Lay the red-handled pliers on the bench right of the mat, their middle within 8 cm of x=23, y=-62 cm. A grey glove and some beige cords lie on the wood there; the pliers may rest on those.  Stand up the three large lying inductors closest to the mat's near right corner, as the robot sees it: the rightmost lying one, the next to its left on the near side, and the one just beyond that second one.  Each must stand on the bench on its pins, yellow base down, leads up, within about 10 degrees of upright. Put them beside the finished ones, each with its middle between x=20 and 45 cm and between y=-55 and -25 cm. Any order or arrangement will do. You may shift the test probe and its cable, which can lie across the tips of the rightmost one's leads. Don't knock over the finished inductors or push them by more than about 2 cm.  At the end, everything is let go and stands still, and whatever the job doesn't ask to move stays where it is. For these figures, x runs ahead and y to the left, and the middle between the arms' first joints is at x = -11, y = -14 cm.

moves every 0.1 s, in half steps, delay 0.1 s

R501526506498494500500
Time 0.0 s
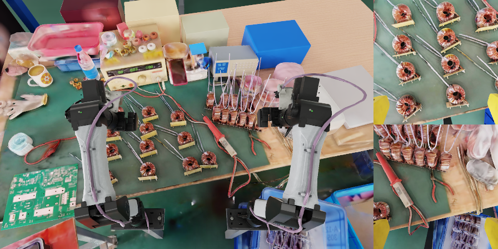C559 R578668355502587549600498499094 L442670355502590544600499497094

R501552514498488502500
R503576519496482501500
R501574525500478500500
R500568531506474499500
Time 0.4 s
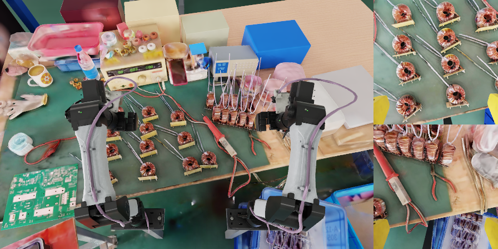C559 R579679356499590543600499503094 L442670355502590544600499497094

R497540526508478500500
R499542528508478500500
R500548531508478500500
R500572531504474501500
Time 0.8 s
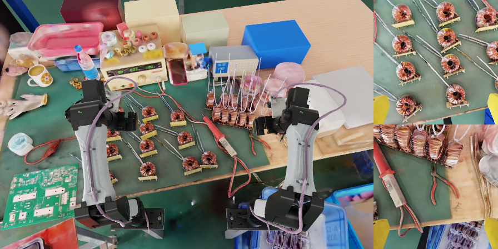C559 R579689359496590543599499512094 L442670355502590544600499497094

R499558524502478500500
R499558528502478500500
R498558532504476501500
R498576530502474502500
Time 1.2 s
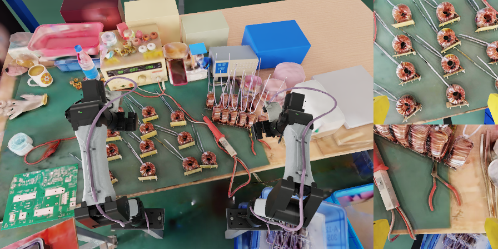C559 R580700362492591541598499521094 L442670355502590544600499497094

R499562524502480502500
R499560526502478502500
R499554528504478501500
R499558526502478500500
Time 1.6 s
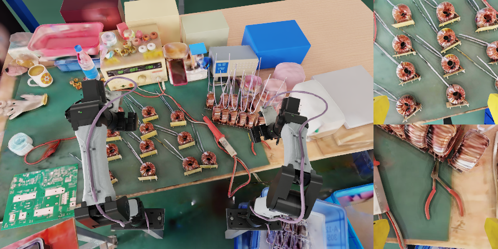C559 R580711365488592538596500529094 L442670355502590544600499497094

R498558520500480502500
R497538516502484502500
R497528514504486503500
R496526509502488502500
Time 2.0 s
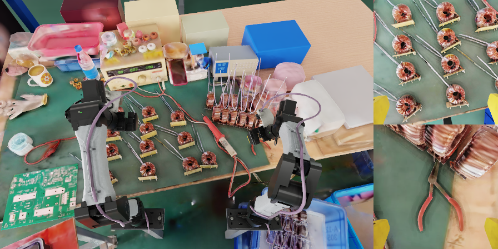C559 R581720368486592536593500536094 L442670355502590544600499497094

R495526507499488504500
R493526505497490504500
R493524503499490504500
R494522501499492504500
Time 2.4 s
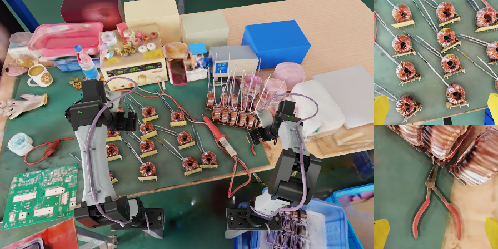C559 R581723370485592536592499540094 L442670355502590544600499497094

R494524501497492506500
R494522501497492506500
R492516499497494506500
R493508497499494504500
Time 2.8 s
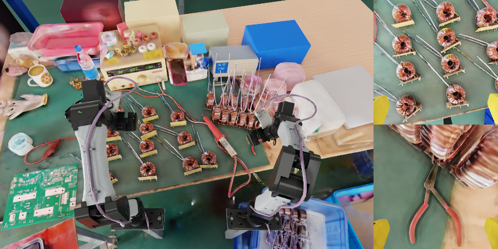C559 R581726371484592535591499542094 L442670355502590544600499497094

R493506497499496504500
R491506494497496506500
R491504494497496506500
R493504495497496506500
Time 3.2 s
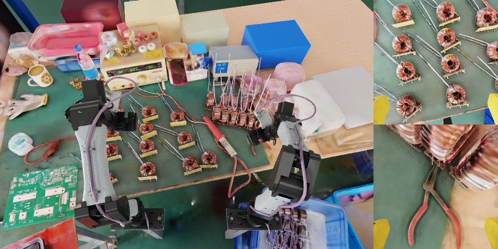C559 R581726371484592536591499542094 L442670355502590544600499497094

R495504493
R497504493
R499502496
hold
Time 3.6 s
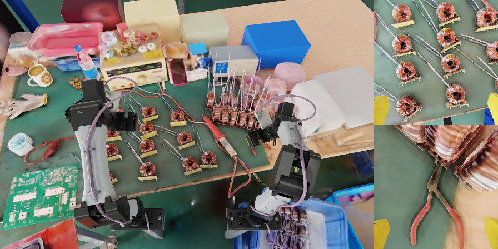C559 R580727370482592535590501544094 L442670355502590544600499497094

hold
hold
hold
hold
R497504506502502498487
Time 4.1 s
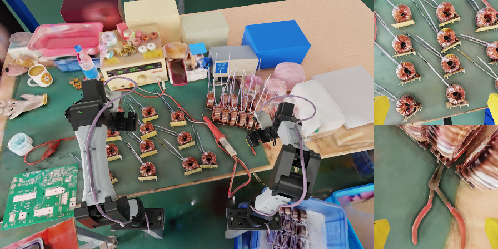C559 R580727370481592534590502544094 L442670355502590544600499497094

R497512507503502496487
R492522513503502494471
R491534517503504493478
R488540522503506493468
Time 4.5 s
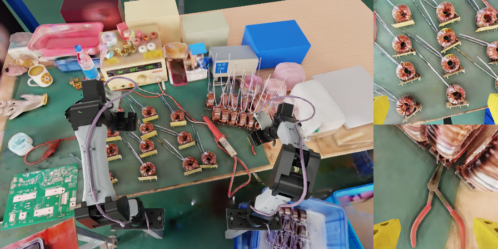C559 R580729370481592535590501544066 L442670355502590544600499497094

R491540527504506491479
R494538529506508491480
R496532532506508491491
R497528528505508493495
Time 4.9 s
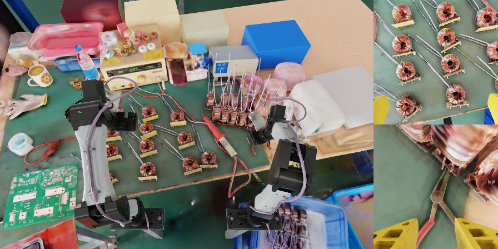C559 R577735373483592534590500544034 L442670355502590544600499497094

R499522526505506493500
R503514519505506495500
R501512514503506494500
R499514514503504494500
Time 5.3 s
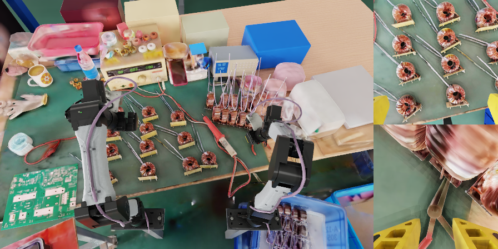C559 R576739376484592536590498543031 L442670355502590544600499497094

R497518514501504496500
R497518514
R497516514503504496500
R499508514503504494500
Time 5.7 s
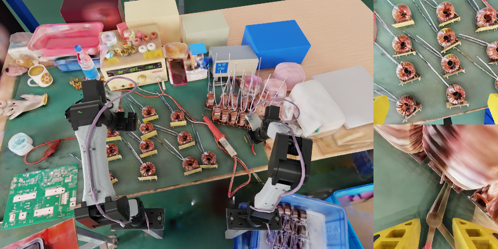C559 R576741377484592535590499543031 L442670355502590544600499497094

R500504512503504494500
R500502508503504496500
R503502507503504496500
R503500507503504496500
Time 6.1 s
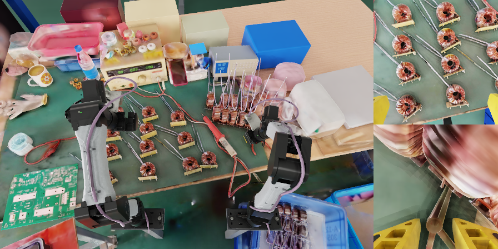C559 R576742377485592536590498543031 L442670355502590544600499497094

R503500507503504496500
R503500507503504496500
R503500507
R503500507
R503500505
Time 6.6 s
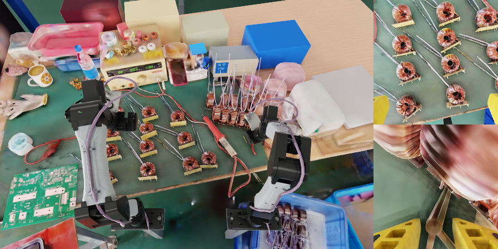C559 R576742378486592536591497542031 L442670355502590544600499497094

R502500502
R502500502
hold
R502500502500500498469 L521512498498500500500
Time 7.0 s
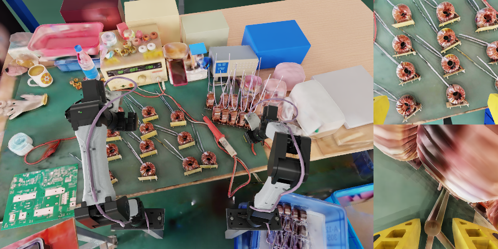C559 R576742378487592536591497542031 L442670355502590544600499497094

R502500502500500498469 L540524495494498501500
R498500487498500500483 L561540491492498500500
R499498475498500502483 L569544489492494500500
R498498467498500502483 L561540489494490501500
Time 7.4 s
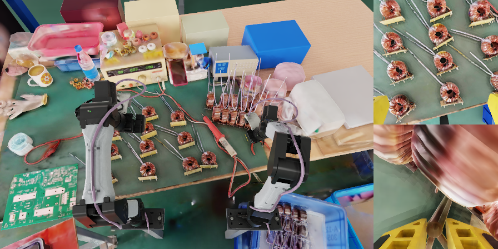C559 R576742379488592538591495541018 L449674354504592540600498494094

R503492452 L558538493494486501500
R504488436494498501490 L558540493493484503500
R506484424491496502490 L558542493493484503500
R520468426493492503490 L560546493493484503500
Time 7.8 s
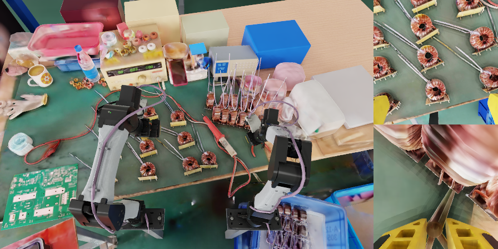C559 R577742375489591540591494541018 L462681352504594535600498493094

R532454437495488503490 L560550495491484502500
R536442452499484504490 L562552497491484502500
R537442464499474504490 L564554498489484502500
R539442477501466504490 L564554496491484502500
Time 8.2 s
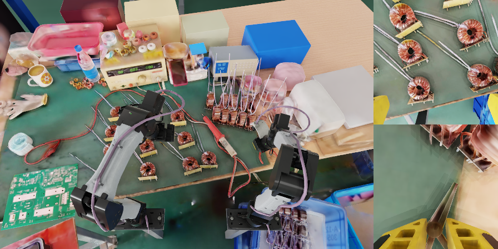C559 R584738365489593536591495542018 L474688351503595530600498495094

R541440487503462505490 L562552495491486502500
R537454489501458506490 L562552495491486504500
R531472488499456508490 L562552495489486504500
R525486486496454509490 L562554495489486504500
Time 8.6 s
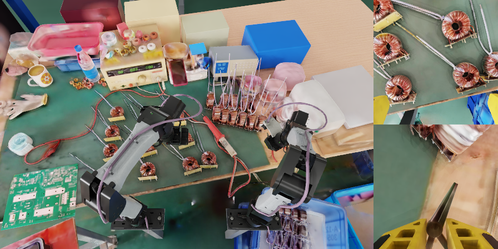C559 R594731365486592537585492553018 L486695350503597525600498497094

R525488488496454509490 L564552494491486504500
R526482491498452510490 L566550494491488502500
R528480493500454508490 L564548494491488502500
R526480491500454510490 L566546494491488502500
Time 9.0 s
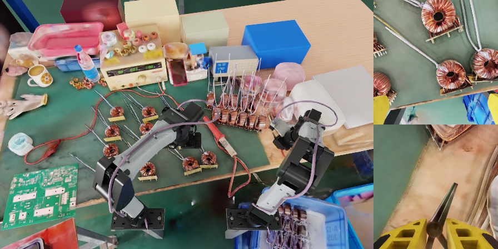C559 R602731366480593532574493567018 L497704348501598518600499499094

R525482488500454510490 L572542495492490500500
R523482488498456512490 L574540496492490499500
R523484486498456512490 L574542494490490498500
R523486484498456512490 L573544491490490500500
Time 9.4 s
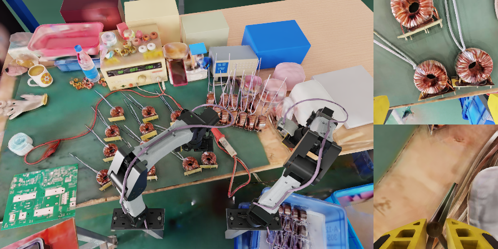C559 R611731367475593527560493580018 L509712348500599514600500501094

R520486481497458514490 L571542489488492500500
R516500479497466514490 L561536487490492500500
R511508476497472516490 L547530489490492500500
R503514474497478516490 L532522490492492500500
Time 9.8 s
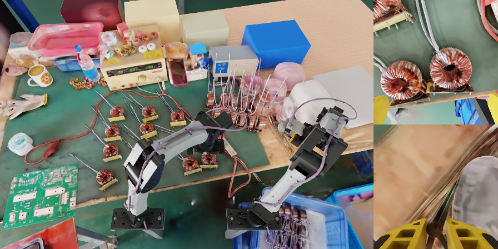C559 R619732367471593523546492589018 L520718347500600510600500503094

R500508480497482514490 L524518490494494501500
R495504483498488512490 L512512490493496503500
R492498486500492512490 L506508491495498503500
R491500484498494512490 L501504494495498503500
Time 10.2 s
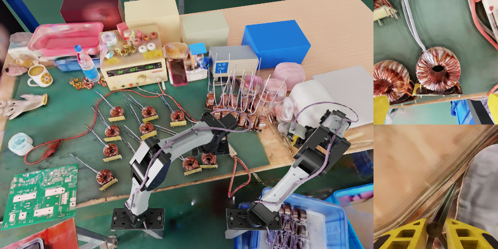C559 R621736366468593520540494592018 L524720347501600508600499505094

R493502484498496512490 L497504493495498503500
R494504487498498512490 L498506491495498503500
R494504489500498510490 L496506491495498505500
R494500489500498510490 L497506493497498504500
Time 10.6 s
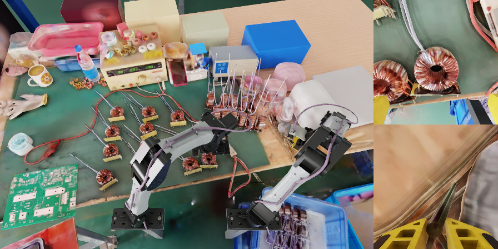C559 R622738365467593519539495592018 L525720347501600508600498505094

R494496491500498510490 L497504495
R490496490500498510490 L495502495
R490494490498500510490 L495502495
R487492492498500510490 L496500497
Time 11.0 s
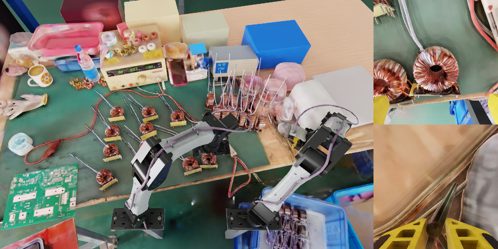C559 R622739365468593519538494592018 L525721346501600507600499506094

R487492492498500510490 L496500497
R487492492498500510490
R489494492498500510490
R491494494499498508490
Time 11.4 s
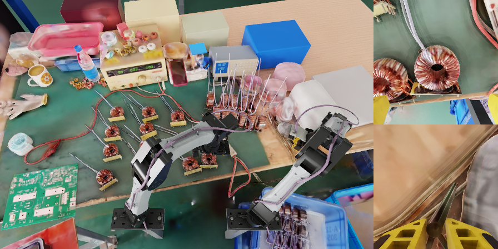C559 R622739364466592519538495592018 L525721346500600507600499506094

R493496497
R494496499
R496498499
hold
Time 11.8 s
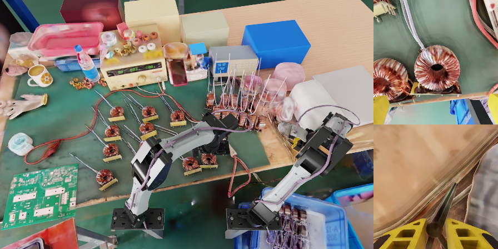C559 R621738364463591519538497592018 L525721346500600507600499506094

hold
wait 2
R502500502500500498523 L498506500494506501500
R502500502500500498523 L500512500487510502500
R506476499498506500519 L502520502477518502495
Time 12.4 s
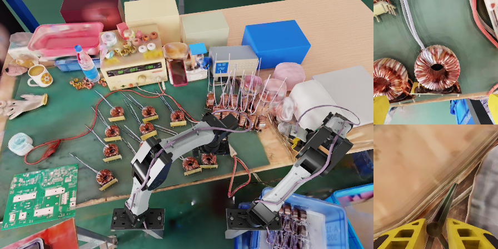C559 R621738364463591518538497593029 L525721346500600506600500505094

R513452496496510501500 L505526505469526500495
R516428489493520503500 L504526509465528500494
R517416477493528507500 L500522508465528500500
R509428471490528508500 L499516504470524498500
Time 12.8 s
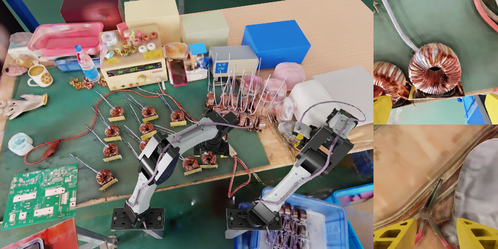C559 R624732365464591520541497591039 L526726346498600493600501495088

R507420463494534509500 L498522500472522499500
R506410458500540510500 L496530497473520501500
R507402452504548511500 L496544501477516502494
R511398451508552510500 L496556501482512501494
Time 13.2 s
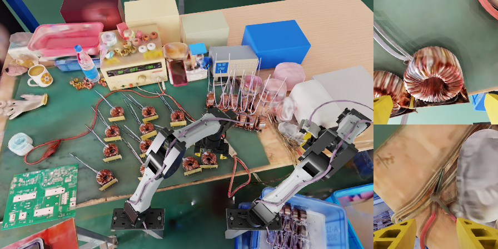C559 R626723359462590523555502584039 L526730347496598481599501485086

R509404453508552510500 L496552501488506500500
R505410454510552512500 L497546504493504497500
R500416455510552514500 L499534506
R500424457510550514500 L499524508
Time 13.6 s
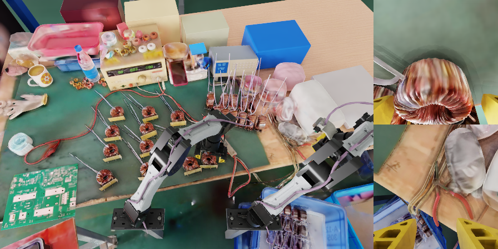C559 R631709352467587537574499567039 L526737346494597476598502481082

R496442469506538509500 L499516508
R495450475506532509500 L497512506
R494456478505528507500 L495512505
R496458479505526507500 L495512505
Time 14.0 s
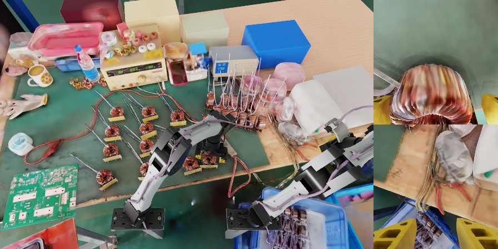C559 R633701347472584546586501552039 L526738346495597476598500480082

R498458479506524503500 L495510503
R497464483506520503500 L498508502
R496466487506518501500
R496468491506516501500
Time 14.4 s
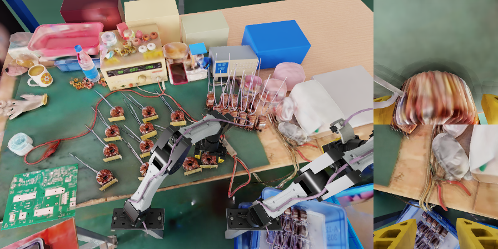C559 R633697344474583549590503543039 L525739347495597475598500481082

R496468489506516499500
R498468489506516499500
R498468487504514499500
R496474491504512499500
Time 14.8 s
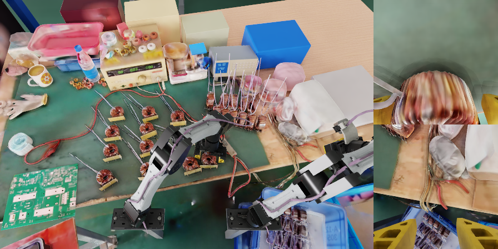C559 R634695343476582552593503538039 L525739347495597474598500481082

R495480495504508499500
R496480497505506497500
R496482497503506496500
R496484497503506496500
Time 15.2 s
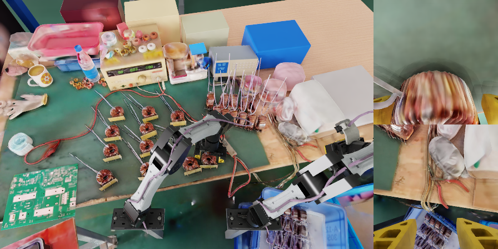C559 R634694342477581553593504536039 L525739347495597474598500481082

R496484497503506496500
R496486497503504496500
R498494500
hold
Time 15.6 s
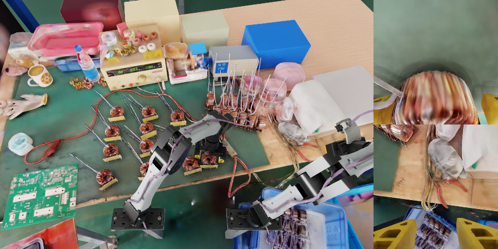C559 R633691342479581554594502534039 L525739347495597474598500481082

R504506503
R504504503
R504502503
hold
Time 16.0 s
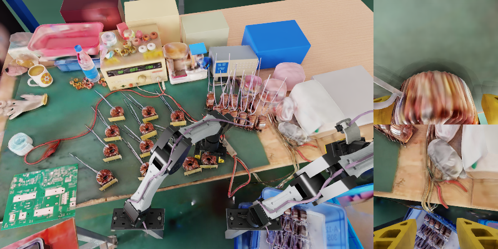C559 R633691342479581555594502533039 L525739347495597474598500481082

hold
hold
L500500500500500500460
L500500502500500500460
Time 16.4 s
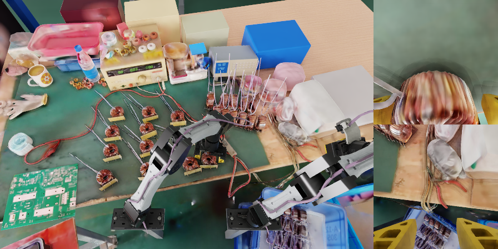C559 R633691342479581555594501533039 L525739347495597474598500480074

L502500500500500500460
L502500500500500500460
L502498500500500500460
hold
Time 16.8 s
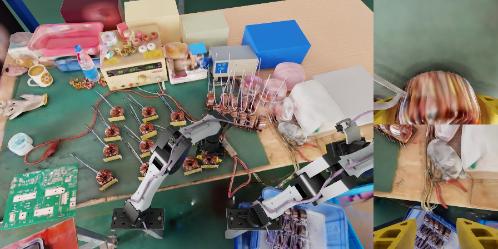C559 R633691342479581555594501533039 L525739347495596474598500480065

hold
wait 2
L507488503502496498490
L513478507503494496490
L522476510503490496490
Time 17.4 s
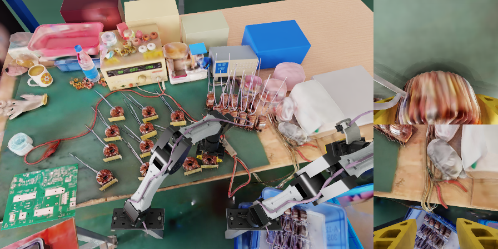C559 R633692342479581555594502533039 L525739347495596474598500481065

L528474513503486496490
L530474504500484498490
L526478491498482500490
L525478464496486501490
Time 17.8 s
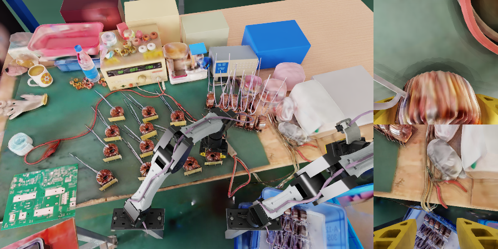C559 R633692342479581555594502533039 L530738351498597477599499486065

L527478442496490501490
L530476426496494501490
L529474420496494499490
L524448439507494497490
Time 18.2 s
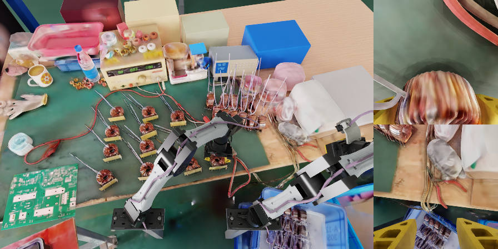C559 R633691342479581555594502533039 L534739343496597475599501488065

L519420463518492493490
L511386494532496494490
L501358525546498492490
L501354549556502494490
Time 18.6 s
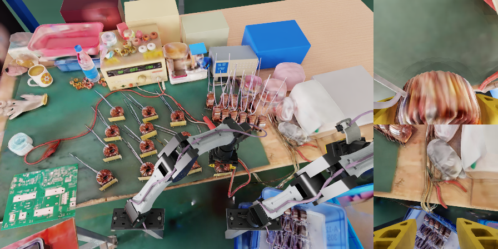C559 R633691342479581555594502533039 L538734337496598480599502488065

L505360558560506495490
L522384557560512495490
L534404547560520495490
L549418540558526495490
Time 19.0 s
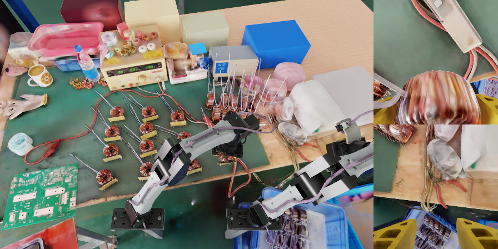C559 R633691342479581555594502533039 L542719345498600505599503485065

L559424542558528493490
L568426549561528487490
L571434556563528488490
L563444555557524488490
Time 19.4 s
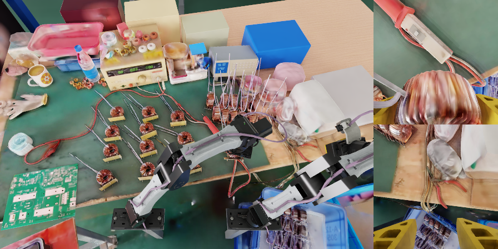C559 R633691342479581555594502533039 L550712346503597526596505472065

L557444552551520487490
L554444549546518484490
L552442547544516484490
L553442545544516482490
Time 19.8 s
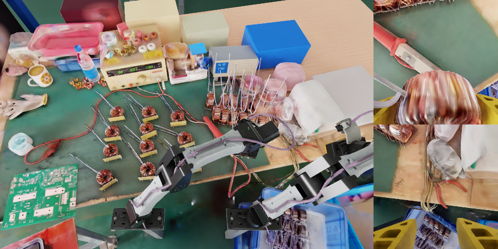C559 R633691342479581555594502533039 L557709350509591540592508462065

L551442540544516482490
L552440538544516482490
L552430538543514480490
L555422541545514476490
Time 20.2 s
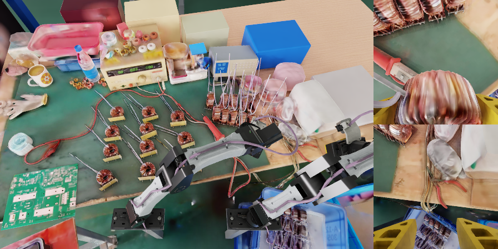C559 R633691342479581555594502533039 L562709352515586549588511454065

L555422541546514474490
L555424541544514474490
L558416539544514470490
L566410541545514466490
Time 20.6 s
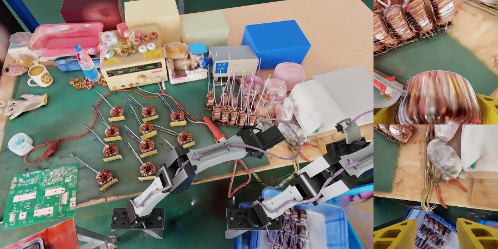C559 R633691342479581555594502533039 L568710355522581555584514447065

L568410541547514464490
L570408540546514464490
L572406540546512462490
L574406540546512462490
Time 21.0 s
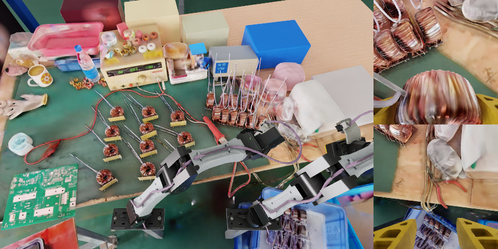C559 R633691342479581555594502533039 L575710358532573560579515440065

L576414541546512462490
L574424540544512463490
L574432538542514463490
L572434538542514463490
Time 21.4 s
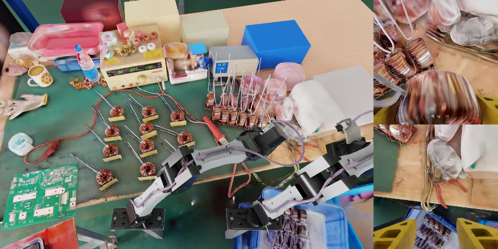C559 R633691342479581555594502533039 L583708361543563565574517435065

L573430536540514461490
L573422534538516458490
L575416533539516456490
L579430535539520453490
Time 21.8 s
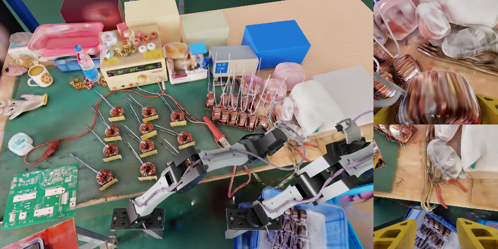C559 R633691342479581555594502533039 L590712364551554567569520431065

L584446540542522451490
L564440537535516454490
L548452536530510459490
L536452533528504459490
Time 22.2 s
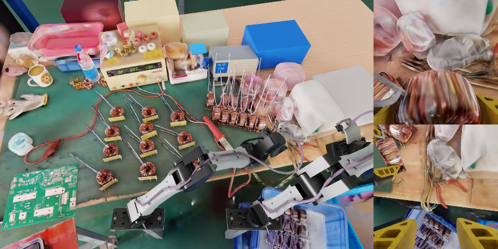C559 R633691342479581555594502533039 L599721366561545565562523425065

L533440533527502456490
L527450528524500460490
L520456524521500463490
L514456523518498469490
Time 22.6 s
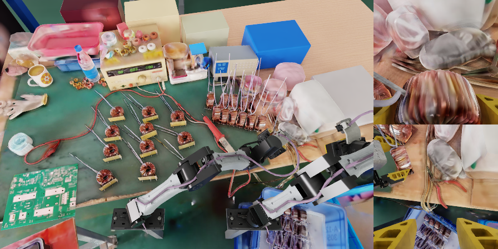C559 R633691342479581555594502533039 L602729367564541565561523424065

L508454520515498474490
L506450520512498478490
L505450519512498478490
L503458519512498482490
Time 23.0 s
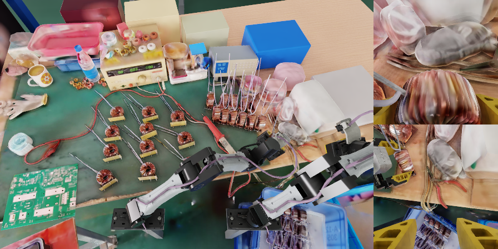C559 R633691342479581555594502533039 L602732367565540565561523424065

L503466519509498483490
L501472518509498485490
L499476516508498487490
L499482516508498487490
L497488516506498489490
L495494515506498491490
L495494515506498491490
L495494515506498491490
L495492515506498491490
L495494515506498491490
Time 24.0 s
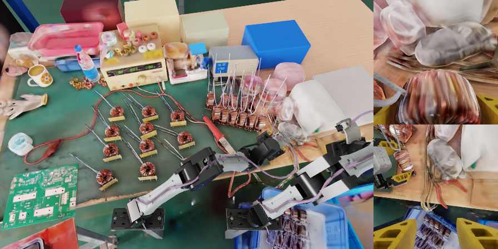C559 R633691342479581555594502533039 L602732367565539565561523424065

L497492516506498491490
L497492516503498493490
L497492514503496494490
L497494514503496496490
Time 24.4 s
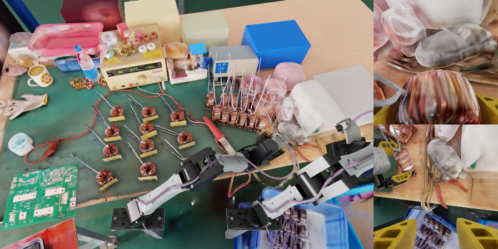C559 R633691342479581555594502533039 L602732367566537565561523424065

L496494511
L496494511
L496494509
L497494507
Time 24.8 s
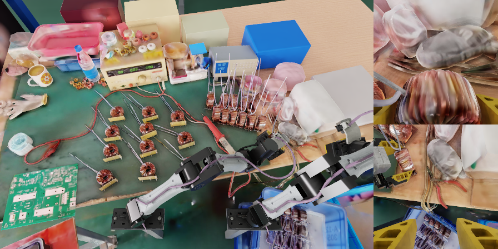C559 R633691342479581555594502533039 L602732368567536565561523425065

L497494507
L497494506
L497494506
L497494504
L498494502
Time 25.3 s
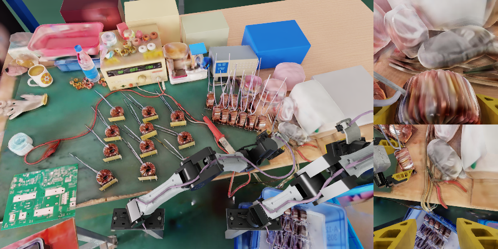C559 R633691342479581555594502533039 L602732368567535566562523425065

L500494502
L500494502
L500494502
L500494502
L500496502
L500494502
L500494502
L500494502
L500496502
L500496502500500498519
L500496500500500498519
L500496500500500498517
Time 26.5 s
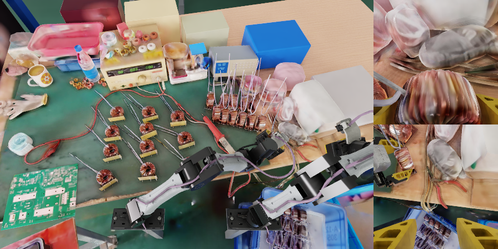C559 R633691342479581555594502533039 L601732369565535567563524426074

L508496489
L511496484498506498500
L511498484498506498500
L497484473498506498500
L483472462496506497500
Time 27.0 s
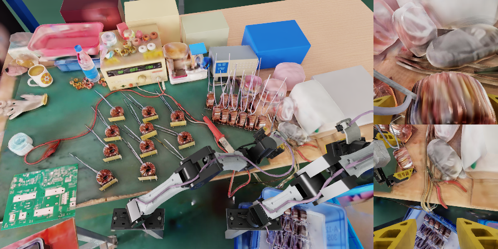C559 R633691342479581555594502533039 L600732371564535568564524427083

L465452449488502498500
L458418443481496492500
L457396445472490487509
L457394445462484485509
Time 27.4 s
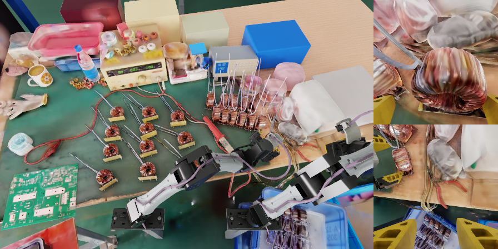C559 R633691342479581555594502533039 L593730366562541566565520427085

L446418451459478492508
L430458452455474504500
L411496455456470516500
L398516458459466525500
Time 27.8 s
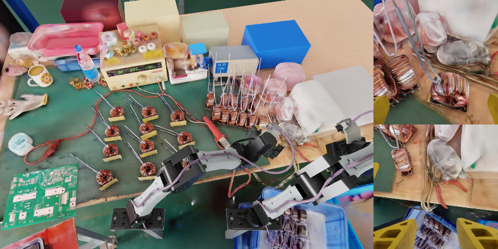C559 R633691342479581555594502533039 L587712362559546566574502433094

L417522464469474523500
L413514465471472523500
L407504466469470523500
L422498469476476520500
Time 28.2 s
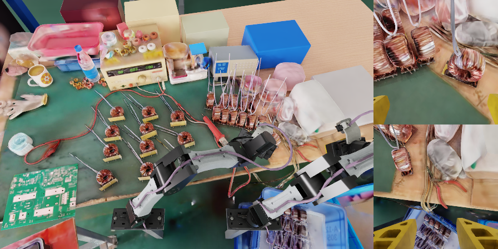C559 R633691342479581555594502533039 L576714360544561566583499445094

L418484472474472518500
L411476475473468515500
L425476478477474512500
L415478474475472512500
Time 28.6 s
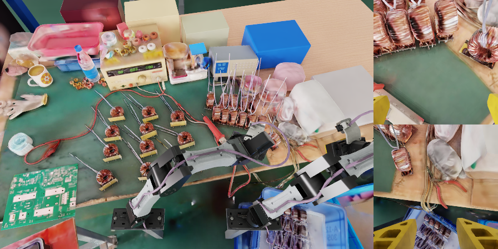C559 R633691342479581555594502533039 L566714357531572562590500456094

L403482476473468513500
L414486480477474512500
L409490475473472511500
L407496466470472509500
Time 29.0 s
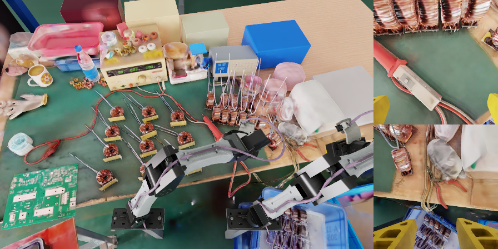C559 R633691342479581555594502533039 L555712355519579558595500470094

L417500464472476509500
L410508459468476508500
L401520451464474509500
L406526450466476510500
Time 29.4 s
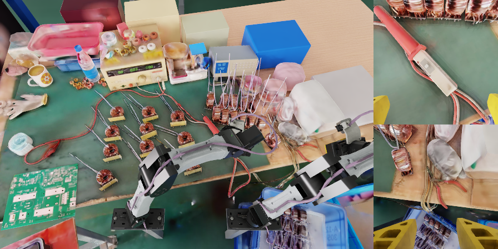C559 R633691342479581555594502533039 L546711354511585552598498482094

L402526449464474509500
L400524447462474507500
L410520448464476505500
L406518448462476505500
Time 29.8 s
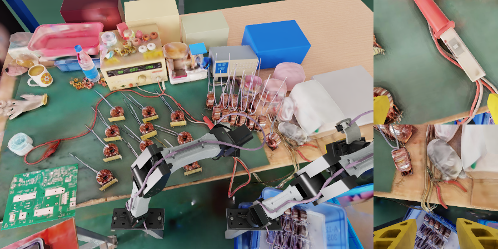C559 R633691342479581555594502533039 L533715350503591541600498496094

L407520444463474503500
L413520445465478504500
L415518445465478504500
L426514449467480502500
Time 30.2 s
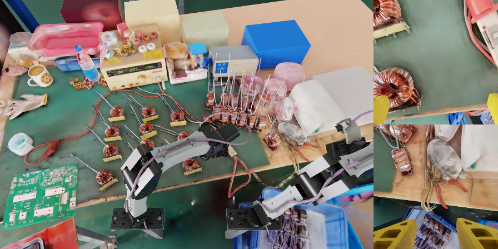C559 R633691342479581555594502533039 L522718347499596529600498510094

L430514448469482502500
L438514450471486503500
L450510454475490501500
L455508457477492502500
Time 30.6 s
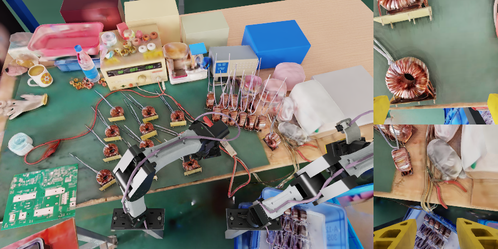C559 R633691342479581555594502533039 L514719344499598520598497519094

L459506460479492502500
L461506460481494505500
L461508460481494505500
L461508460481494505500
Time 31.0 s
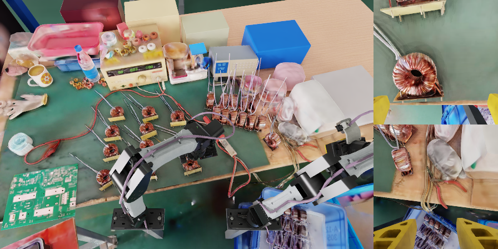C559 R633691342479581555594502533039 L511720343500599516597496523094

L459506460481494505500
L463504460481496505500
L469502462483498505500
L474502465485498505500
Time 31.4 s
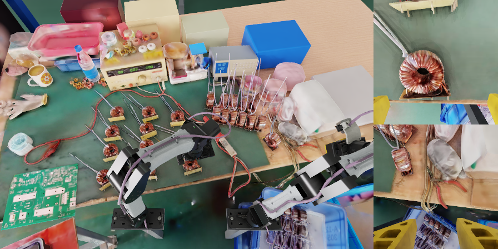C559 R633691342479581555594502533039 L509721342501599513596496526094

L476504465487500506500
L476504465487500506500
L476504465487500506500
L479500472489500506500
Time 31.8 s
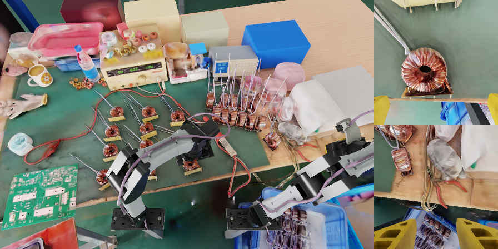C559 R633691342479581555594502533039 L508721341500599511596497526094

L487500481491500504500
L492500488
L497502495
hold
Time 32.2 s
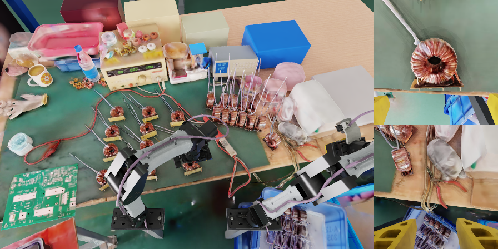C559 R633691342479581555594502533039 L506721338498600506596500527094

hold
hold
L499510506493500497500
L496520509485498495500
L495536515471498491500
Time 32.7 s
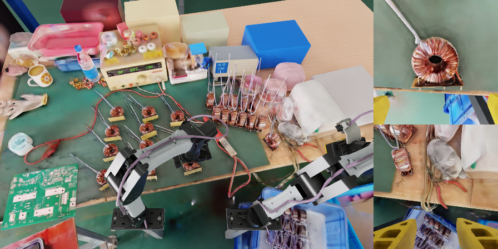C559 R633691342479581555594502533039 L505721338499600504596499528094

L495550517461500489500
L502560513461504489492
L508552510468506488492
L515542505476508487495
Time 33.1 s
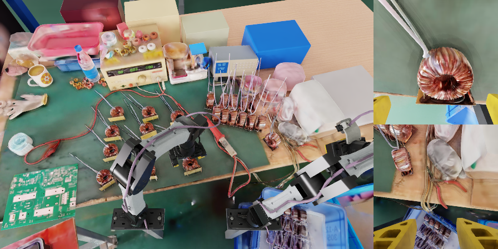C559 R633691342479581555594502533039 L501729341502599487594502533089

L519530508484508487500
L519526510490506490500
L517524509496506491500
L515526509497506493500
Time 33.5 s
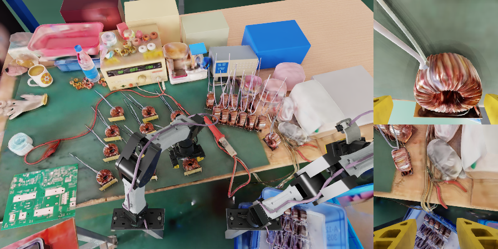C559 R633691342479581555594502533039 L502733340505597478595502532087

L513526508497504495500
L507530505494504497500
L506534503494504499500
L504530503494504497500
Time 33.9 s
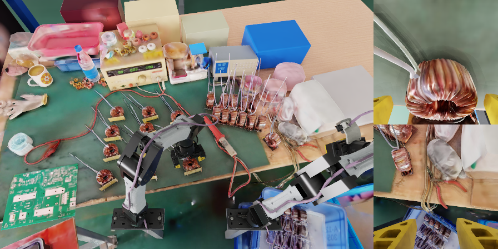C559 R633691342479581555594502533039 L503735341507597477595500531087

L504524501
L502520498
L502516498
L500516498
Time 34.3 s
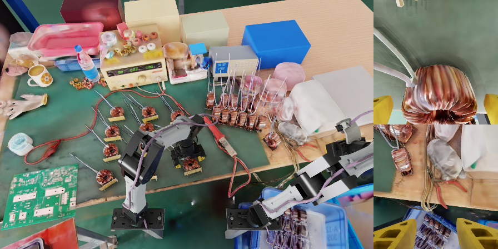C559 R633691342479581555594502533039 L503737342508597477595499531087

L500516498
L500514498
L500508498
hold
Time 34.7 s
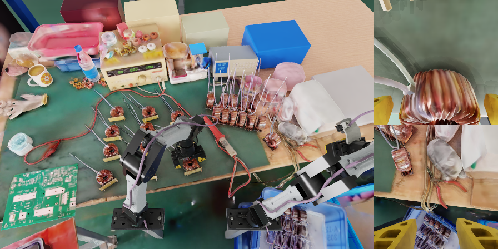C559 R633691342479581555594502533039 L503738342508597475595500530087

hold
hold
L500500500500500502460
L500500500500500502460
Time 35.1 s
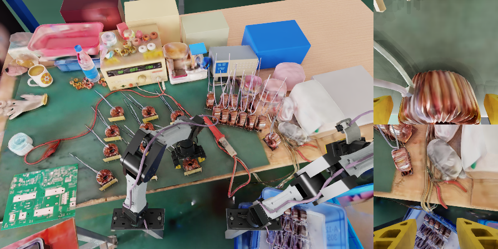C559 R633691342479581555594502533039 L503739342508597475596499529077

L500500500500500502460
L498500500500500502460
L498500500500500502460
L498500500500500502460
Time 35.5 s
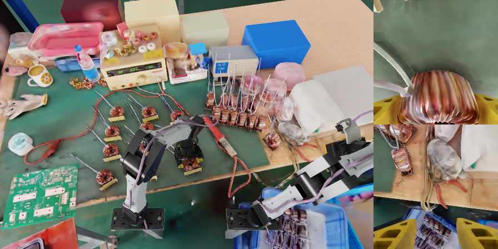C559 R633691342479581555594502533039 L504739342509597475596499529065

L505492497502500500490
L511484494
L519478487
L523470484504498501490
L528442481512500502490
L530416479520500502490
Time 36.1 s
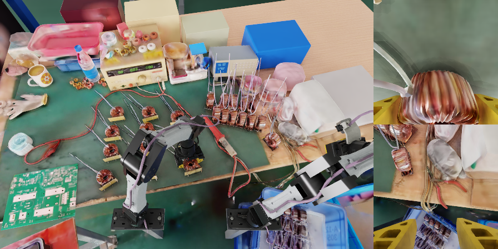C559 R633691342479581555594502533039 L504738341507597476596501530065

L527386487534500502490
L520362500546500503490
L518368514554502504490
L517384519556506506490
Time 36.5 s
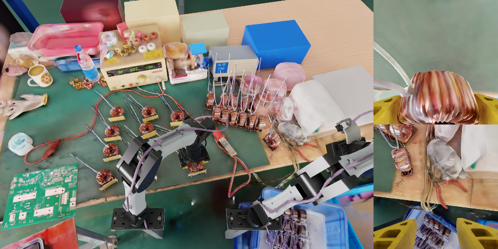C559 R633691342479581555594502533039 L509727337503599488597500526065

L527414530554512506490
L538430538552518506490
L552434548555524500490
L565434557556528496490
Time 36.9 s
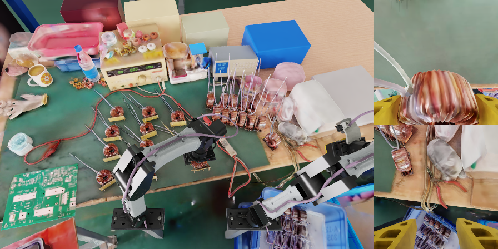C559 R633691342479581555594502533039 L513717339498600508599501517065

L570440560556530494490
L577442565558532493490
L581442566559534489490
L585436569561534487490
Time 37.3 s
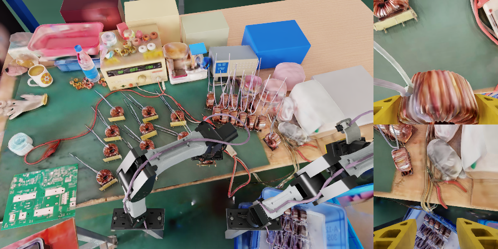C559 R633691342479581555594502533039 L521714343499596527600501502065

L591428570562534483490
L592424572563534479490
L596420571564534475490
L596416571566534474490
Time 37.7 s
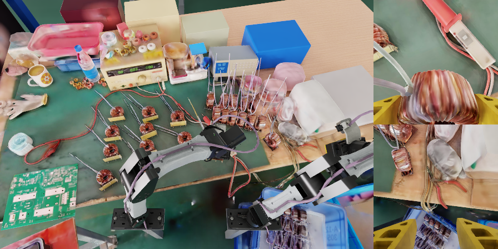C559 R633691342479581555594502533039 L530711348507590544599500483065

L599418568564534471490
L600418564565534469490
L610418562564534465490
L621420559564534461490
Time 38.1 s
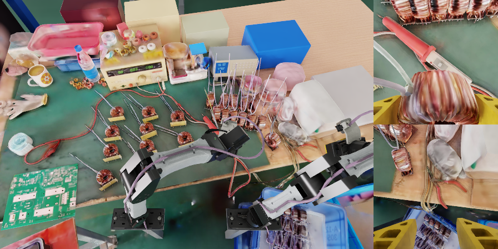C559 R633691342479581555594502533039 L540709354522579557594500465065

L630424557565532457490
L634424554563532455490
L608416543553524457490
L610406541552524453490
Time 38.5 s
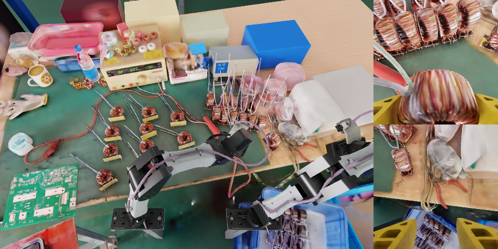C559 R633691342479581555594502533039 L553712359537567565586502449065

L617398538551528446490
L602396533544524449490
L577400523537516456490
L581396523538520452490
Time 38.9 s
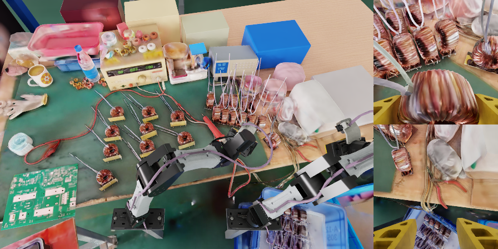C559 R633691342479581555594502533039 L563714363549556567580503440065

L600394529545526445490
L591398527540522449490
L591416527540522449490
L590414531541522445490
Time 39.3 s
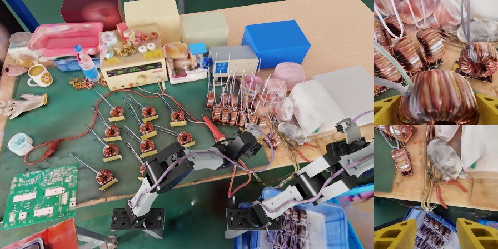C559 R633691342479581555594502533039 L571719364559549565573503432065

L579392533539518442490
L565404533535514445490
L555408533534508447490
L553404532533506445490
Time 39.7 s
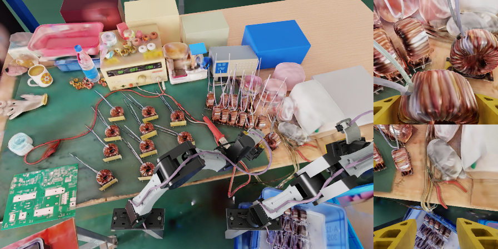C559 R633691342479581555594502533039 L577728365566543561567503426065

L546416527530504451490
L539428520527504456490
L534428517524504462490
L526442511518504471490
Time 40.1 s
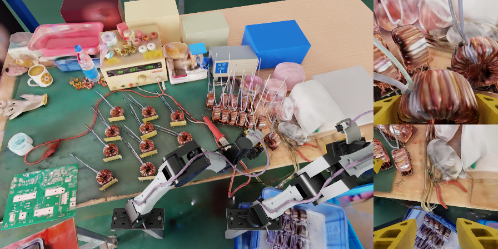C559 R633691342479581555594502533039 L580730368570533564567501426065

L521454506514504480490
L518462503511504484490
L518464503511504486490
L516470503508504487490
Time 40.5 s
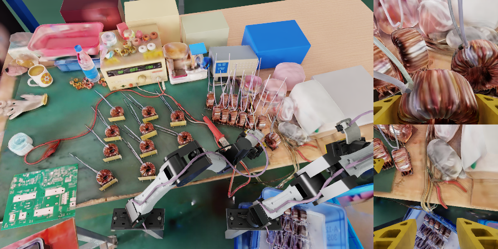C559 R633691342479581555594502533039 L581730368571530564567500426065

L514476503508504489490
L512482502508504491490
L512488500505504493490
L510494500505504493490
L508500500505504495490
L508500500505504495490
L508498500505504495490
L508500500505504497490
L508500500503504496490
L508500500503504496490
L508498500505504497490
L508498500503502496490
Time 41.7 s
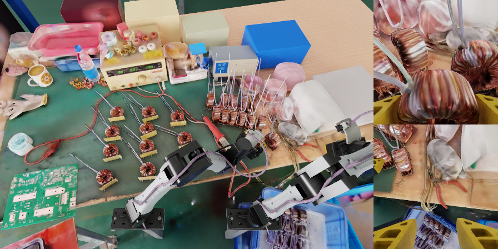C559 R633691342479581555594502533039 L581730368571530564567500426065

L506498499
L506498499
L504498499
L504500499
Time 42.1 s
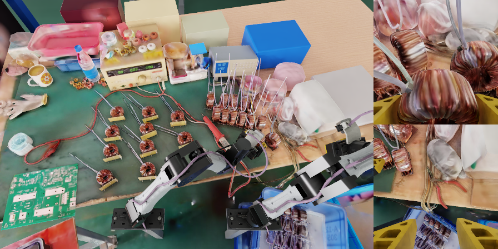C559 R633691342479581555594502533039 L581730368571529564567500425065

L504498499
L504498499
hold
hold
L502500498500502500519
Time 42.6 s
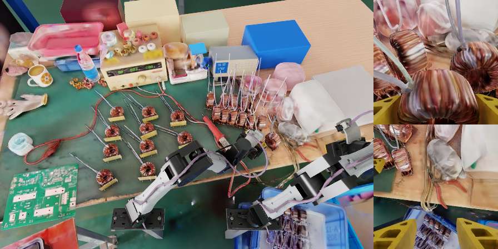C559 R633691342479581555594502533039 L581730369572528564567500425065

L502500498500502500519
L502500498500502500517
L500486500
L501470504503498493500
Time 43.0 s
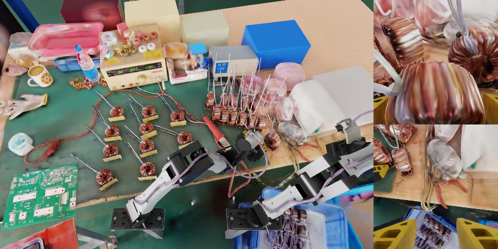C559 R633691342479581555594502533039 L581734368572532562565501424083

L501466504505498493500
L489454492503498493500
L475442479503498494500
L453418461498494500506
L438396450493488503506
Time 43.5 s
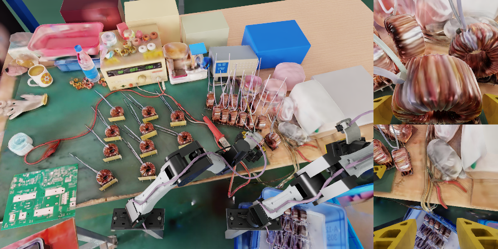C559 R633691342479581555594502533039 L579733366571533562565501424084

L431394454486478512508
L426408460478472518505
L415454484470464527500
L403496506465458534500
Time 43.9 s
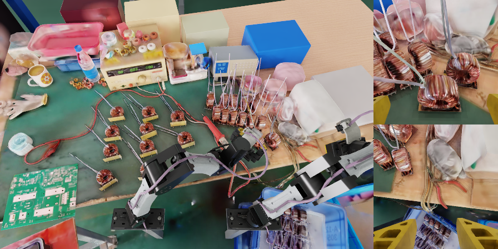C559 R633691342479581555594502533039 L571713360567536565570499429093

L400518522461454535500
L399516526462452531500
L394502533462450527500
L391490536465448524500
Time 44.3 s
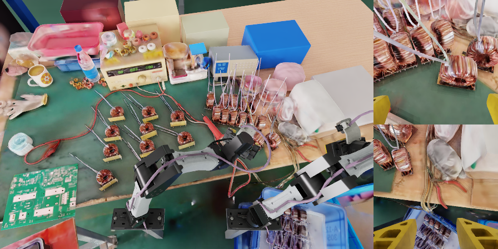C559 R633691342479581555594502533039 L561713361548557567581499442093

L392484533466450520500
L391484528466450520500
L388494520464452520500
L388498513462452519500
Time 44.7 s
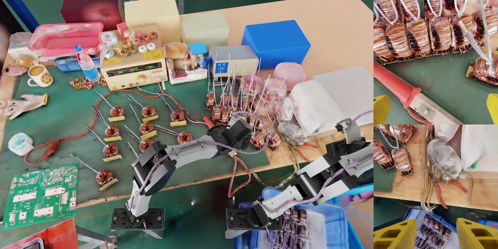C559 R633691342479581555594502533039 L549711368529571564592498460093

L386516501458452519500
L383532492456454518500
L385546484452456515500
L388550481451458513500
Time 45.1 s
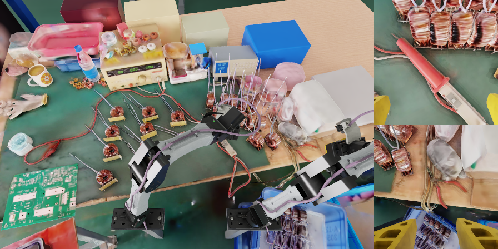C559 R633691342479581555594502533039 L535709371513582556598497481093

L392548480451458511500
L398544481452458507500
L401544477450458505500
L405540476453462503500
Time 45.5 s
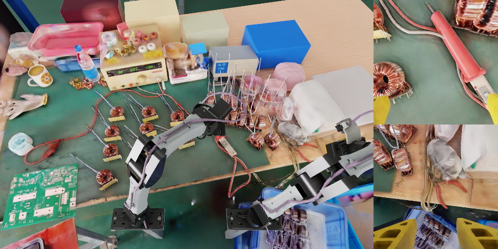C559 R633691342479581555594502533039 L521714372502592540600497501093

L427532476463470503500
L440528474467474502500
L450526476469478502500
L451524479471480503500
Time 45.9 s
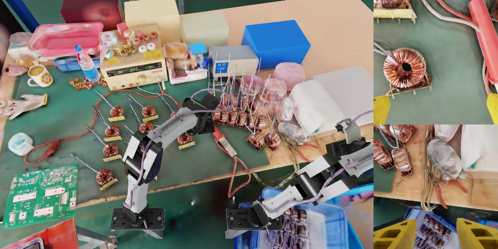C559 R633691342479581555594502533039 L510717371500597525599496516093

L451524481473480503500
L461518480477484504500
L467516482481486505500
L469516482481488505500
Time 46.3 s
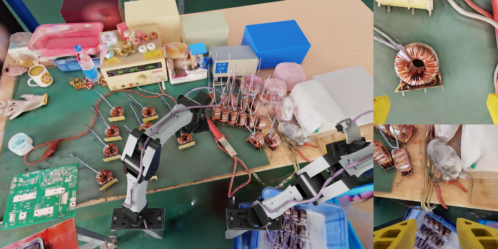C559 R633691342479581555594502533039 L505719371500599517597496523093

L468516484481488505500
L466516483481486505500
L466514483483486505500
L471512482485488505500
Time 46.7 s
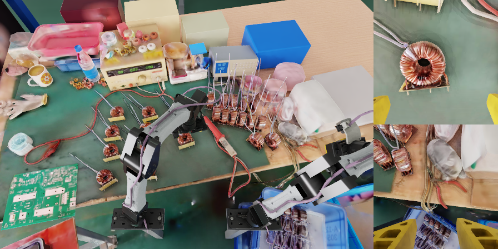C559 R633691342479581555594502533039 L503720371501599513596496527093

L477512483487490506500
L479512482487492506500
L481512482489494506500
L481512482488494508500
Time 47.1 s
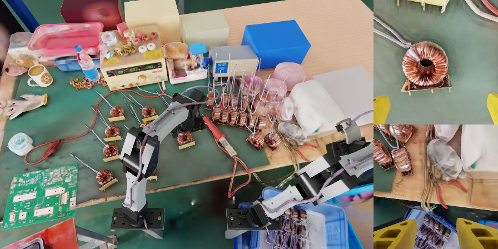C559 R633691342479581555594502533039 L502720371502599511596495529093

L481512482488494508500
L481510482488494508500
L484510487491494506500
L488506490493496505500
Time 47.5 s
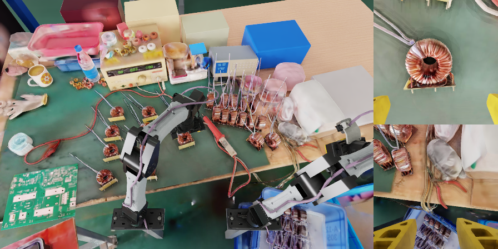C559 R633691342479581555594502533039 L501721370500600508595497530093

L493502495
hold
hold
hold
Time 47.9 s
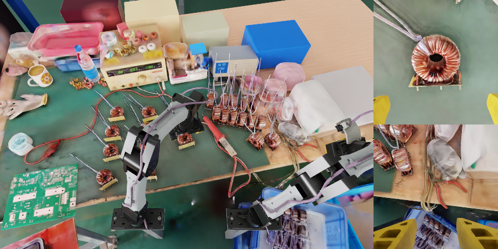C559 R633691342479581555594502533039 L500721369498600505595500532093

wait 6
L499510508494500497500
L496520511487500495500
L493534517473498491500
L492546513462500487500
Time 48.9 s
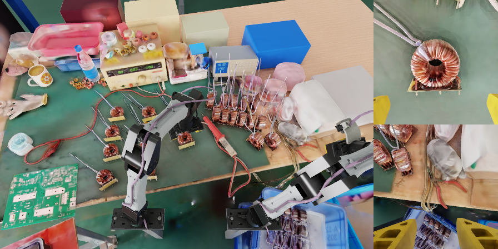C559 R633691342479581555594502533039 L499723371499600503594500534093

L495550505462502485493
L498548491466504487493
L503538482472506489500
L507526483478506490500
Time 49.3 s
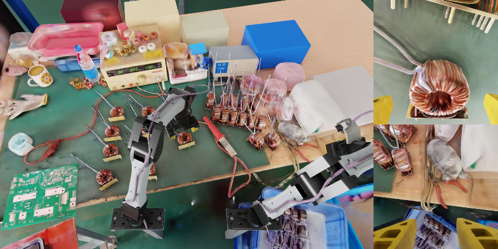C559 R633691342479581555594502533039 L496732375504599487593501537087

L509520485485506491500
L505516487489506492500
L503516486491504494500
L502520488491504494500
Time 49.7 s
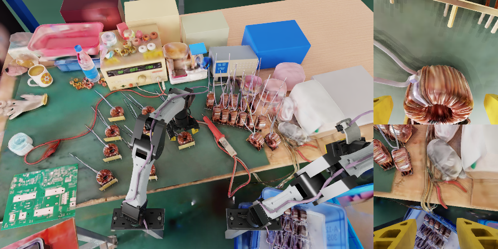C559 R633691342479581555594502533039 L497735375506598482594501535087

L502524488491504496500
L502526488491504496500
L504520489493504497500
L504512491494502497500
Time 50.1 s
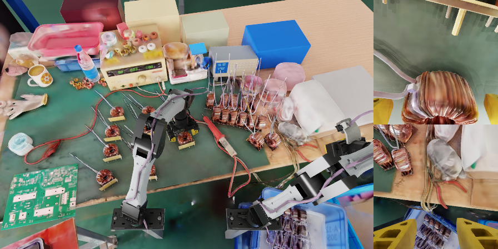C559 R633691342479581555594502533039 L497738375507598479594501535087

L504508491
L504506491
L502506490
L502506490
L502506490
L500506490
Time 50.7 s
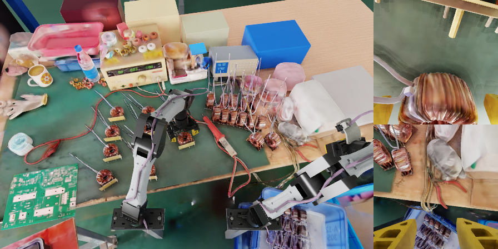C559 R633691342479581555594502533039 L497738375508597479594500535087

L500506492
L499504494
hold
hold
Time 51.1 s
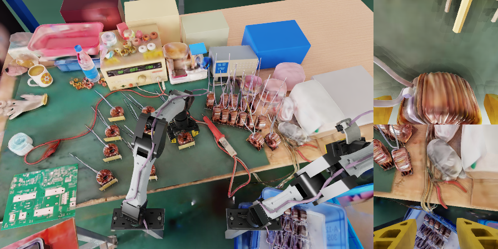C559 R633691342479581555594502533039 L497739374508597477594500534087

hold
L500500500500500500460
L500500500500500500460
L500500500500500500460
L498500500500500500460
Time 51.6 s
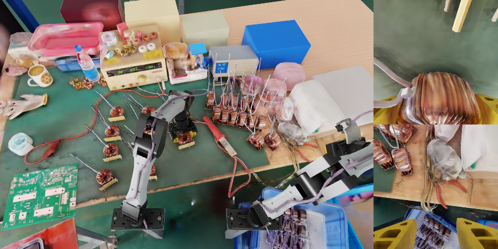C559 R633691342479581555594502533039 L497739374508597477594500534066

L498500500500502500460
L498500500500500500460
L506490499502500500490
L513480498504500499490
L522478494
L530476491
L537462489506500499490
L543446486510500500490
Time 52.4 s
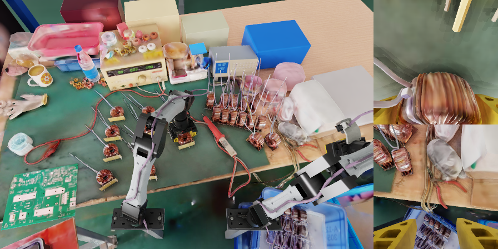C559 R633691342479581555594502533039 L497739374508597477594500535066

L547414487522500504490
L542382492531500506490
L528358501546500507490
L514344511555502508490
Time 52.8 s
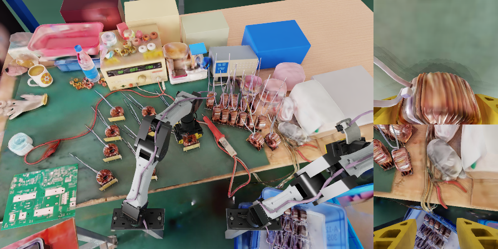C559 R633691342479581555594502533039 L504735371505598481595502532066

L513358515559506509490
L516384511557510511490
L529416508555518510490
L541432512554522506490
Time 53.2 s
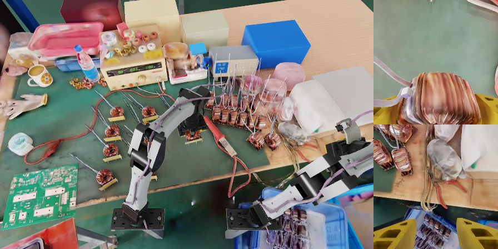C559 R633691342479581555594502533039 L507719370499600504597500526066

L550434518557526503490
L554424526562530497490
L557414531567532492490
L559408532567532490490
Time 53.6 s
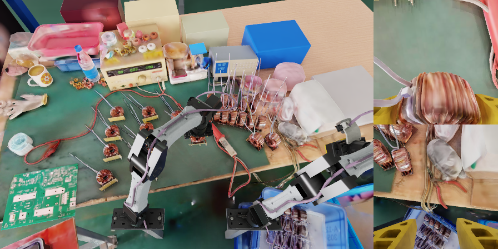C559 R633691342479581555594502533039 L513718367496598519599502511066

L563404534568532486490
L568402537568532484490
L570400538569532480490
L573396536571532479490
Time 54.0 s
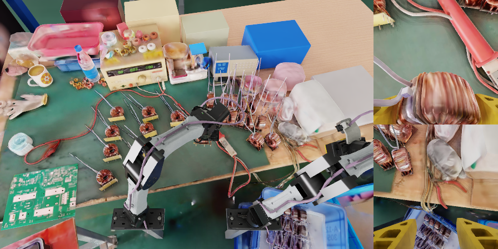C559 R633691342479581555594502533039 L520716367502593538600501492066

L575390536572532475490
L578382537573532471490
L584378538572532465490
L589376537573530461490
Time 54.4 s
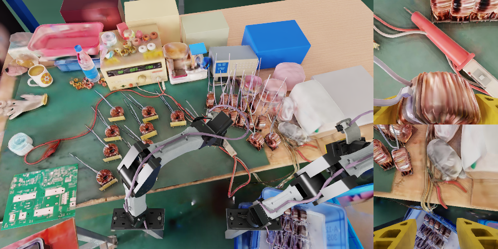C559 R633691342479581555594502533039 L526714366513584553596502473066

L575378536560520462490
L583380536560520461490
L591380535563524457490
L600386529566528451490
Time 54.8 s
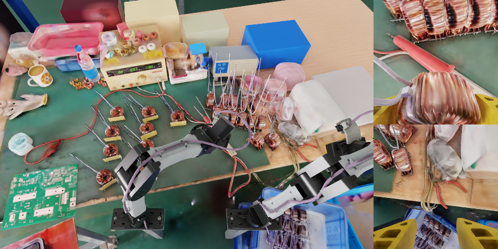C559 R633691342479581555594502533039 L534714366526574562591502460066

L610386523567532449490
L595378526556522452490
L578374527545514454490
L583384524546518452490
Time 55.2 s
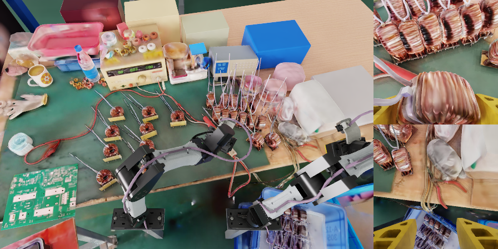C559 R633691342479581555594502533039 L542714366540562568585503447066

L592400517548524450490
L606412510551532446490
L615412505553536445490
L613414507552536441490
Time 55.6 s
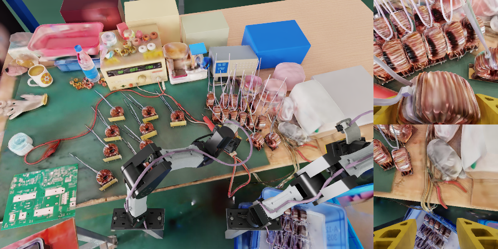C559 R633691342479581555594502533039 L549716368552551569579502439066

L608414512552534439490
L587426514548526442490
L568438515541518447490
L552430514536512450490
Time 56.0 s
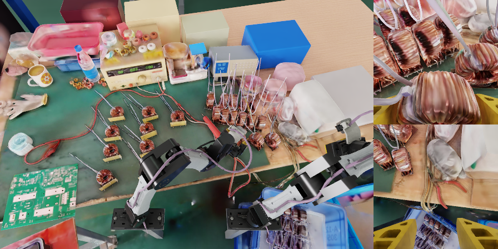C559 R633691342479581555594502533039 L559726368565541564569501428066

L546422513533508453490
L539428511530506459490
L531430510525504464490
L523442506519502473490
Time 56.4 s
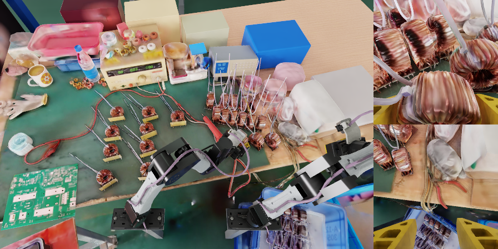C559 R633691342479581555594502533039 L563729369570530564567500426066

L518452503514502480490
L514462501511502486490
L514462501511502486490
L512468500510502488490
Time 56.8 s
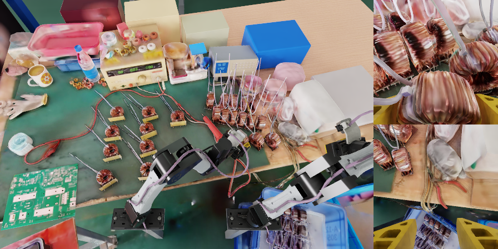C559 R633691342479581555594502533039 L563730369571528564567500426066

L513474498508502489490
L511480498508502491490
L509486498505502493490
L509492496505502495490
L507494495505502497490
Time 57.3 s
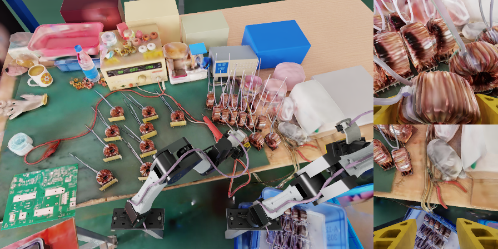C559 R633691342479581555594502533039 L563730369571527565567500426066

L507494495505502497490
L507494495505502497490
L507494495503502496490
L507494495503502496490
L507494497
L504494499
L504494499
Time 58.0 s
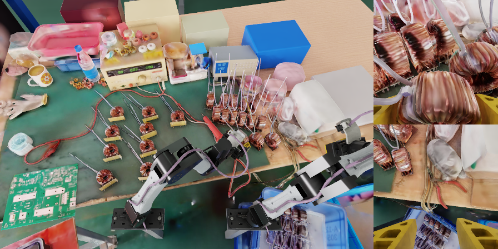C559 R633691342479581555594502533039 L563730369571527565567500426066

L502494500
L502494500
L502494500
L502494500
L502496500
L502496500
L502496500
L502496500
L502496500
L502496500502500498518
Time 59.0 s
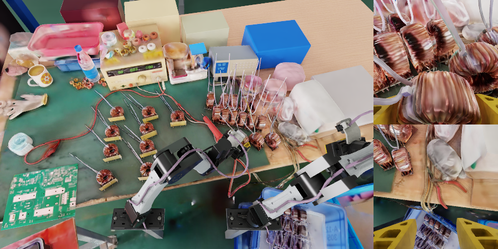C559 R633691342479581555594502533039 L563730369572526565567500426066

L502496500502500498518
L502496500502500498517
L502494500
L502492500
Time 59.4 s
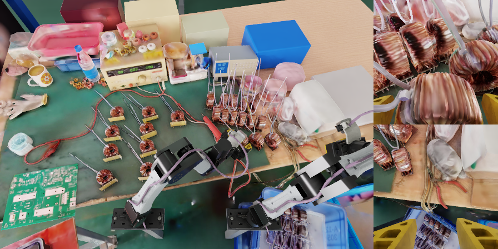C559 R633691342479581555594502533039 L563730369572526565567501426083

L502494498
L490484490
L479474480
L460448464495498503500
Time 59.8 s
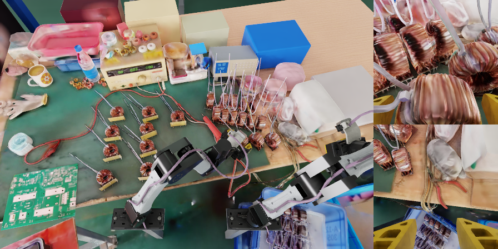C559 R633691342479581555594502533039 L563730368572526565567501426083

L451412456493496505500
L445382455486490512506
L443376457481486517506
L435398455470484527507
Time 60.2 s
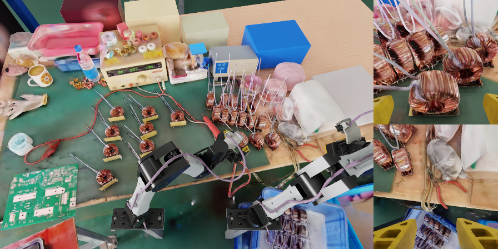C559 R633691342479581555594502533039 L557717361571529564566501425087

L425426453464482538500
L430454460464482540500
L434468463467482536500
L446496474474486530500
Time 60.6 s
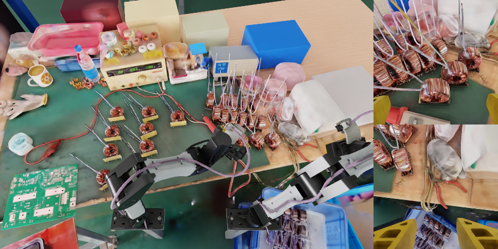C559 R633691342479581555594502533039 L551699355565542563570499428092

L456512484481488523500
L467512494489490514500
L476498498495492507500
L484486501498492502500
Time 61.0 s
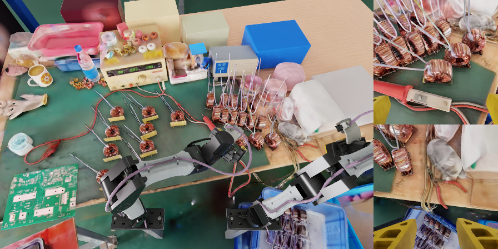C559 R633691342479581555594502533039 L547702352558555560572501430092

L487480502498494498500
L491476502501494496500
L495474503503496494500
L499480504
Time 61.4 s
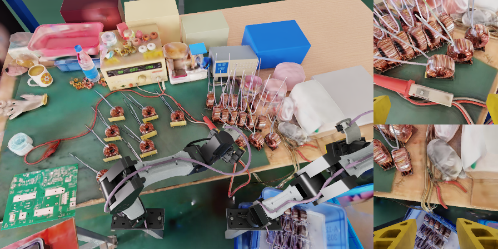C559 R633691342479581555594502533039 L545701352556556561573501432092

L500492502
hold
hold
hold
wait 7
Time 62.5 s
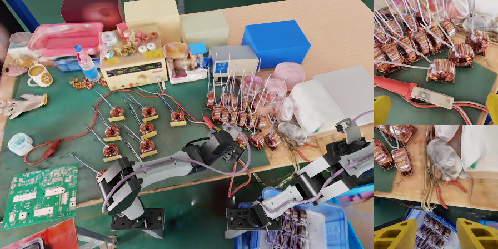C559 R633691342479581555594502533039 L545699352556555562574500433092

hold
hold
L500504500
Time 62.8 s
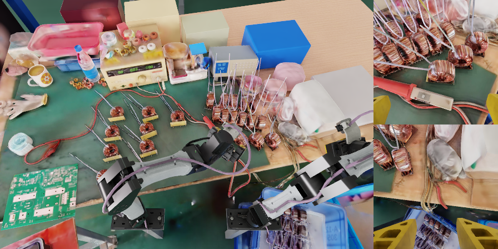C559 R633691342479581555594502533039 L545699352556554562574500433092

done
